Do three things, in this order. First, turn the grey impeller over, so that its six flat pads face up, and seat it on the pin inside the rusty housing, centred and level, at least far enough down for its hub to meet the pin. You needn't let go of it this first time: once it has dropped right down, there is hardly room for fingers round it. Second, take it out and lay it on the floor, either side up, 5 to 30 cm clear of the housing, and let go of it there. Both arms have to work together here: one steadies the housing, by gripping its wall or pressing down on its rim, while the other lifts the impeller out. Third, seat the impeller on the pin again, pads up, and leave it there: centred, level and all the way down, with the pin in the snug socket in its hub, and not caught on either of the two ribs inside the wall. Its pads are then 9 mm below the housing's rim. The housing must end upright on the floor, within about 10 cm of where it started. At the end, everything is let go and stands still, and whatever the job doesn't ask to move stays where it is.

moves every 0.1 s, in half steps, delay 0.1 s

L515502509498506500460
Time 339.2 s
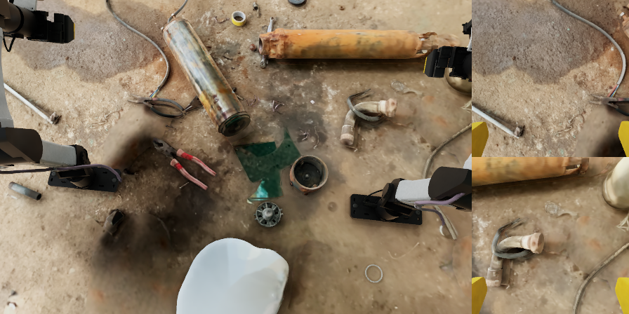C571 R635684366507588547599499488094 L398683391504587549599501490084

L532504517498510500460
L567506534496520498477
L596504546494528499495
L625498550496532496500
L642492544498534496500
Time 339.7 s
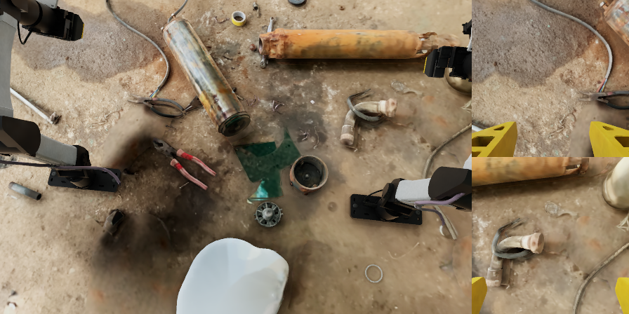C571 R635684366507588547599499488094 L413687397513590541596499472052

L651488529498532496500
L654490517498532498500
L655492501498530498500
L654494491498528498500
L651498477498526498500
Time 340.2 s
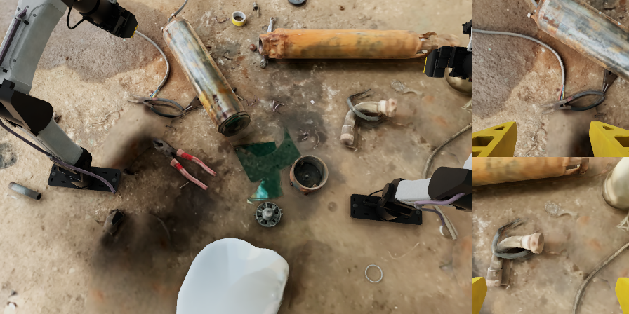C571 R635684366507588547599499488094 L446689398523593530583497445052

L650500469500526498500
L647506453500526500500
L644508446498526500500
L637512434498524500500
L633516430500524500500
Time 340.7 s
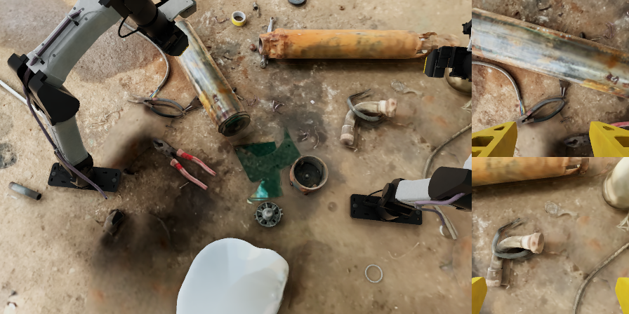C571 R635684366507588547599499488094 L479695385526595519565497424052

L625520417500522500500
L621524411500522500500
L614528404500522500500
L610532400500522500500
L603536393500520500500
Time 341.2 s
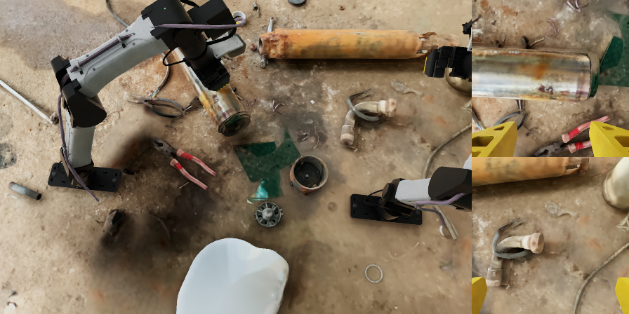C571 R635684366507588547599499488094 L500702366525596511549497413052

L599538389500520500500
L593542386502520498500
L588546382502520498500
L576550377502518498500
L570556376502518498500
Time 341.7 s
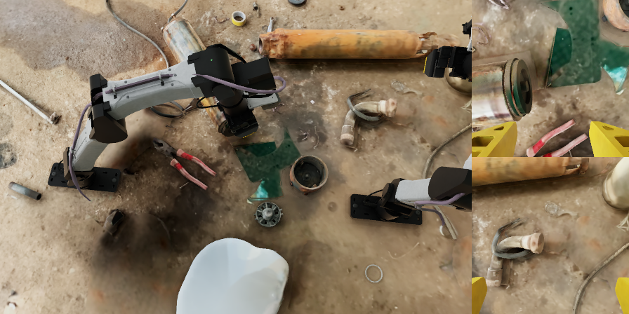C571 R635684366507588547599499488094 L517714340523597505531498405052

L559560372502518500500
L549570371500518502500
L541578370500516504500
L533580371502516502500
L522580380502514504500
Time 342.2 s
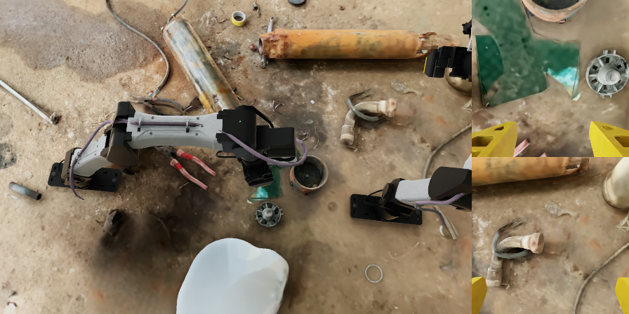C571 R635684366507588547599499488094 L527727312522597501514498401052

L511580391502512504500
L505568421503506506500
L502554448502502504500
L506532475
L505518492
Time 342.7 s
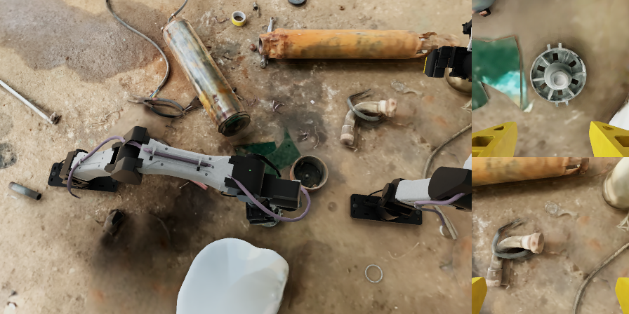C571 R635684366507588547599499488094 L527738295520598500505499400052

L506514497
L506514497
L506512497
L506512497
L504512498
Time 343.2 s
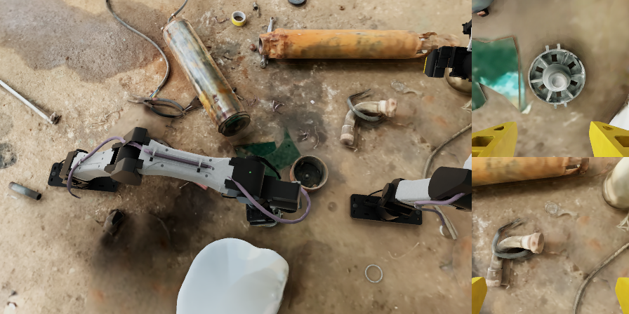C571 R635684366507588547599499488094 L528738295521598500506499400052

L502510496
L502504496
hold
hold
hold
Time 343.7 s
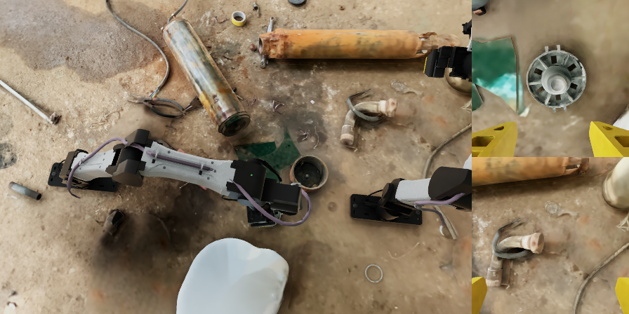C571 R635684366507588547599499488094 L528740295520598501507500400052

L502496500
L502496500
L502496500
L502496500
L502496500
L502496500
L502496500
hold
L502496500
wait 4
L512518497
L520536494
L522546494
L514550497
L512540497
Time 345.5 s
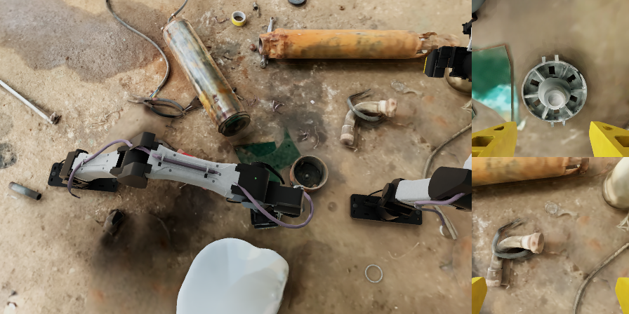C571 R635684366507588547599499488094 L531747294520598501507500400052

L510530499
L506528499
L502530500
L498532502
L498534502
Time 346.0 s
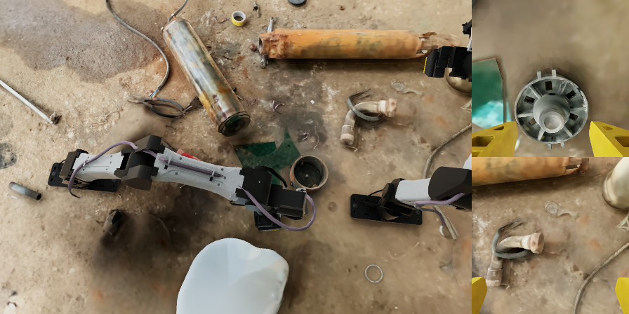C571 R635684366507588547599499488094 L533750294522598501507499400052

L498532502
L496532502
L492528505503500506500
L490524505503500506500
L490520505503500506460
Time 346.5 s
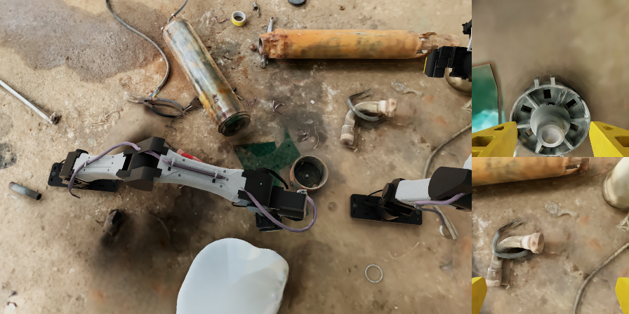C571 R635684366507588547599499488094 L534752293523597501507499400052

L490520505503500506460
L490520503503500506479
L490520503
L490518503
L490518503
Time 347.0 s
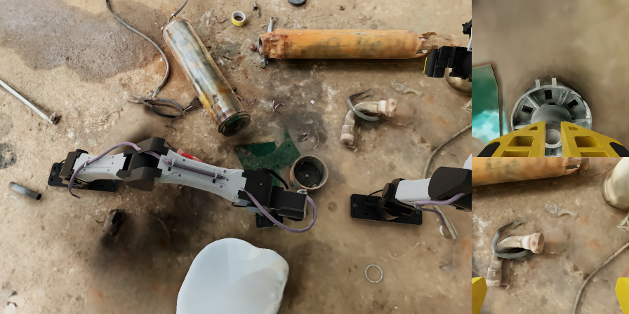C571 R635684366507588547599499488094 L534752294523597501507500400010

L492518503
L492518503
L492518503
L492516503
L492516503
L492516503
L492516503
L492516503
L492516503
L492516503
L492516503500500504540
L492516503500500504540
L492516495496502504521
L503490492
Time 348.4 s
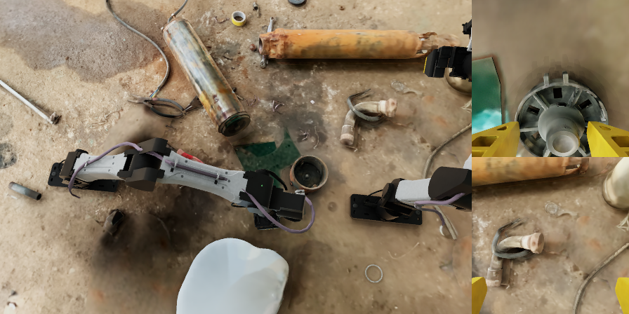C571 R635684366507588547599499488094 L532756295519598504507503400049

L507482491496502496500
L507482491496502496500
L505474492496502496500
L503466492496502496500
L501446490496502494500
L499424490496502494500
L499400488495502490500
L509378487494502482500
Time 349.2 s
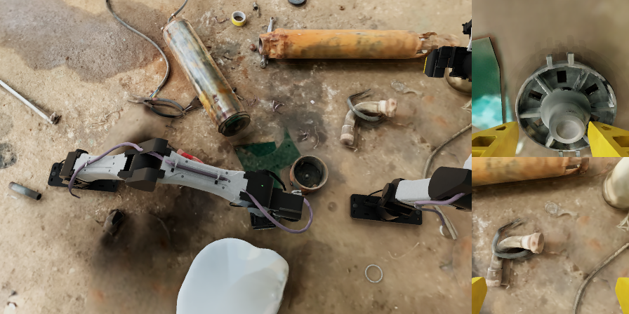C571 R635684366507588547599499488094 L527754296511599505507504400049

L521386486492502479500
L525394486492500477500
L527404488492500477500
L525410488494500476500
L525412488494500476500
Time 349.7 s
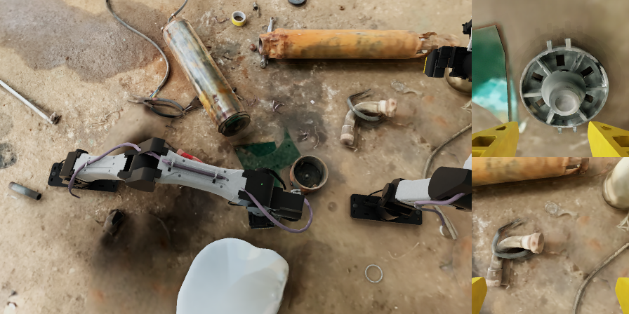C571 R635684366507588547599499488094 L527752295511599505507504400049

L523414490494500478500
L521418490494500480500
L517432492494500482500
L510458495497500488500
L502488498
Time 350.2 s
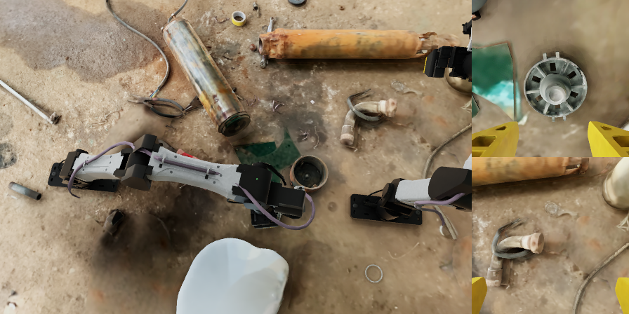C571 R635684366507588547599499488094 L530739294521598502506501400049

L500510500
L498516502
L498518502
L496518502
L496518502
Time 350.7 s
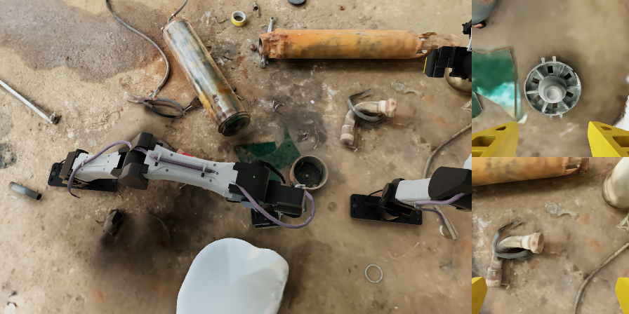C571 R635684366507588547599499488094 L531739294523597502506500400049

L494516503501500506500
L496512502
L496512502
L496512502
L496510502
L498510502
L500510502
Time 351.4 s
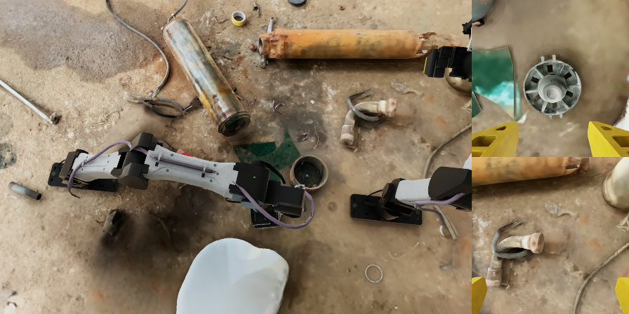C571 R635684366507588547599499488094 L530740294521598502506500400049

L502508502
L502504502
hold
L504496502
L502496500
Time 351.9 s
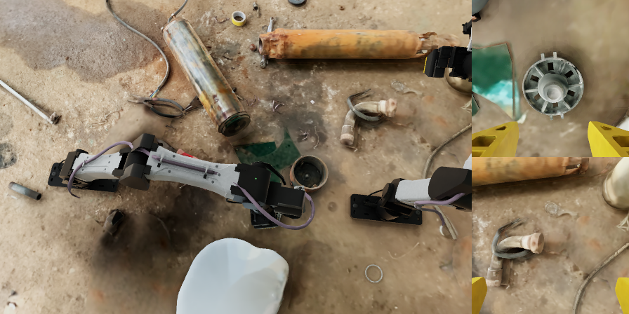C571 R635684366507588547599499488094 L530741294520598502506501400049

L508516499
L512534499
L510544501
L498556502
L496556502503500506500
L496548502
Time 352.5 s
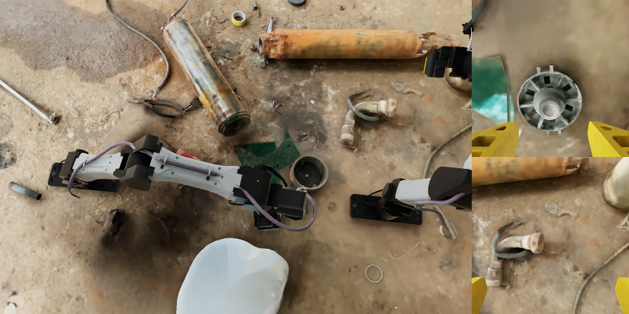C571 R635684366507588547599499488094 L533747293523597501506500400049

L496540504
L496536502
L496536502
L494538503
L494538504
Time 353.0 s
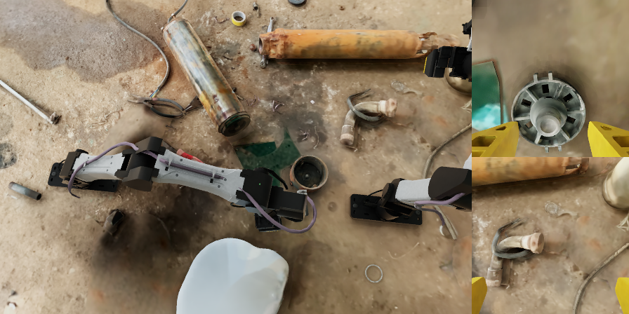C571 R635684366507588547599499488094 L534750293523597501506500400049

L492534505
L492528503
L492522503
L492520503500500504460
L492520503500500504460
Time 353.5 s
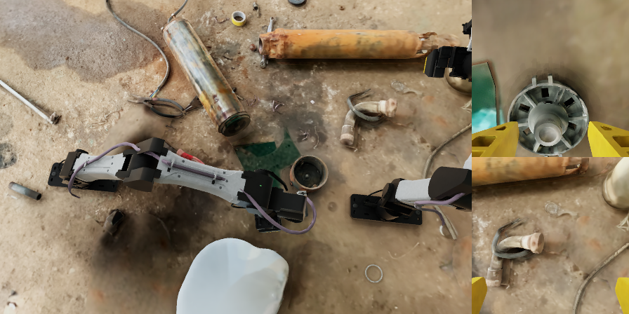C571 R635684366507588547599499488094 L534752293523597501506500400020

L492520503500500504480
L490518501
L488518503
L488518505
L488518505503500506500
L488518505503500506500
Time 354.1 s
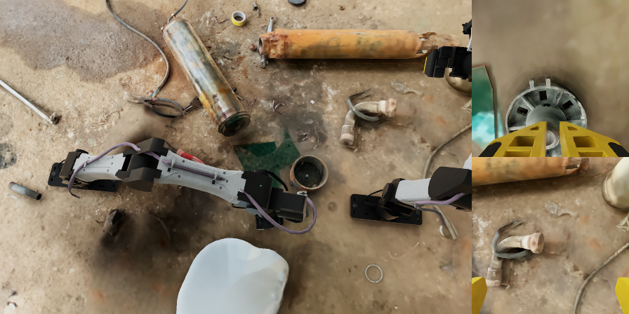C571 R635684366507588547599499488094 L534752292523597500506499400008

L488518505503500506500
L488518505503500506500
L488516505503500506500
L488516505503500506500
L488516505503500506500
L488518503503500506500
L488516505503500506500
L488516505503500506540
L488518505503500506540
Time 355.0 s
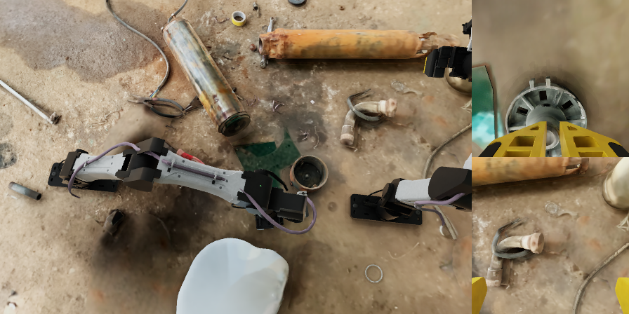C571 R635684366507588547599499488094 L534752291524597498505497400037

L489518511504500506522
L490520523507498507500
L490518521507498507500
L492518521506498505500
L494518523506498505500
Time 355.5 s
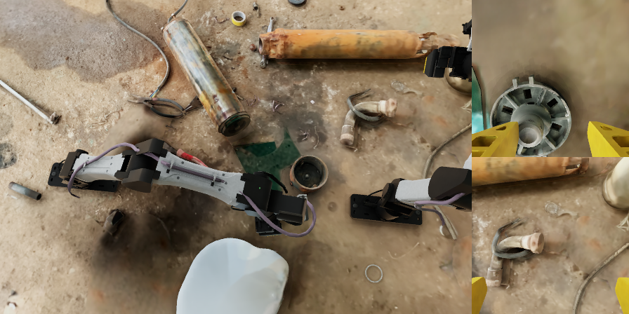C571 R635684366507588547599499488094 L534752290524597498505497400049

L492518523506498505500
L490510521506498505500
L488502521507498507500
L484482521506498505500
L482460520506498503500
L481436518
L491410511502498496500
L510406505499498486500
L530410501498498478500
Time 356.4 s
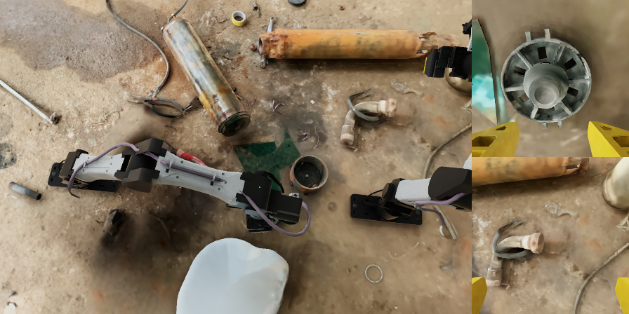C571 R635684366507588547599499488094 L526750293511599502505502400049

L528426502498498478500
L526428502498498478500
L526432502498498480500
L524432502498498480500
L524436500496498482500
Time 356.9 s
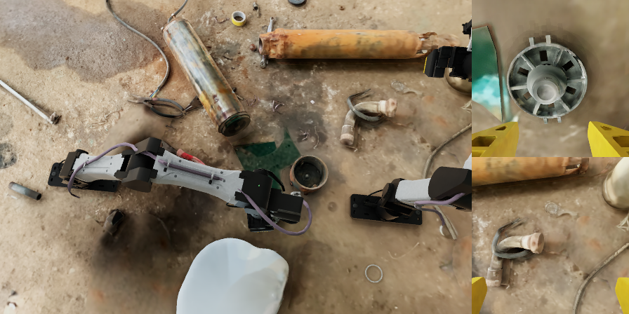C571 R635684366507588547599499488094 L527748293514599502505502400049

L516448501497498486500
L510468501499498492500
L502494502
L498508500
L494512501
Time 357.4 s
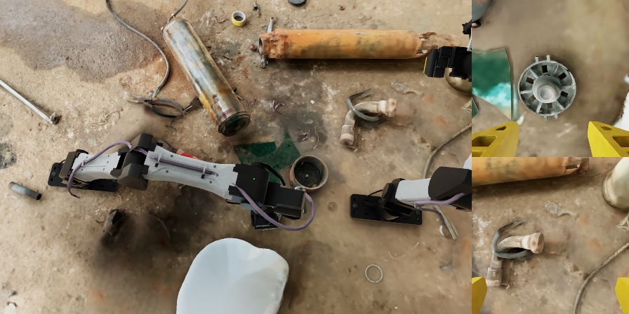C571 R635684366507588547599499488094 L530740293522598501506500400049

L496512498
L496510498
L498510498
L498510498
L500510498
L500508498
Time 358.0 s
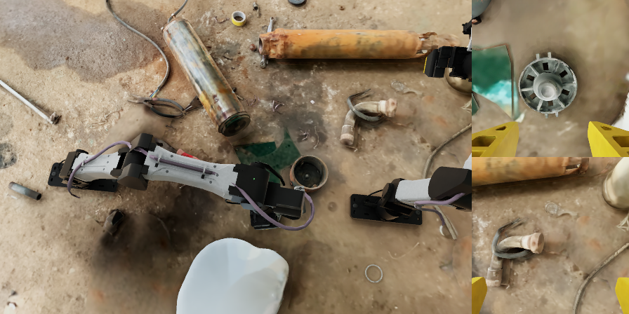C571 R635684366507588547599499488094 L530740293521598502506500400049

L500508498
L500508498
L500508498
L500508500
L500508500
L500508498
L500508500
L500506500
L500504498
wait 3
L506524503
L509542507
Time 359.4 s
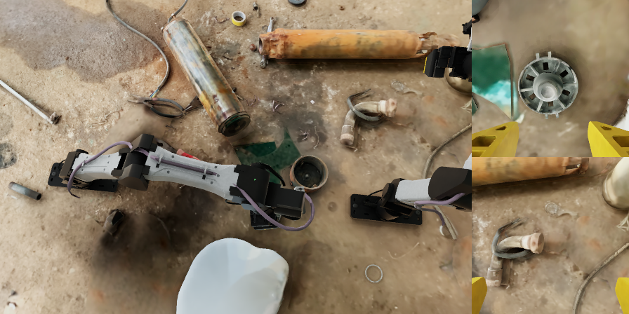C571 R635684366507588547599499488094 L530741293522598502506500400049

L505552512498502504500
L493562515501502510500
L495556514501502508500
L493550513499502508500
L491546511501502508500
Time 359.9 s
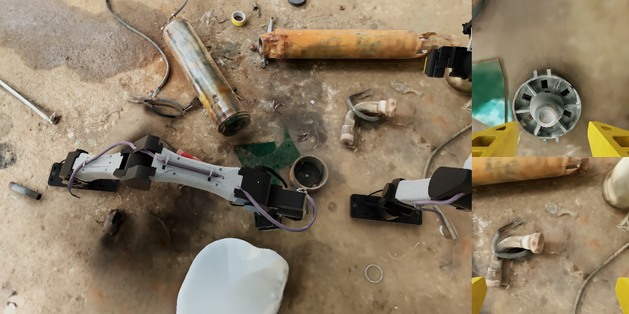C571 R635684366507588547599499488094 L533748293523597501507500400049

L491542509499502508500
L491540509499502508500
L491540509499502508500
L491538509499502508500
L491536507499504508500
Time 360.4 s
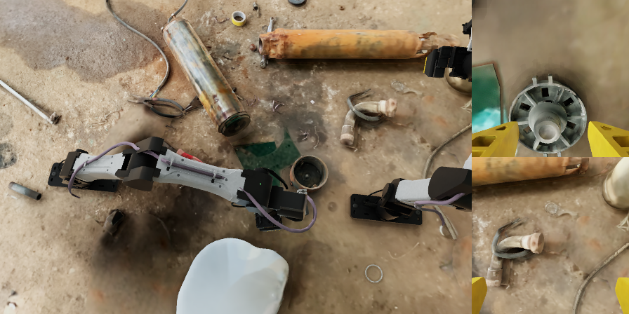C571 R635684366507588547599499488094 L534752294523597502507500400049

L489532507499504508500
L489526507499504506500
L489522507499502506460
L487520507499502506460
L487516507499502506481
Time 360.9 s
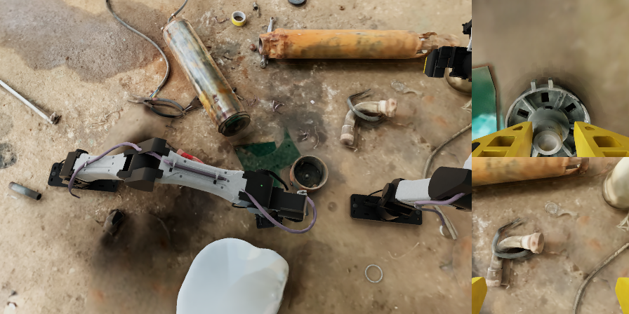C571 R635684366507588547599499488094 L534753294523597502507501400021

L486516505499504506489
L486516505499504506489
L486516505499502506489
L486516505499502506490
L486516505499502506490
L486516505499502506490
L486516505499502506490
L486516505499502506490
L486516505499502506490
L486516505499502506490
L486516505499502506490
L486512503499502506514
L488508499499502506511
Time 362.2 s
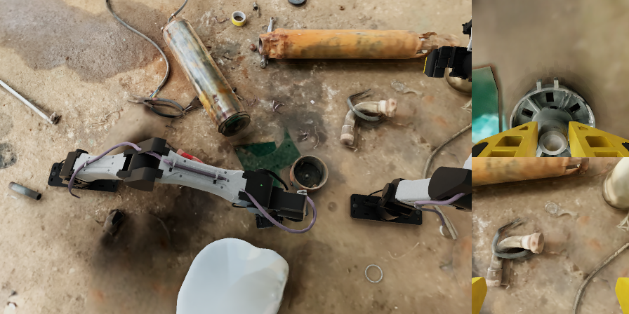C571 R635684366507588547599499488094 L534753294523597502507501400024

L488508501499502506507
L490504501499502506500
L492504499
L496504498
hold
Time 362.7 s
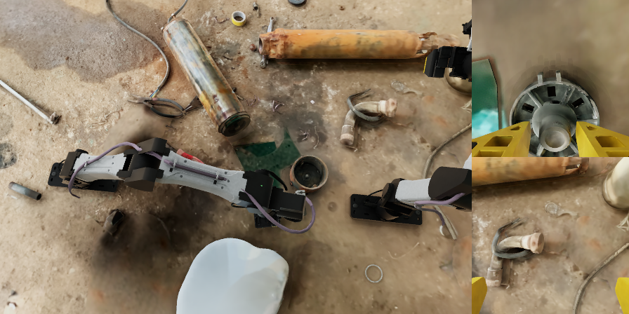C571 R635684366507588547599499488094 L533755294520598503507501400032

L502494498
L504492498
L502494500
L502496502
hold
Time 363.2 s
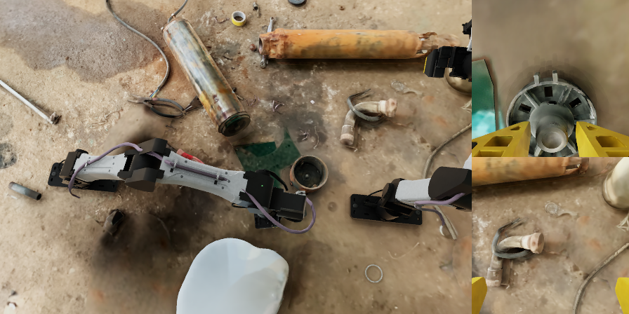C571 R635684366507588547599499488094 L533754294520598501506500400032

hold
hold
hold
hold
L500500500500500498478
L500500500500500498478
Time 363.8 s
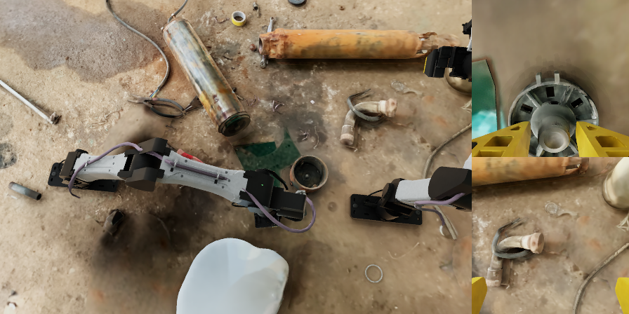C571 R635684366507588547599499488094 L533754294520598501506500400021

L498500500500500500489
L498500500500500500489
L498500500500500500489
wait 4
R489504515504500502484 L504488500500502496490
R478506530508498503484 L508474501497504492490
R446516555515498509492 L520444502496510480490
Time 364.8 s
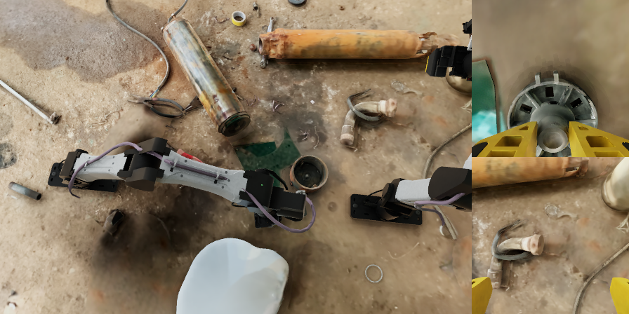C571 R635684368507587549599499488079 L533754294520598501506500400022

R418524569519496514500 L533414505493514468490
R386528572522496524500 L541384509494520458490
R369528563525498530500 L541356511494522450490
R353524545523498536500 L539342509495524444490
R348524529520498540500 L533344507497526444490
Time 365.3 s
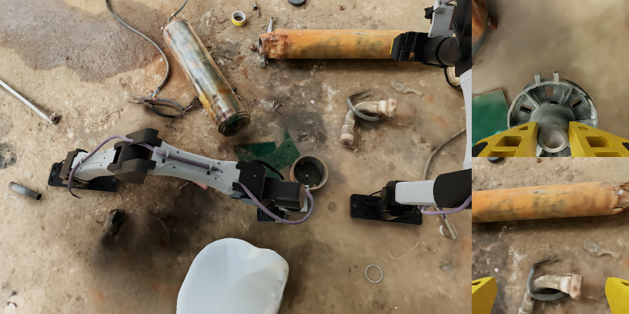C571 R607690387488574566599515501079 L541742296545589493494496400022

R344522509516498545500 L521362508501526446490
R343522495514496547500 L513382509504526448490
R345520475508494549500 L501396512506524451490
R348520461504494552500 L495400512508522451490
R353518444500492552500 L487398515510522447490
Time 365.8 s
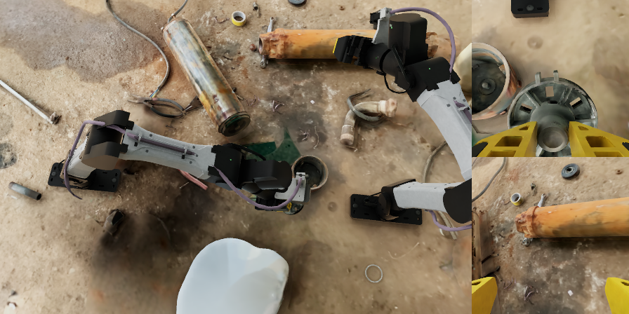C571 R574694387462559571590541515079 L544730299568572488481502402022

R358518432496490552500 L481398514509522445490
R367516419490488553500 L469402515512520447490
R374516408487486555500 L461406513513520447490
R383514396483484556500 L451412512517518446490
R390514385479482554500 L443414513517518446490
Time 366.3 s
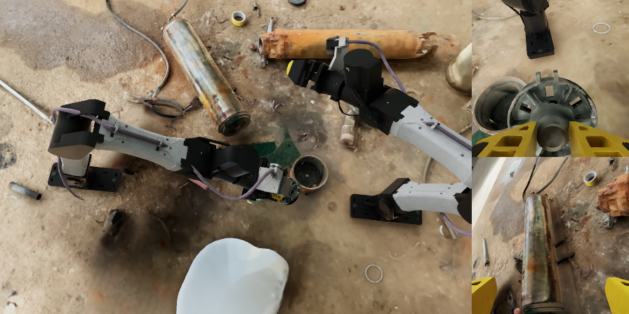C571 R540698367430537561563573528079 L536720304588544483473519406022

R401512376472478553500 L433416512520516448490
R411512371470476551500 L427418512520514448490
R424510362466474549500 L419418511521512446490
R431510355462472545500 L413420512523510446490
R445510354457470542500 L407424510524508448490
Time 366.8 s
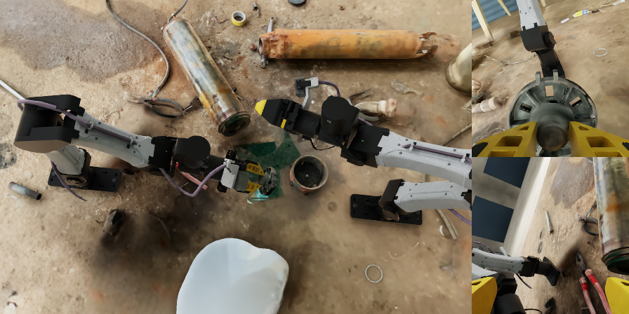C571 R521698341410517539530592527079 L521712307597517480475537410022

R455512355455468538500 L402426508526506450490
R469518368454470530500 L408428506524506452490
R478524379456470524500 L414432505522504454490
R487520413465480515500 L436442501517502464490
R493518440473486508500 L454454500514502475490
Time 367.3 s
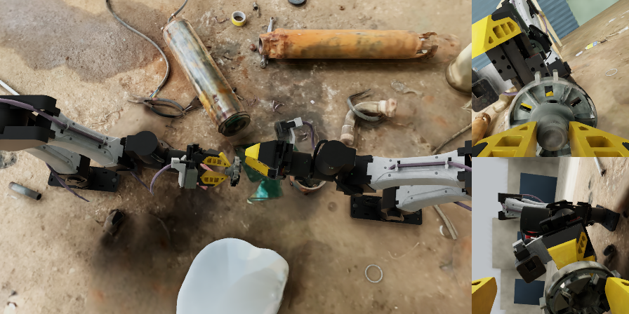C571 R513697312401500514501600507079 L502704310597492479486554417022

R498514472482494504500 L478460498508502481490
R499512490490500501500 L492462499505502486490
R500512496494502499500 L498464498503502488490
R502512496 L498464498501502490490
R502510498 L500464498501500490490
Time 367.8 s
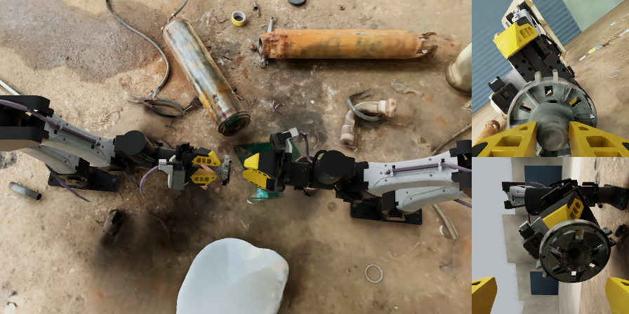C571 R513698309401499511499600500079 L499703310597489478488558419022

R502510498 L500464498501500490490
R500506500 L502472498501500492490
R500504500 L504478498499500494490
L504482498
L504482498
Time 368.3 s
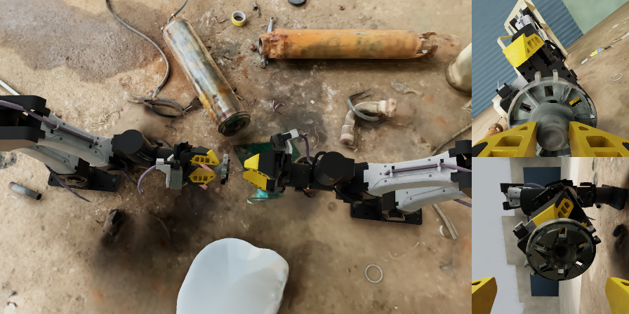C571 R513699309401499512499600500079 L499701310597487478489559420022

L504482498
L504484498
L504490500
L502496500
hold
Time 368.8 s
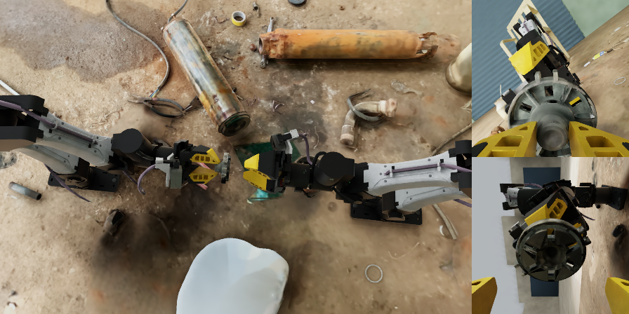C571 R513699309401499512499600500079 L499699310596485478490559420022

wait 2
R486500501500498502500
R474500502500496504500
R472500502
R472486502
R472470502501496508500
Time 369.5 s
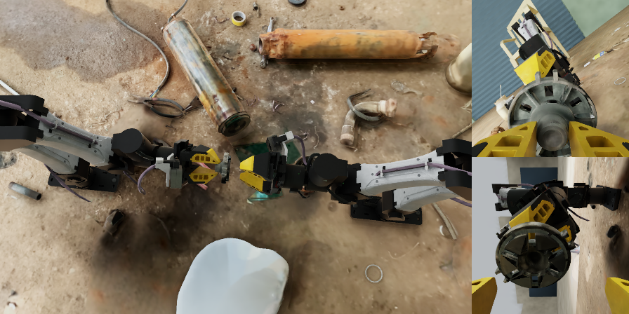C571 R510704309401502512502600499079 L499699310596485478490559420022

R472462504501496510500
R474466502501496508500
R478468502501496508500
R478468502501496508500
R476470504501498508500
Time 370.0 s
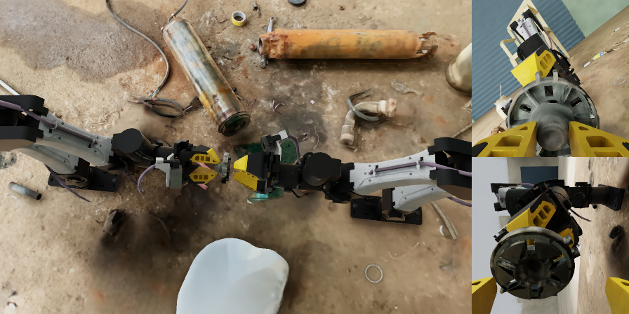C571 R507703309401501511501600499079 L499699310596485478490559420022

R480470502501498508500
R484470503501498508500
R488468503501498508500
R490468503501498508500
R490470503501498508500
R490470503501498508500
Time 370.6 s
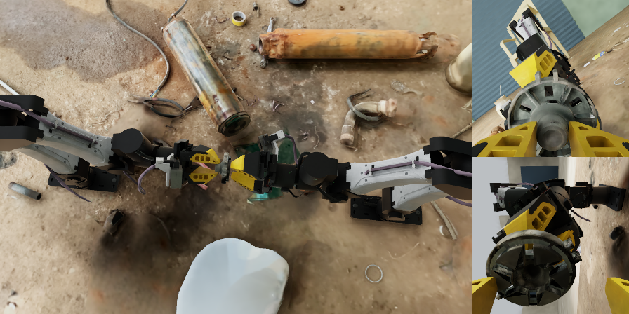C571 R505702309401500511500600499079 L499699310596485478490559420022

R492476501501498506500
R496488500
R498496500
hold
hold
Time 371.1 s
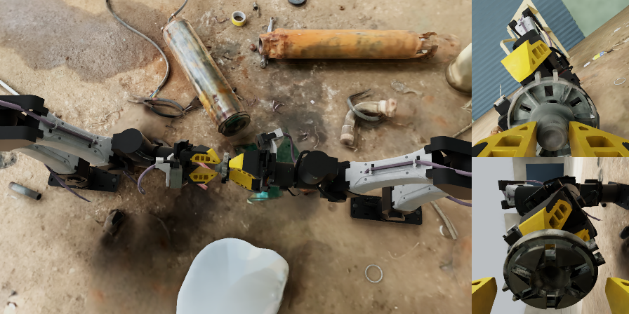C571 R504699309401497510497600500079 L499699310596485478490559420022

hold
R498500504
R498500504
hold
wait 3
R500500500500500500465
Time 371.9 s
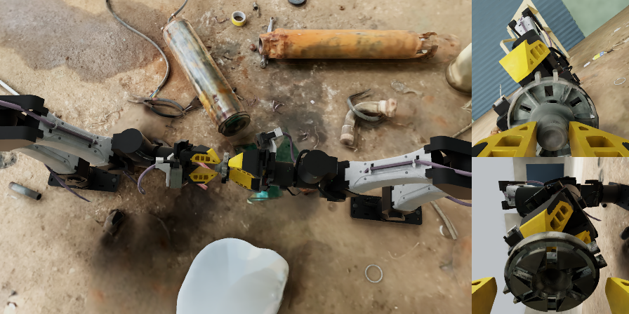C571 R504699309401497510497600500079 L499699310596485478490559420022

R500500500500500500465
R500500500500500500484
R500498500500500500487
R500498500500500500487
R500498500500500500487
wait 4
L500502500500500500522
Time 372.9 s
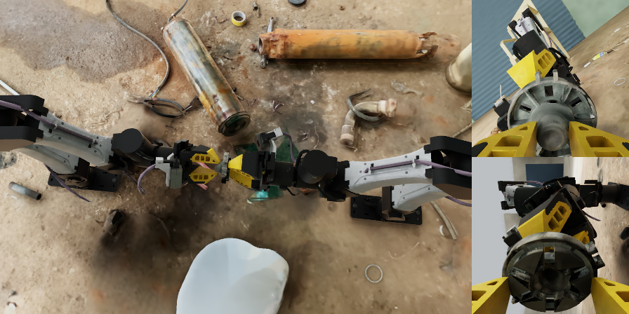C571 R504699309401497510497600499058 L499699310596485478490559420022

L500502500500500500522
R500496500 L500506500500500500514
R502484500 L498518500
R502482500501500506490 L498520500
R502482500501500506490 L498522500501500508500
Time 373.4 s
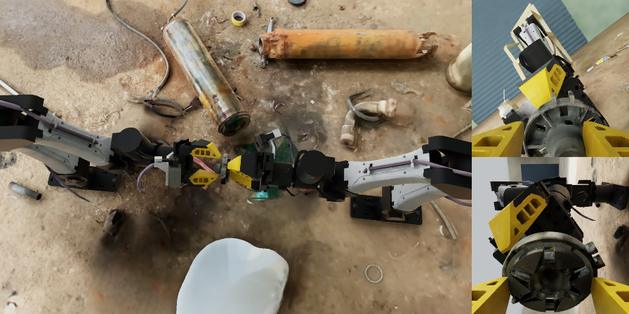C571 R504701309401500510500600499058 L500696310596482478492559419042

R522486496 L498522500501500506500
R542488494 L498520500501500506500
R540492495 L498520500
R528500498 L498518500
R514512499 L498514500
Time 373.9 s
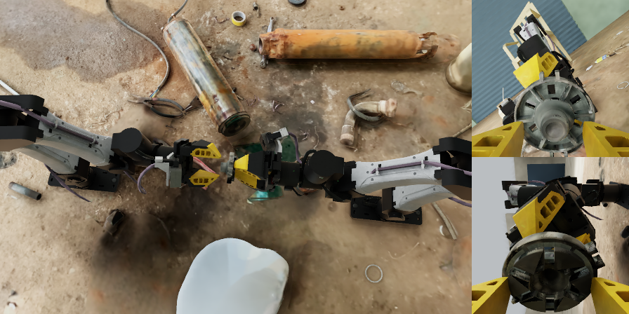C571 R507697309401496510496600500058 L500698310596484478491559419042

R512518499 L498508500
R512516499 L498504500
R510516499
R508510497
R506502497
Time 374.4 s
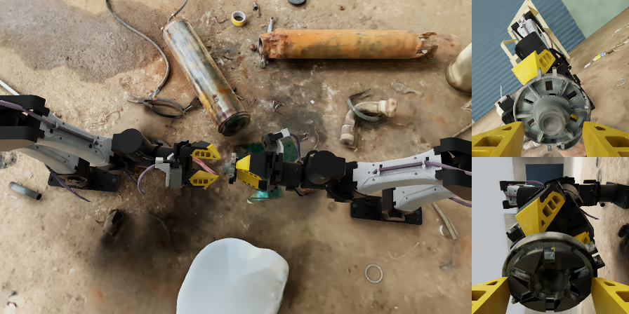C571 R509699309401498510497600499058 L499699310596485478491559420042

hold
hold
hold
R500504500
hold
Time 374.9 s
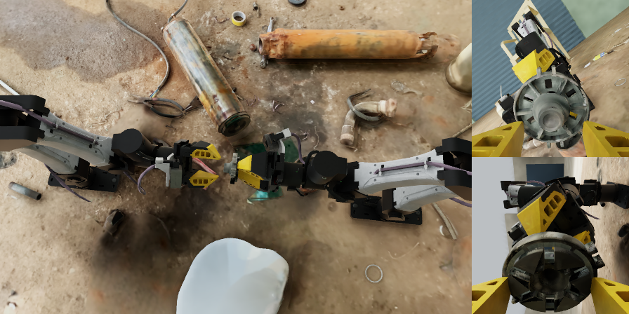C571 R509699309401497510497600499058 L499699310596485478491559420042

hold
R498512504497500494490
R497522508495502488490
R498538520490506475490
R498546528485508467490
R501538536483512463490
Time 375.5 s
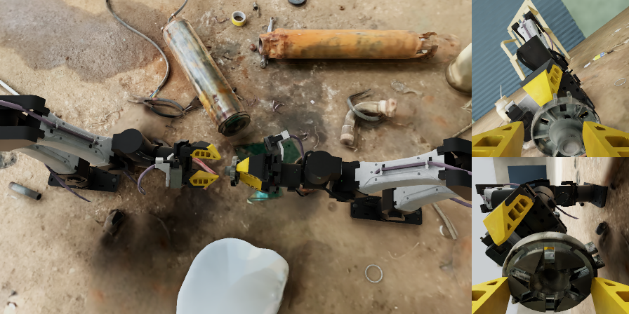C571 R511712311402518512518598494058 L499699310596485478491559420042

R499518540481514467490
R504502542479518470490
R510498541479520470490
R519498536479520468490
R525496536479522468490
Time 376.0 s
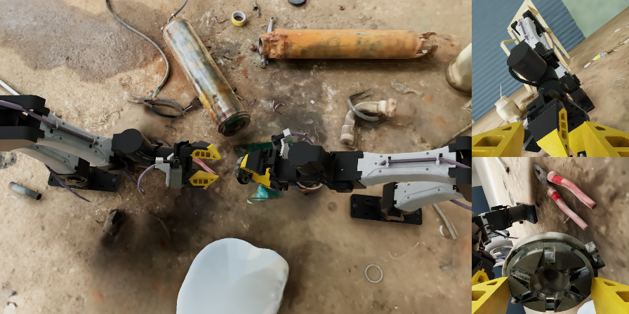C571 R518726317419557515552581475058 L499699310596485478491559420042

R535492533479524468490 L512502501496498504460
R541490531481524467490 L526504504491496507460
R549490528481526467490 L555508511479488514483
R554490525483526465490 L586506517467482519500
R564490521483528463490 L608506519458474522500
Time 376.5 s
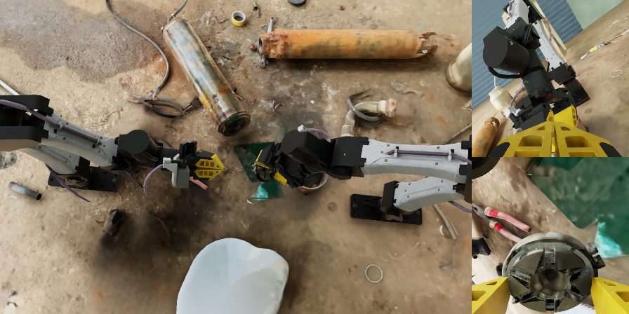C571 R535733319451586512573549453058 L507705311599497483487550415000

R570492516485528463490 L616506520452468522500
R575498514487528461490 L616514520450462520500
R581502511486528459490 L614518520450458520500
R577502509489526461490 L610526519449452518500
R573504506491526463490 L608532519451448514500
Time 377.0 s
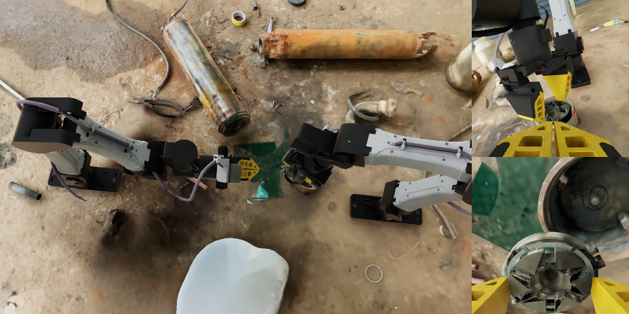C571 R556735318483598503575515436058 L529715313598518505500525403000

R551502508494520472490 L602544515453444512500
R535502509498516480490 L596558514457440510500
R513500513501510488490 L581570509462440505500
R505498512503506492490 L571574506466442501500
R501498514503504494490 L551558506476452496500
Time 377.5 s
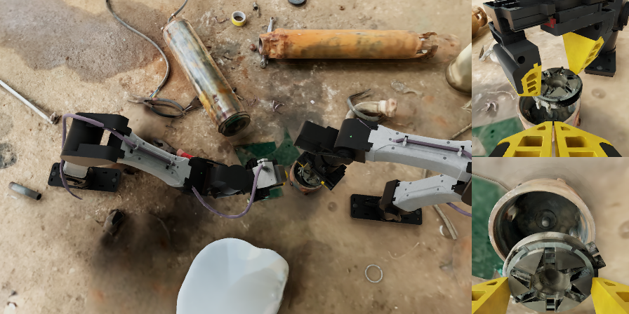C571 R562736317491600500572507431058 L545733313588535530530507405000

R499498512503504494490 L537538507481462492500
R499498512503504494490 L523510506489474489500
R499498512503504494490 L518492502493482489500
R499498512504502496490 L514488499495490490500
R501498508 L516490497497494492500
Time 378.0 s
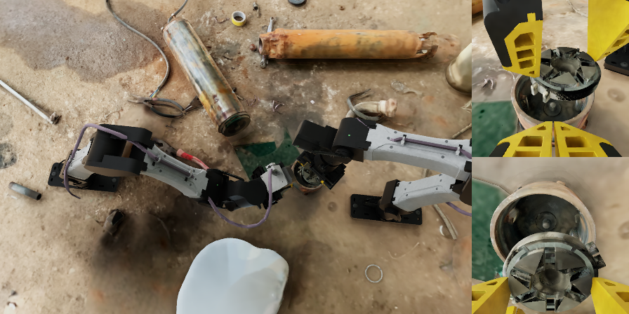C571 R561735318493600502571506430058 L547737315585536539542502409000

R500500504 L514492495497496494500
L513492493497496494500
L511494493
L508498495
hold
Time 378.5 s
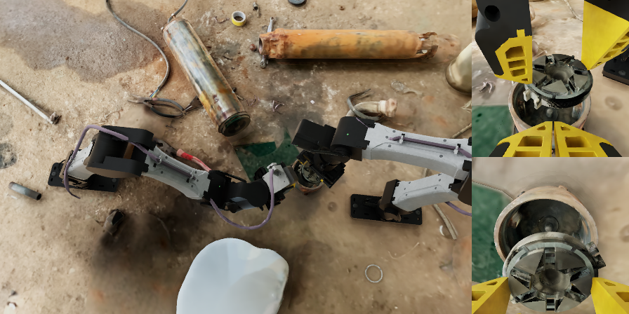C571 R562735319494600502571506430058 L548736314585534540543500410000

hold
hold
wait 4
R499506508 L510502503
R497514516 L518504504
R501522514 L523510506
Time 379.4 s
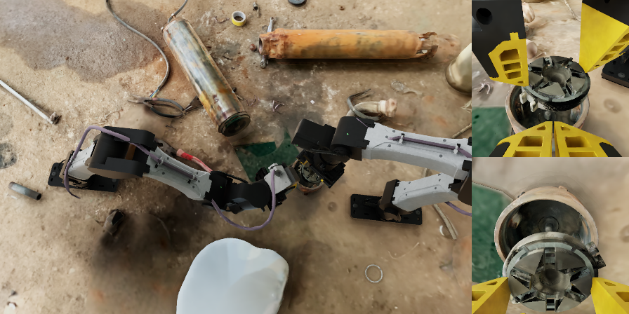C571 R562736320495600502570505429058 L550736314585533541543499410000

R499528506 L519516510
R504532500 L515524509
R512538495497496494490 L513528509
R517540492497496492490 L509536509
R517538492497496494490 L507536509
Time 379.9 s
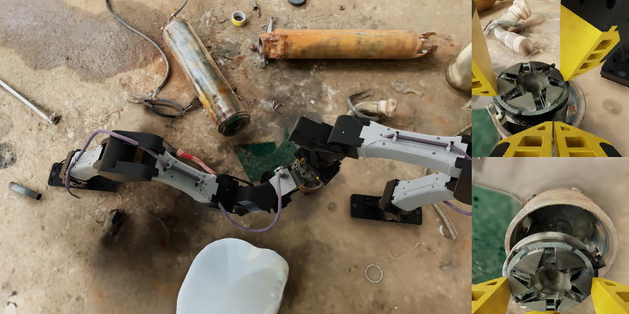C571 R560739321492600503570508429058 L553742313585534541543499410000

R517532492497496494490 L505526510
R515532493497496494490 L501522510
R516530495497496494490 L499518510
R516532495497496494490 L497520510
R517528492497496494490 L495524510
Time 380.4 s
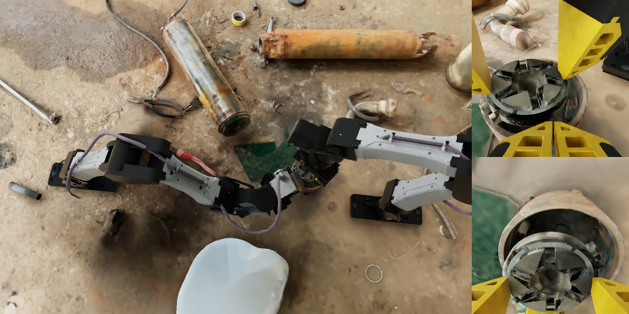C571 R560742321492600503570508429058 L554744313586532540543498410000

R516526495497496494490 L493528511
R516526495497496494490 L489532511503502506500
R514528495497496494490 L487538511503502508500
R516526495497498494490 L485540511503502508500
R516524495497498494490 L485540511503502510500
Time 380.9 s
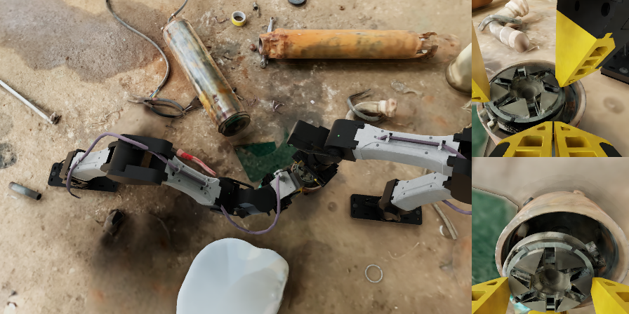C571 R559743322492600503570508429058 L554744313586531540543497410000

R516520495497498494490 L485540511503502512500
R516520495497498494490 L483540512503502512500
R515518493497498494490 L483540512503502512500
R516518495497498494490 L483540512503502512500
R514514495 L485540511503502512500
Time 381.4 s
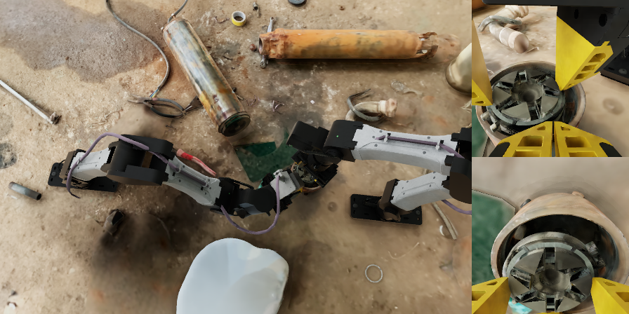C571 R560745321494600503570506429058 L554744313587530540543496410000

R508508497 L485538511503500512500
R504504498 L485538511503500512500
L485538511503500512500
L485538511503500512500
L485538511503500512500
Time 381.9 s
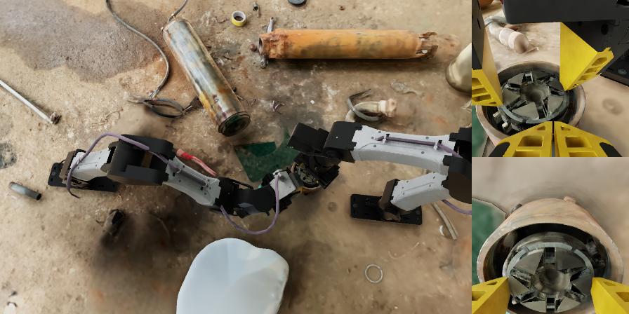C571 R561746321495600502571505429058 L554744313587530540543496410000

L485538511503500512500
R500502502 L485538511503500512500
R500504504 L485538511503500512500
R500506502 L485538511503500512500
R500506500 L485538511503500512500
R504506498 L485538513503500512500
R506504497 L485538511503500512500
R506502497 L485538511503500512500
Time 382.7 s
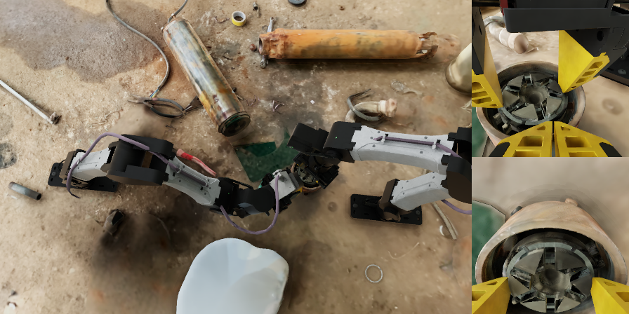C571 R562747321495600502571505429058 L554744313587530540543496410000

R504500498 L485538511503500512500
R506500497 L485538511503500512500
R508502497500500498490 L485538513503500512500
R506504497497500494490 L485538513503500512500
R506508497495500492490 L485538511503500512500
R502510500495500490490 L485538511503500512500
R498512500495500488490 L485538511503500512500
R498506498495498490490 L485538511503500512500
R500502498496498494490 L485538511503500512500
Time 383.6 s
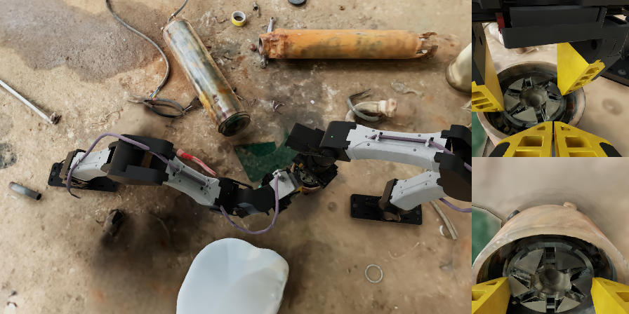C571 R562749321499600501571501429058 L554744313587529540543496410000

L485538511503500514500
L485538511503500514500
L487538511503500512500
L487536511503500512500
L485538511503500512500
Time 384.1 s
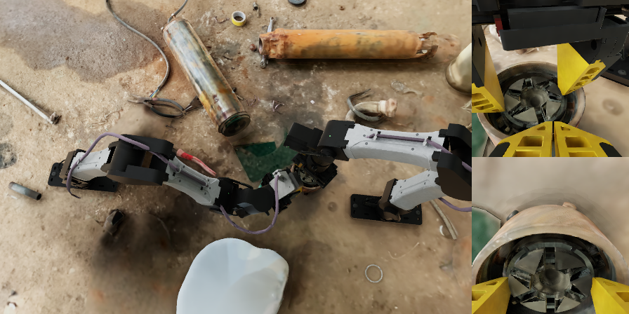C571 R562748321500600500571500429058 L554744313587529540543496410000

L485538511503500514500
R494494501 L485538511503500514500
R490486501500500500490 L487536511503500512500
R490476503 L487536511503500512500
R490464503 L487536511503500512500
R488452503 L487536511503500512500
R484444505503500506490 L485538511503500512500
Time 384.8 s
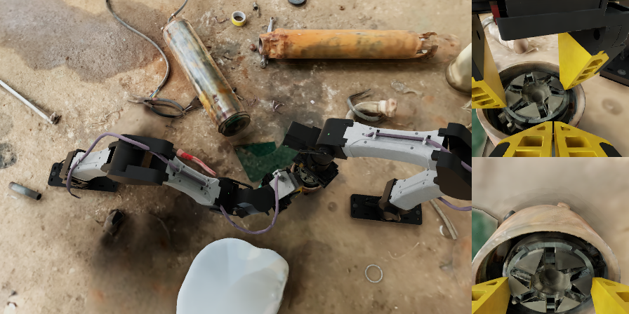C571 R563745321504600498571496429058 L554744313587529540543496410000

R482436506503500510490 L485538511503500512500
R486432503505500510490 L485538511503500514500
R486432503505500512490 L489528509503500514500
R484432505505500514490 L493518507503500512500
R482438504505498514490 L492500505503500510500
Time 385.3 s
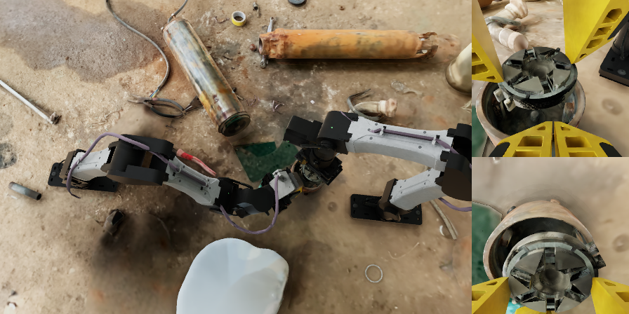C571 R563737321505600498571495430058 L554744313587530540543496410000

R484442499505498512490 L492484503503500510500
R487452489505492512490 L460476503503500508500
R488456479505488512490 L430468506
R490466451503474512490 L396464507
R492472430503462512490 L390430503499498490500
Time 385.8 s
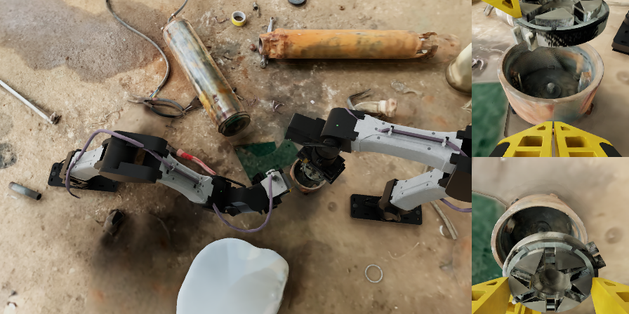C571 R562732316503600499577497436058 L539751316582541541542505410000

R498486402503448510490 L403400498496498482500
R510504379501440506490 L413398493496498480500
R515526372500438504490 L437414491496498480500
R513538376498440504490 L453430494496496482500
R511548397498450504490 L475442494495496484500
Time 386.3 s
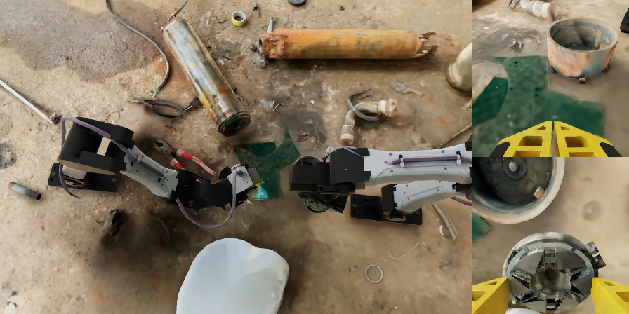C571 R563736294502600500596498472058 L523744317583539540542505409000

R512556411498458502490 L487444493495496484500
R513560437500472500490 L497444492494498482500
R512562453500480498490 L501446492494498482500
R512550475500492498490 L503446492497498484500
R509540487 L505446492497498484500
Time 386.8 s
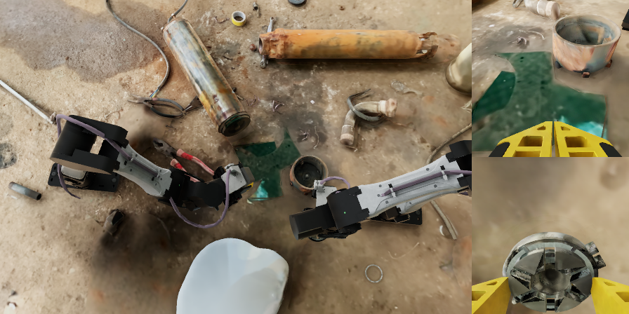C571 R564749281500600500600500495058 L521744317583539541542505409000

R507526493 L505444492497498484500
R505518494 L503452494497498486500
R505510494 L504470498497498490500
R503504494 L502488500
R503502494
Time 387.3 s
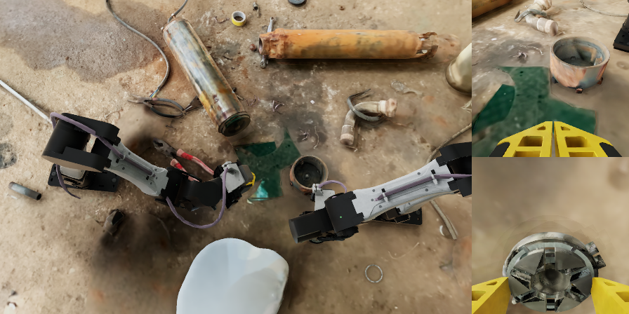C571 R564752282501600500600499495058 L521737316585534541543500410000

R503502494
R503502494
R503502494
R503502494
R503502494
R503500494498502500515
R503500494498502500515
R503486494498502500511
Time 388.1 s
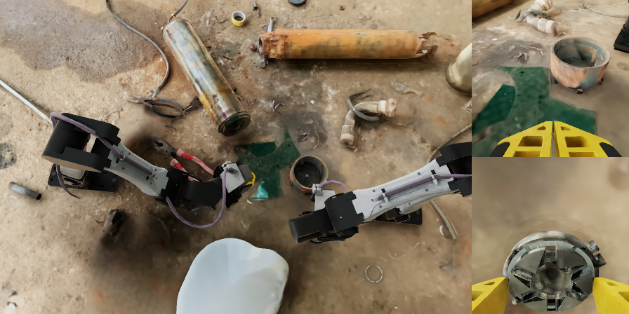C571 R564752281500600500600500495071 L521737316585534541543500410000

R506470496
R500450496
R489432493497500506500
R481444492497500508500
R481464492497500508500
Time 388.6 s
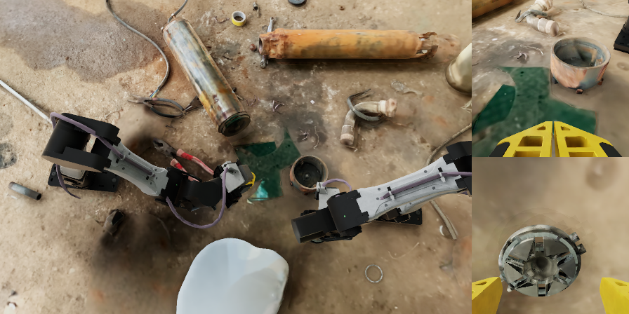C571 R566746282503600501600497494071 L521737316585534541543500410000

R487480493497500506500
R491482493497500506500
R492482495497500506500
R492482495497500506500
R492484495
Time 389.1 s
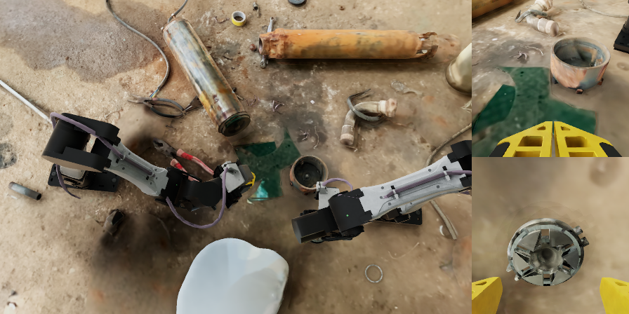C571 R565745281501600500600499495071 L521737316585534541543500410000

R494490495
R498496496
hold
hold
hold
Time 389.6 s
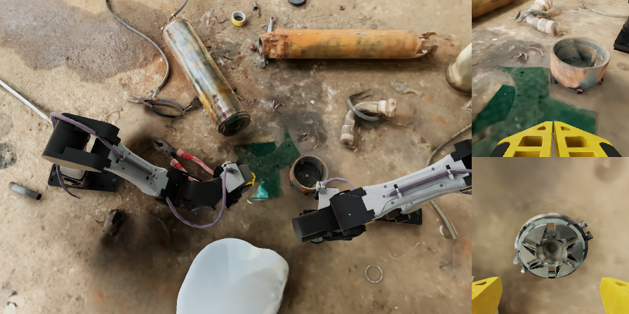C571 R564744281500600499600500494071 L521737316585534541543500410000

R498512504
R497524506
R499528508
R507536509501500494500
R515542513503500490500
R517544513503500490500
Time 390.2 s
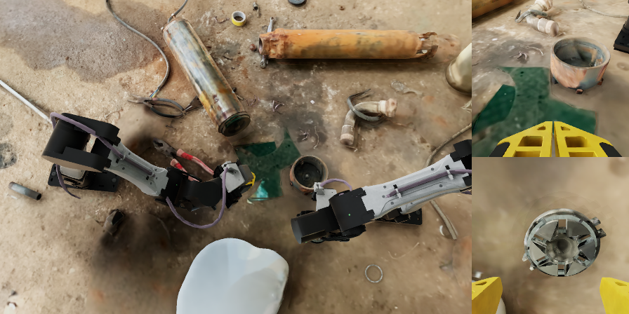C571 R562746280496600498600503494071 L521737316585534541543500410000

R517542513503498490500
R517542513503498490500
R517542513503500490500
R517538515503500490500
R517530515503500490500
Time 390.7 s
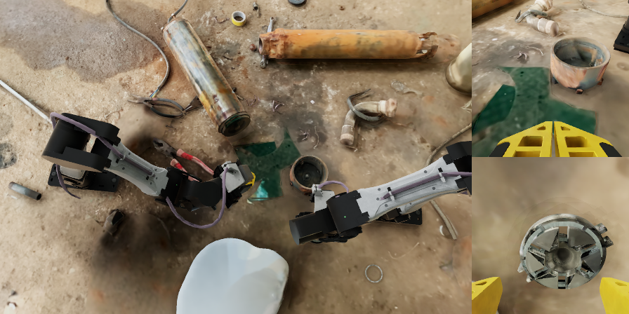C571 R562749280497600498600503494071 L521737316585534541543500410000

R517526513503500492500
R517524513503498492500
R517524513503498492500
R515524513503498492500
R513520511503500494500
R507512507
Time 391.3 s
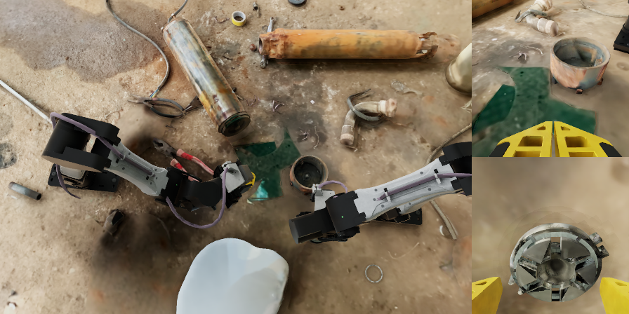C571 R564752281500600499600500495071 L521737316585534541543500410000

R502504504
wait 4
R500502502
hold
hold
hold
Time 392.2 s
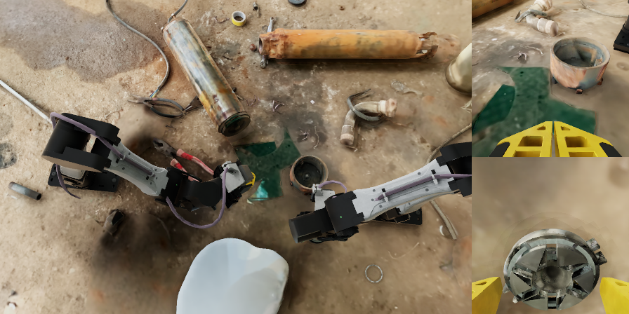C571 R564752281501600500600499495071 L521737316585534541543500410000

hold
hold
R500500500500500500473
R500500500500500500473
R500500500500500500486
R498500500500500500487
R498500500500500500487
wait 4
R498482500
R498464500
R494464499
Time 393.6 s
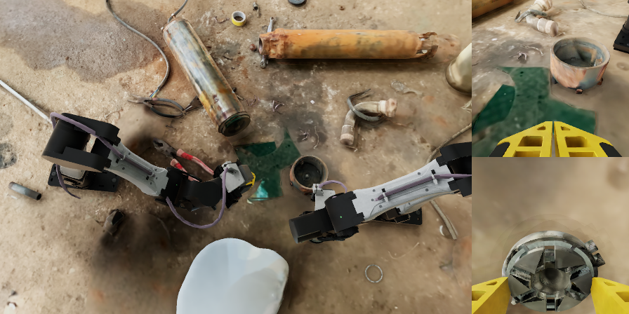C571 R566752282504600501600496495058 L521737316585534541543500410000

R481468494497500508490
R471470492495500512490
R475472492495500510490
R475472492495500512490
R475472492495500510490
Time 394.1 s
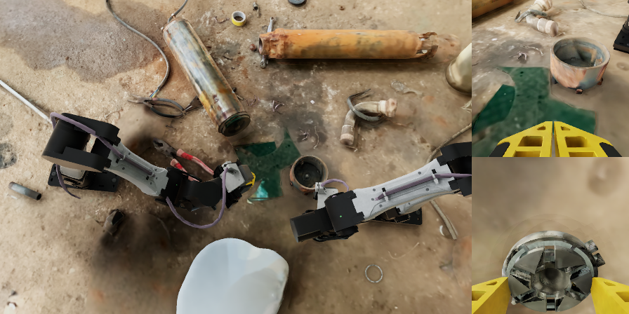C571 R566750282504600501600496494058 L521737316585534541543500410000

R481478494497500510490
R490486495497498506490
R498494496
R500498496
hold
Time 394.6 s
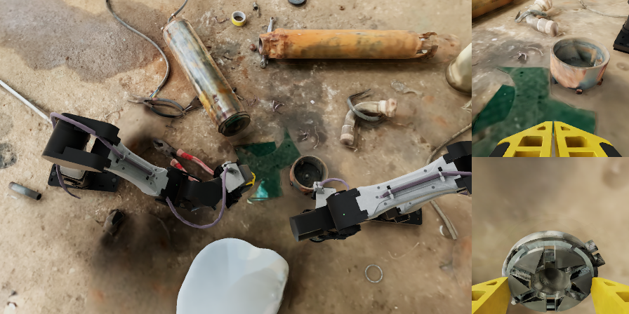C571 R564748282500600500600500495058 L522737316585534541543500410000

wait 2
R499470510500506500490
R498442522500514500490
R489426555501532506490
R483424580499544510490
R485442606501558508490
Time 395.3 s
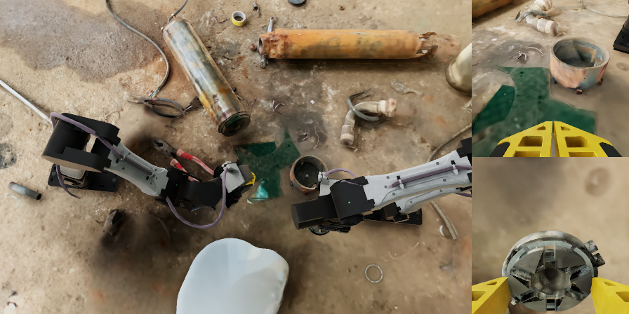C571 R563735292499600499597501476058 L522737316585534541543500410000

R488458617503562506490
R488482621502564504490
R492498619502562504490
R494516597502550500490
R495528577500540498490
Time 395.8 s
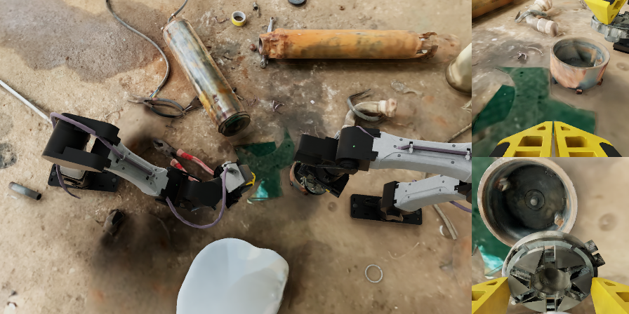C571 R562731314495600501579505439058 L522737316585534541543500410000

R496534549500528498490
R501536530500520498490
R505544512500512496490
R512554501497508490490
R518558496497506488490
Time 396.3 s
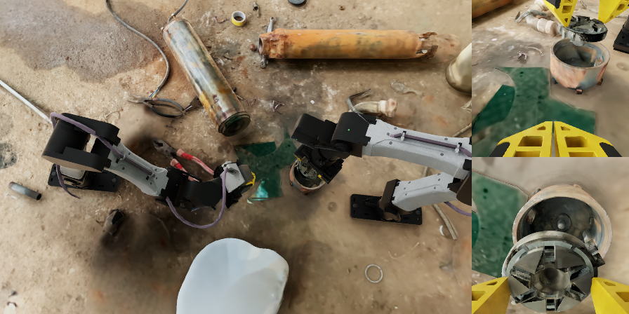C571 R559735321491600503572509432058 L522737316585534541543500410000

R516554497497506488490
R516550497497506490490
R516548499497506490490
R518548496497504490490
R518548496497504488490
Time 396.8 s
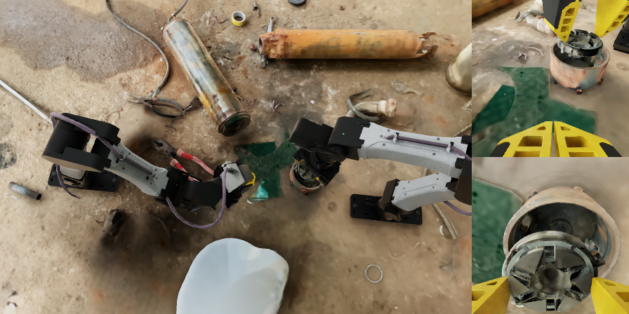C571 R559740321491600503572509431058 L522737316585534541543500410000

R516548499497504488490
R514546499497504490490
R516538499497504490490
R520532496497506490490
R518528496497506490490
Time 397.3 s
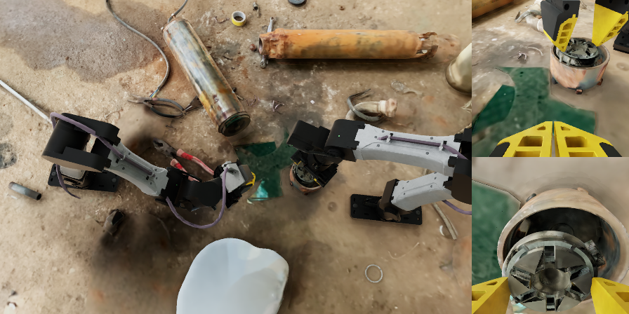C571 R559743321491600503572509431058 L522737316585534541543500410000

R518528496497504490490
R518528496497504490490
R518528496497504490490
R516522499497504492490
R508512501499504494490
R502504502
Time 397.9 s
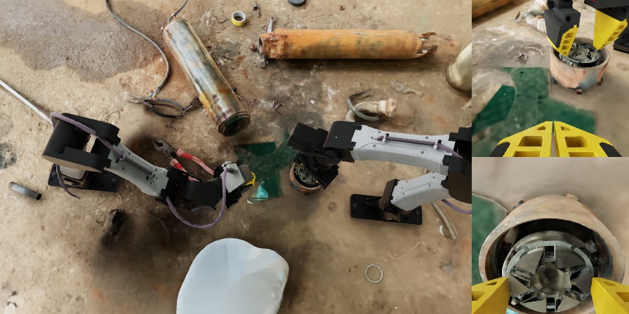C571 R561746321495600501572504430058 L522737316585534541543500410000

hold
hold
hold
hold
hold
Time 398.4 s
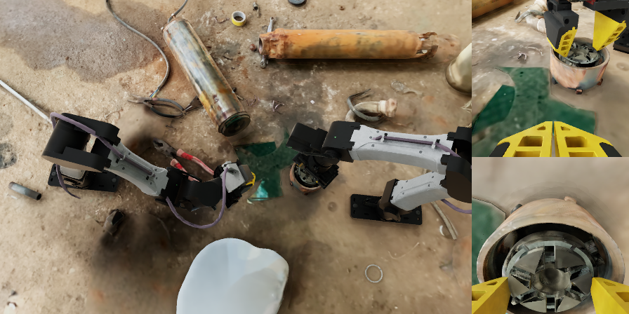C571 R561746321496600502571504430058 L522737316585534541543500410000

hold
R500502500
R500504500
R500504500
R502506500
R504506498
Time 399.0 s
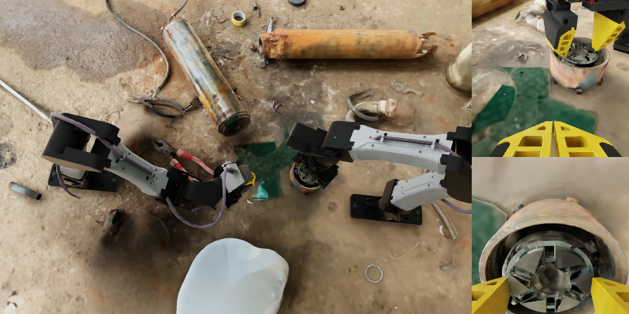C571 R561746321496600502571505430058 L522737316585534541543500410000

R508506497
R510506495
R508504495
R506502497
R506502497498500498490
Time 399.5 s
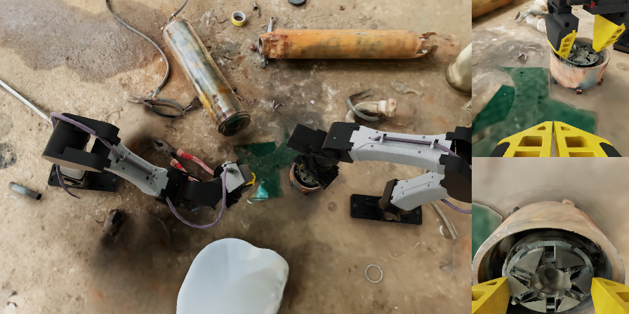C571 R562747321497600502571504429058 L522737316585534541543500410000

R506506497497500494490
R504508498495498492490
R500510500495498490490
R498512500493500489490
R498508500495500492490
hold
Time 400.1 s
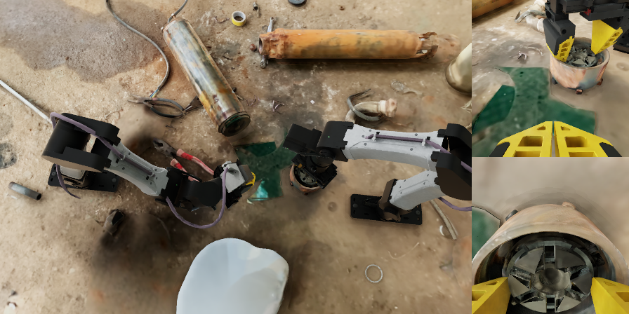C571 R562749321501600501571500429058 L522737316585534541543500410000

hold
hold
hold
hold
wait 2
R498502498498498498514
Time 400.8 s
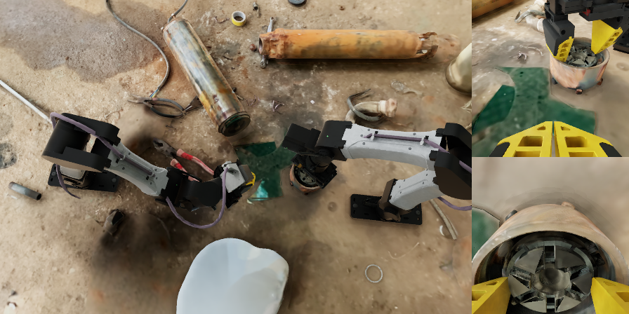C571 R562748321502600500571499429059 L522737316585534541543500410000

R498500498498498498505
R498494498
R500490498
R498468498
R496448500
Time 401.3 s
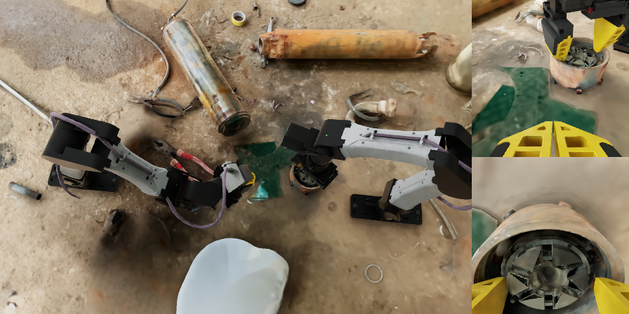C571 R562746321505600498571495429062 L522737316585534541543500410000

R492428503501500506508
R488414503503500508508
R488416503503498512500
R488426503503498512500
R492452501503498510500
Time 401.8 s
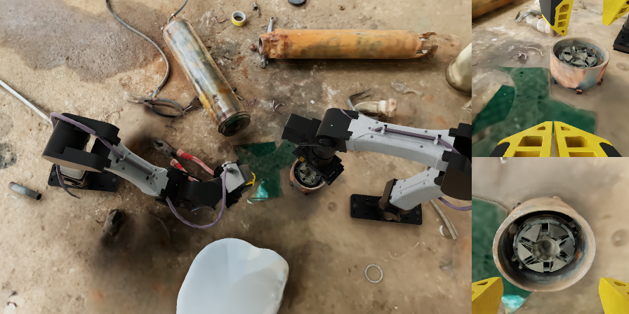C571 R562734321505600498571495429069 L522737316585534541543500410000

R492472501501500508500
R496482498501500506500
R498484498501498506500
R498484498501498506500
R498486498501500506500
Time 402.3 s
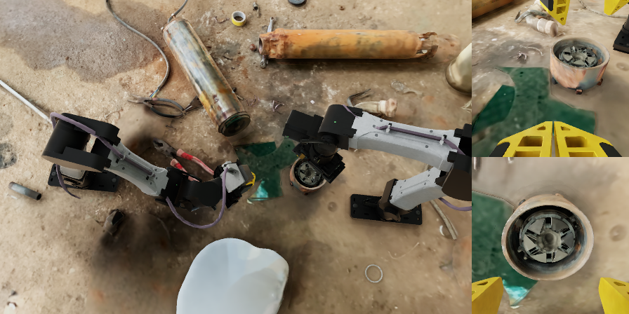C571 R561732321504600499571496429069 L522737316585534541543500410000

R496486498501498506500
R498490498
R498494498
hold
hold
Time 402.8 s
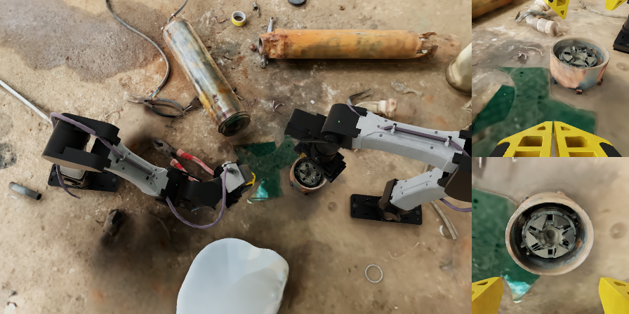C571 R561730321502600499571498430069 L522737316585534541543500410000

hold
hold
hold
hold
hold
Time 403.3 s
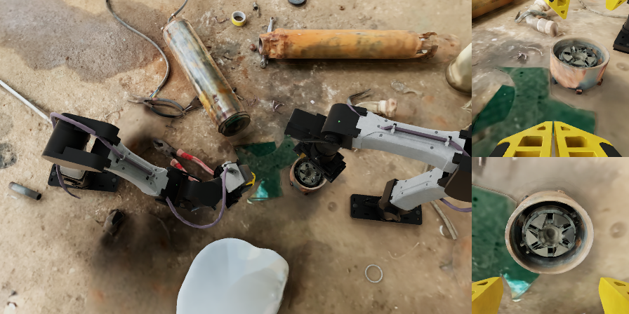C571 R561730321502600499571498430069 L522737316585534541543500410000

hold
hold
hold
hold
hold
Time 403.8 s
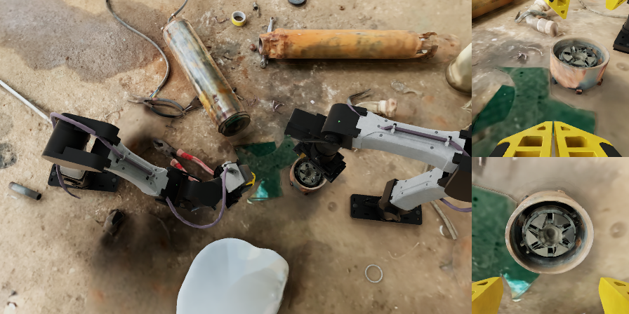C571 R561730321502600499571498430069 L522737316585534541543500410000

hold
hold
hold
hold
hold
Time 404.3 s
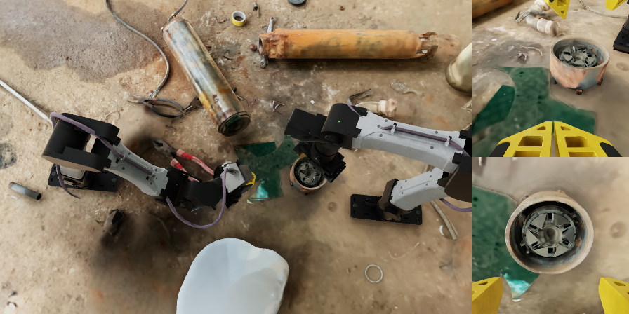C571 R561730321502600499571498430069 L522737316585534541543500410000

done
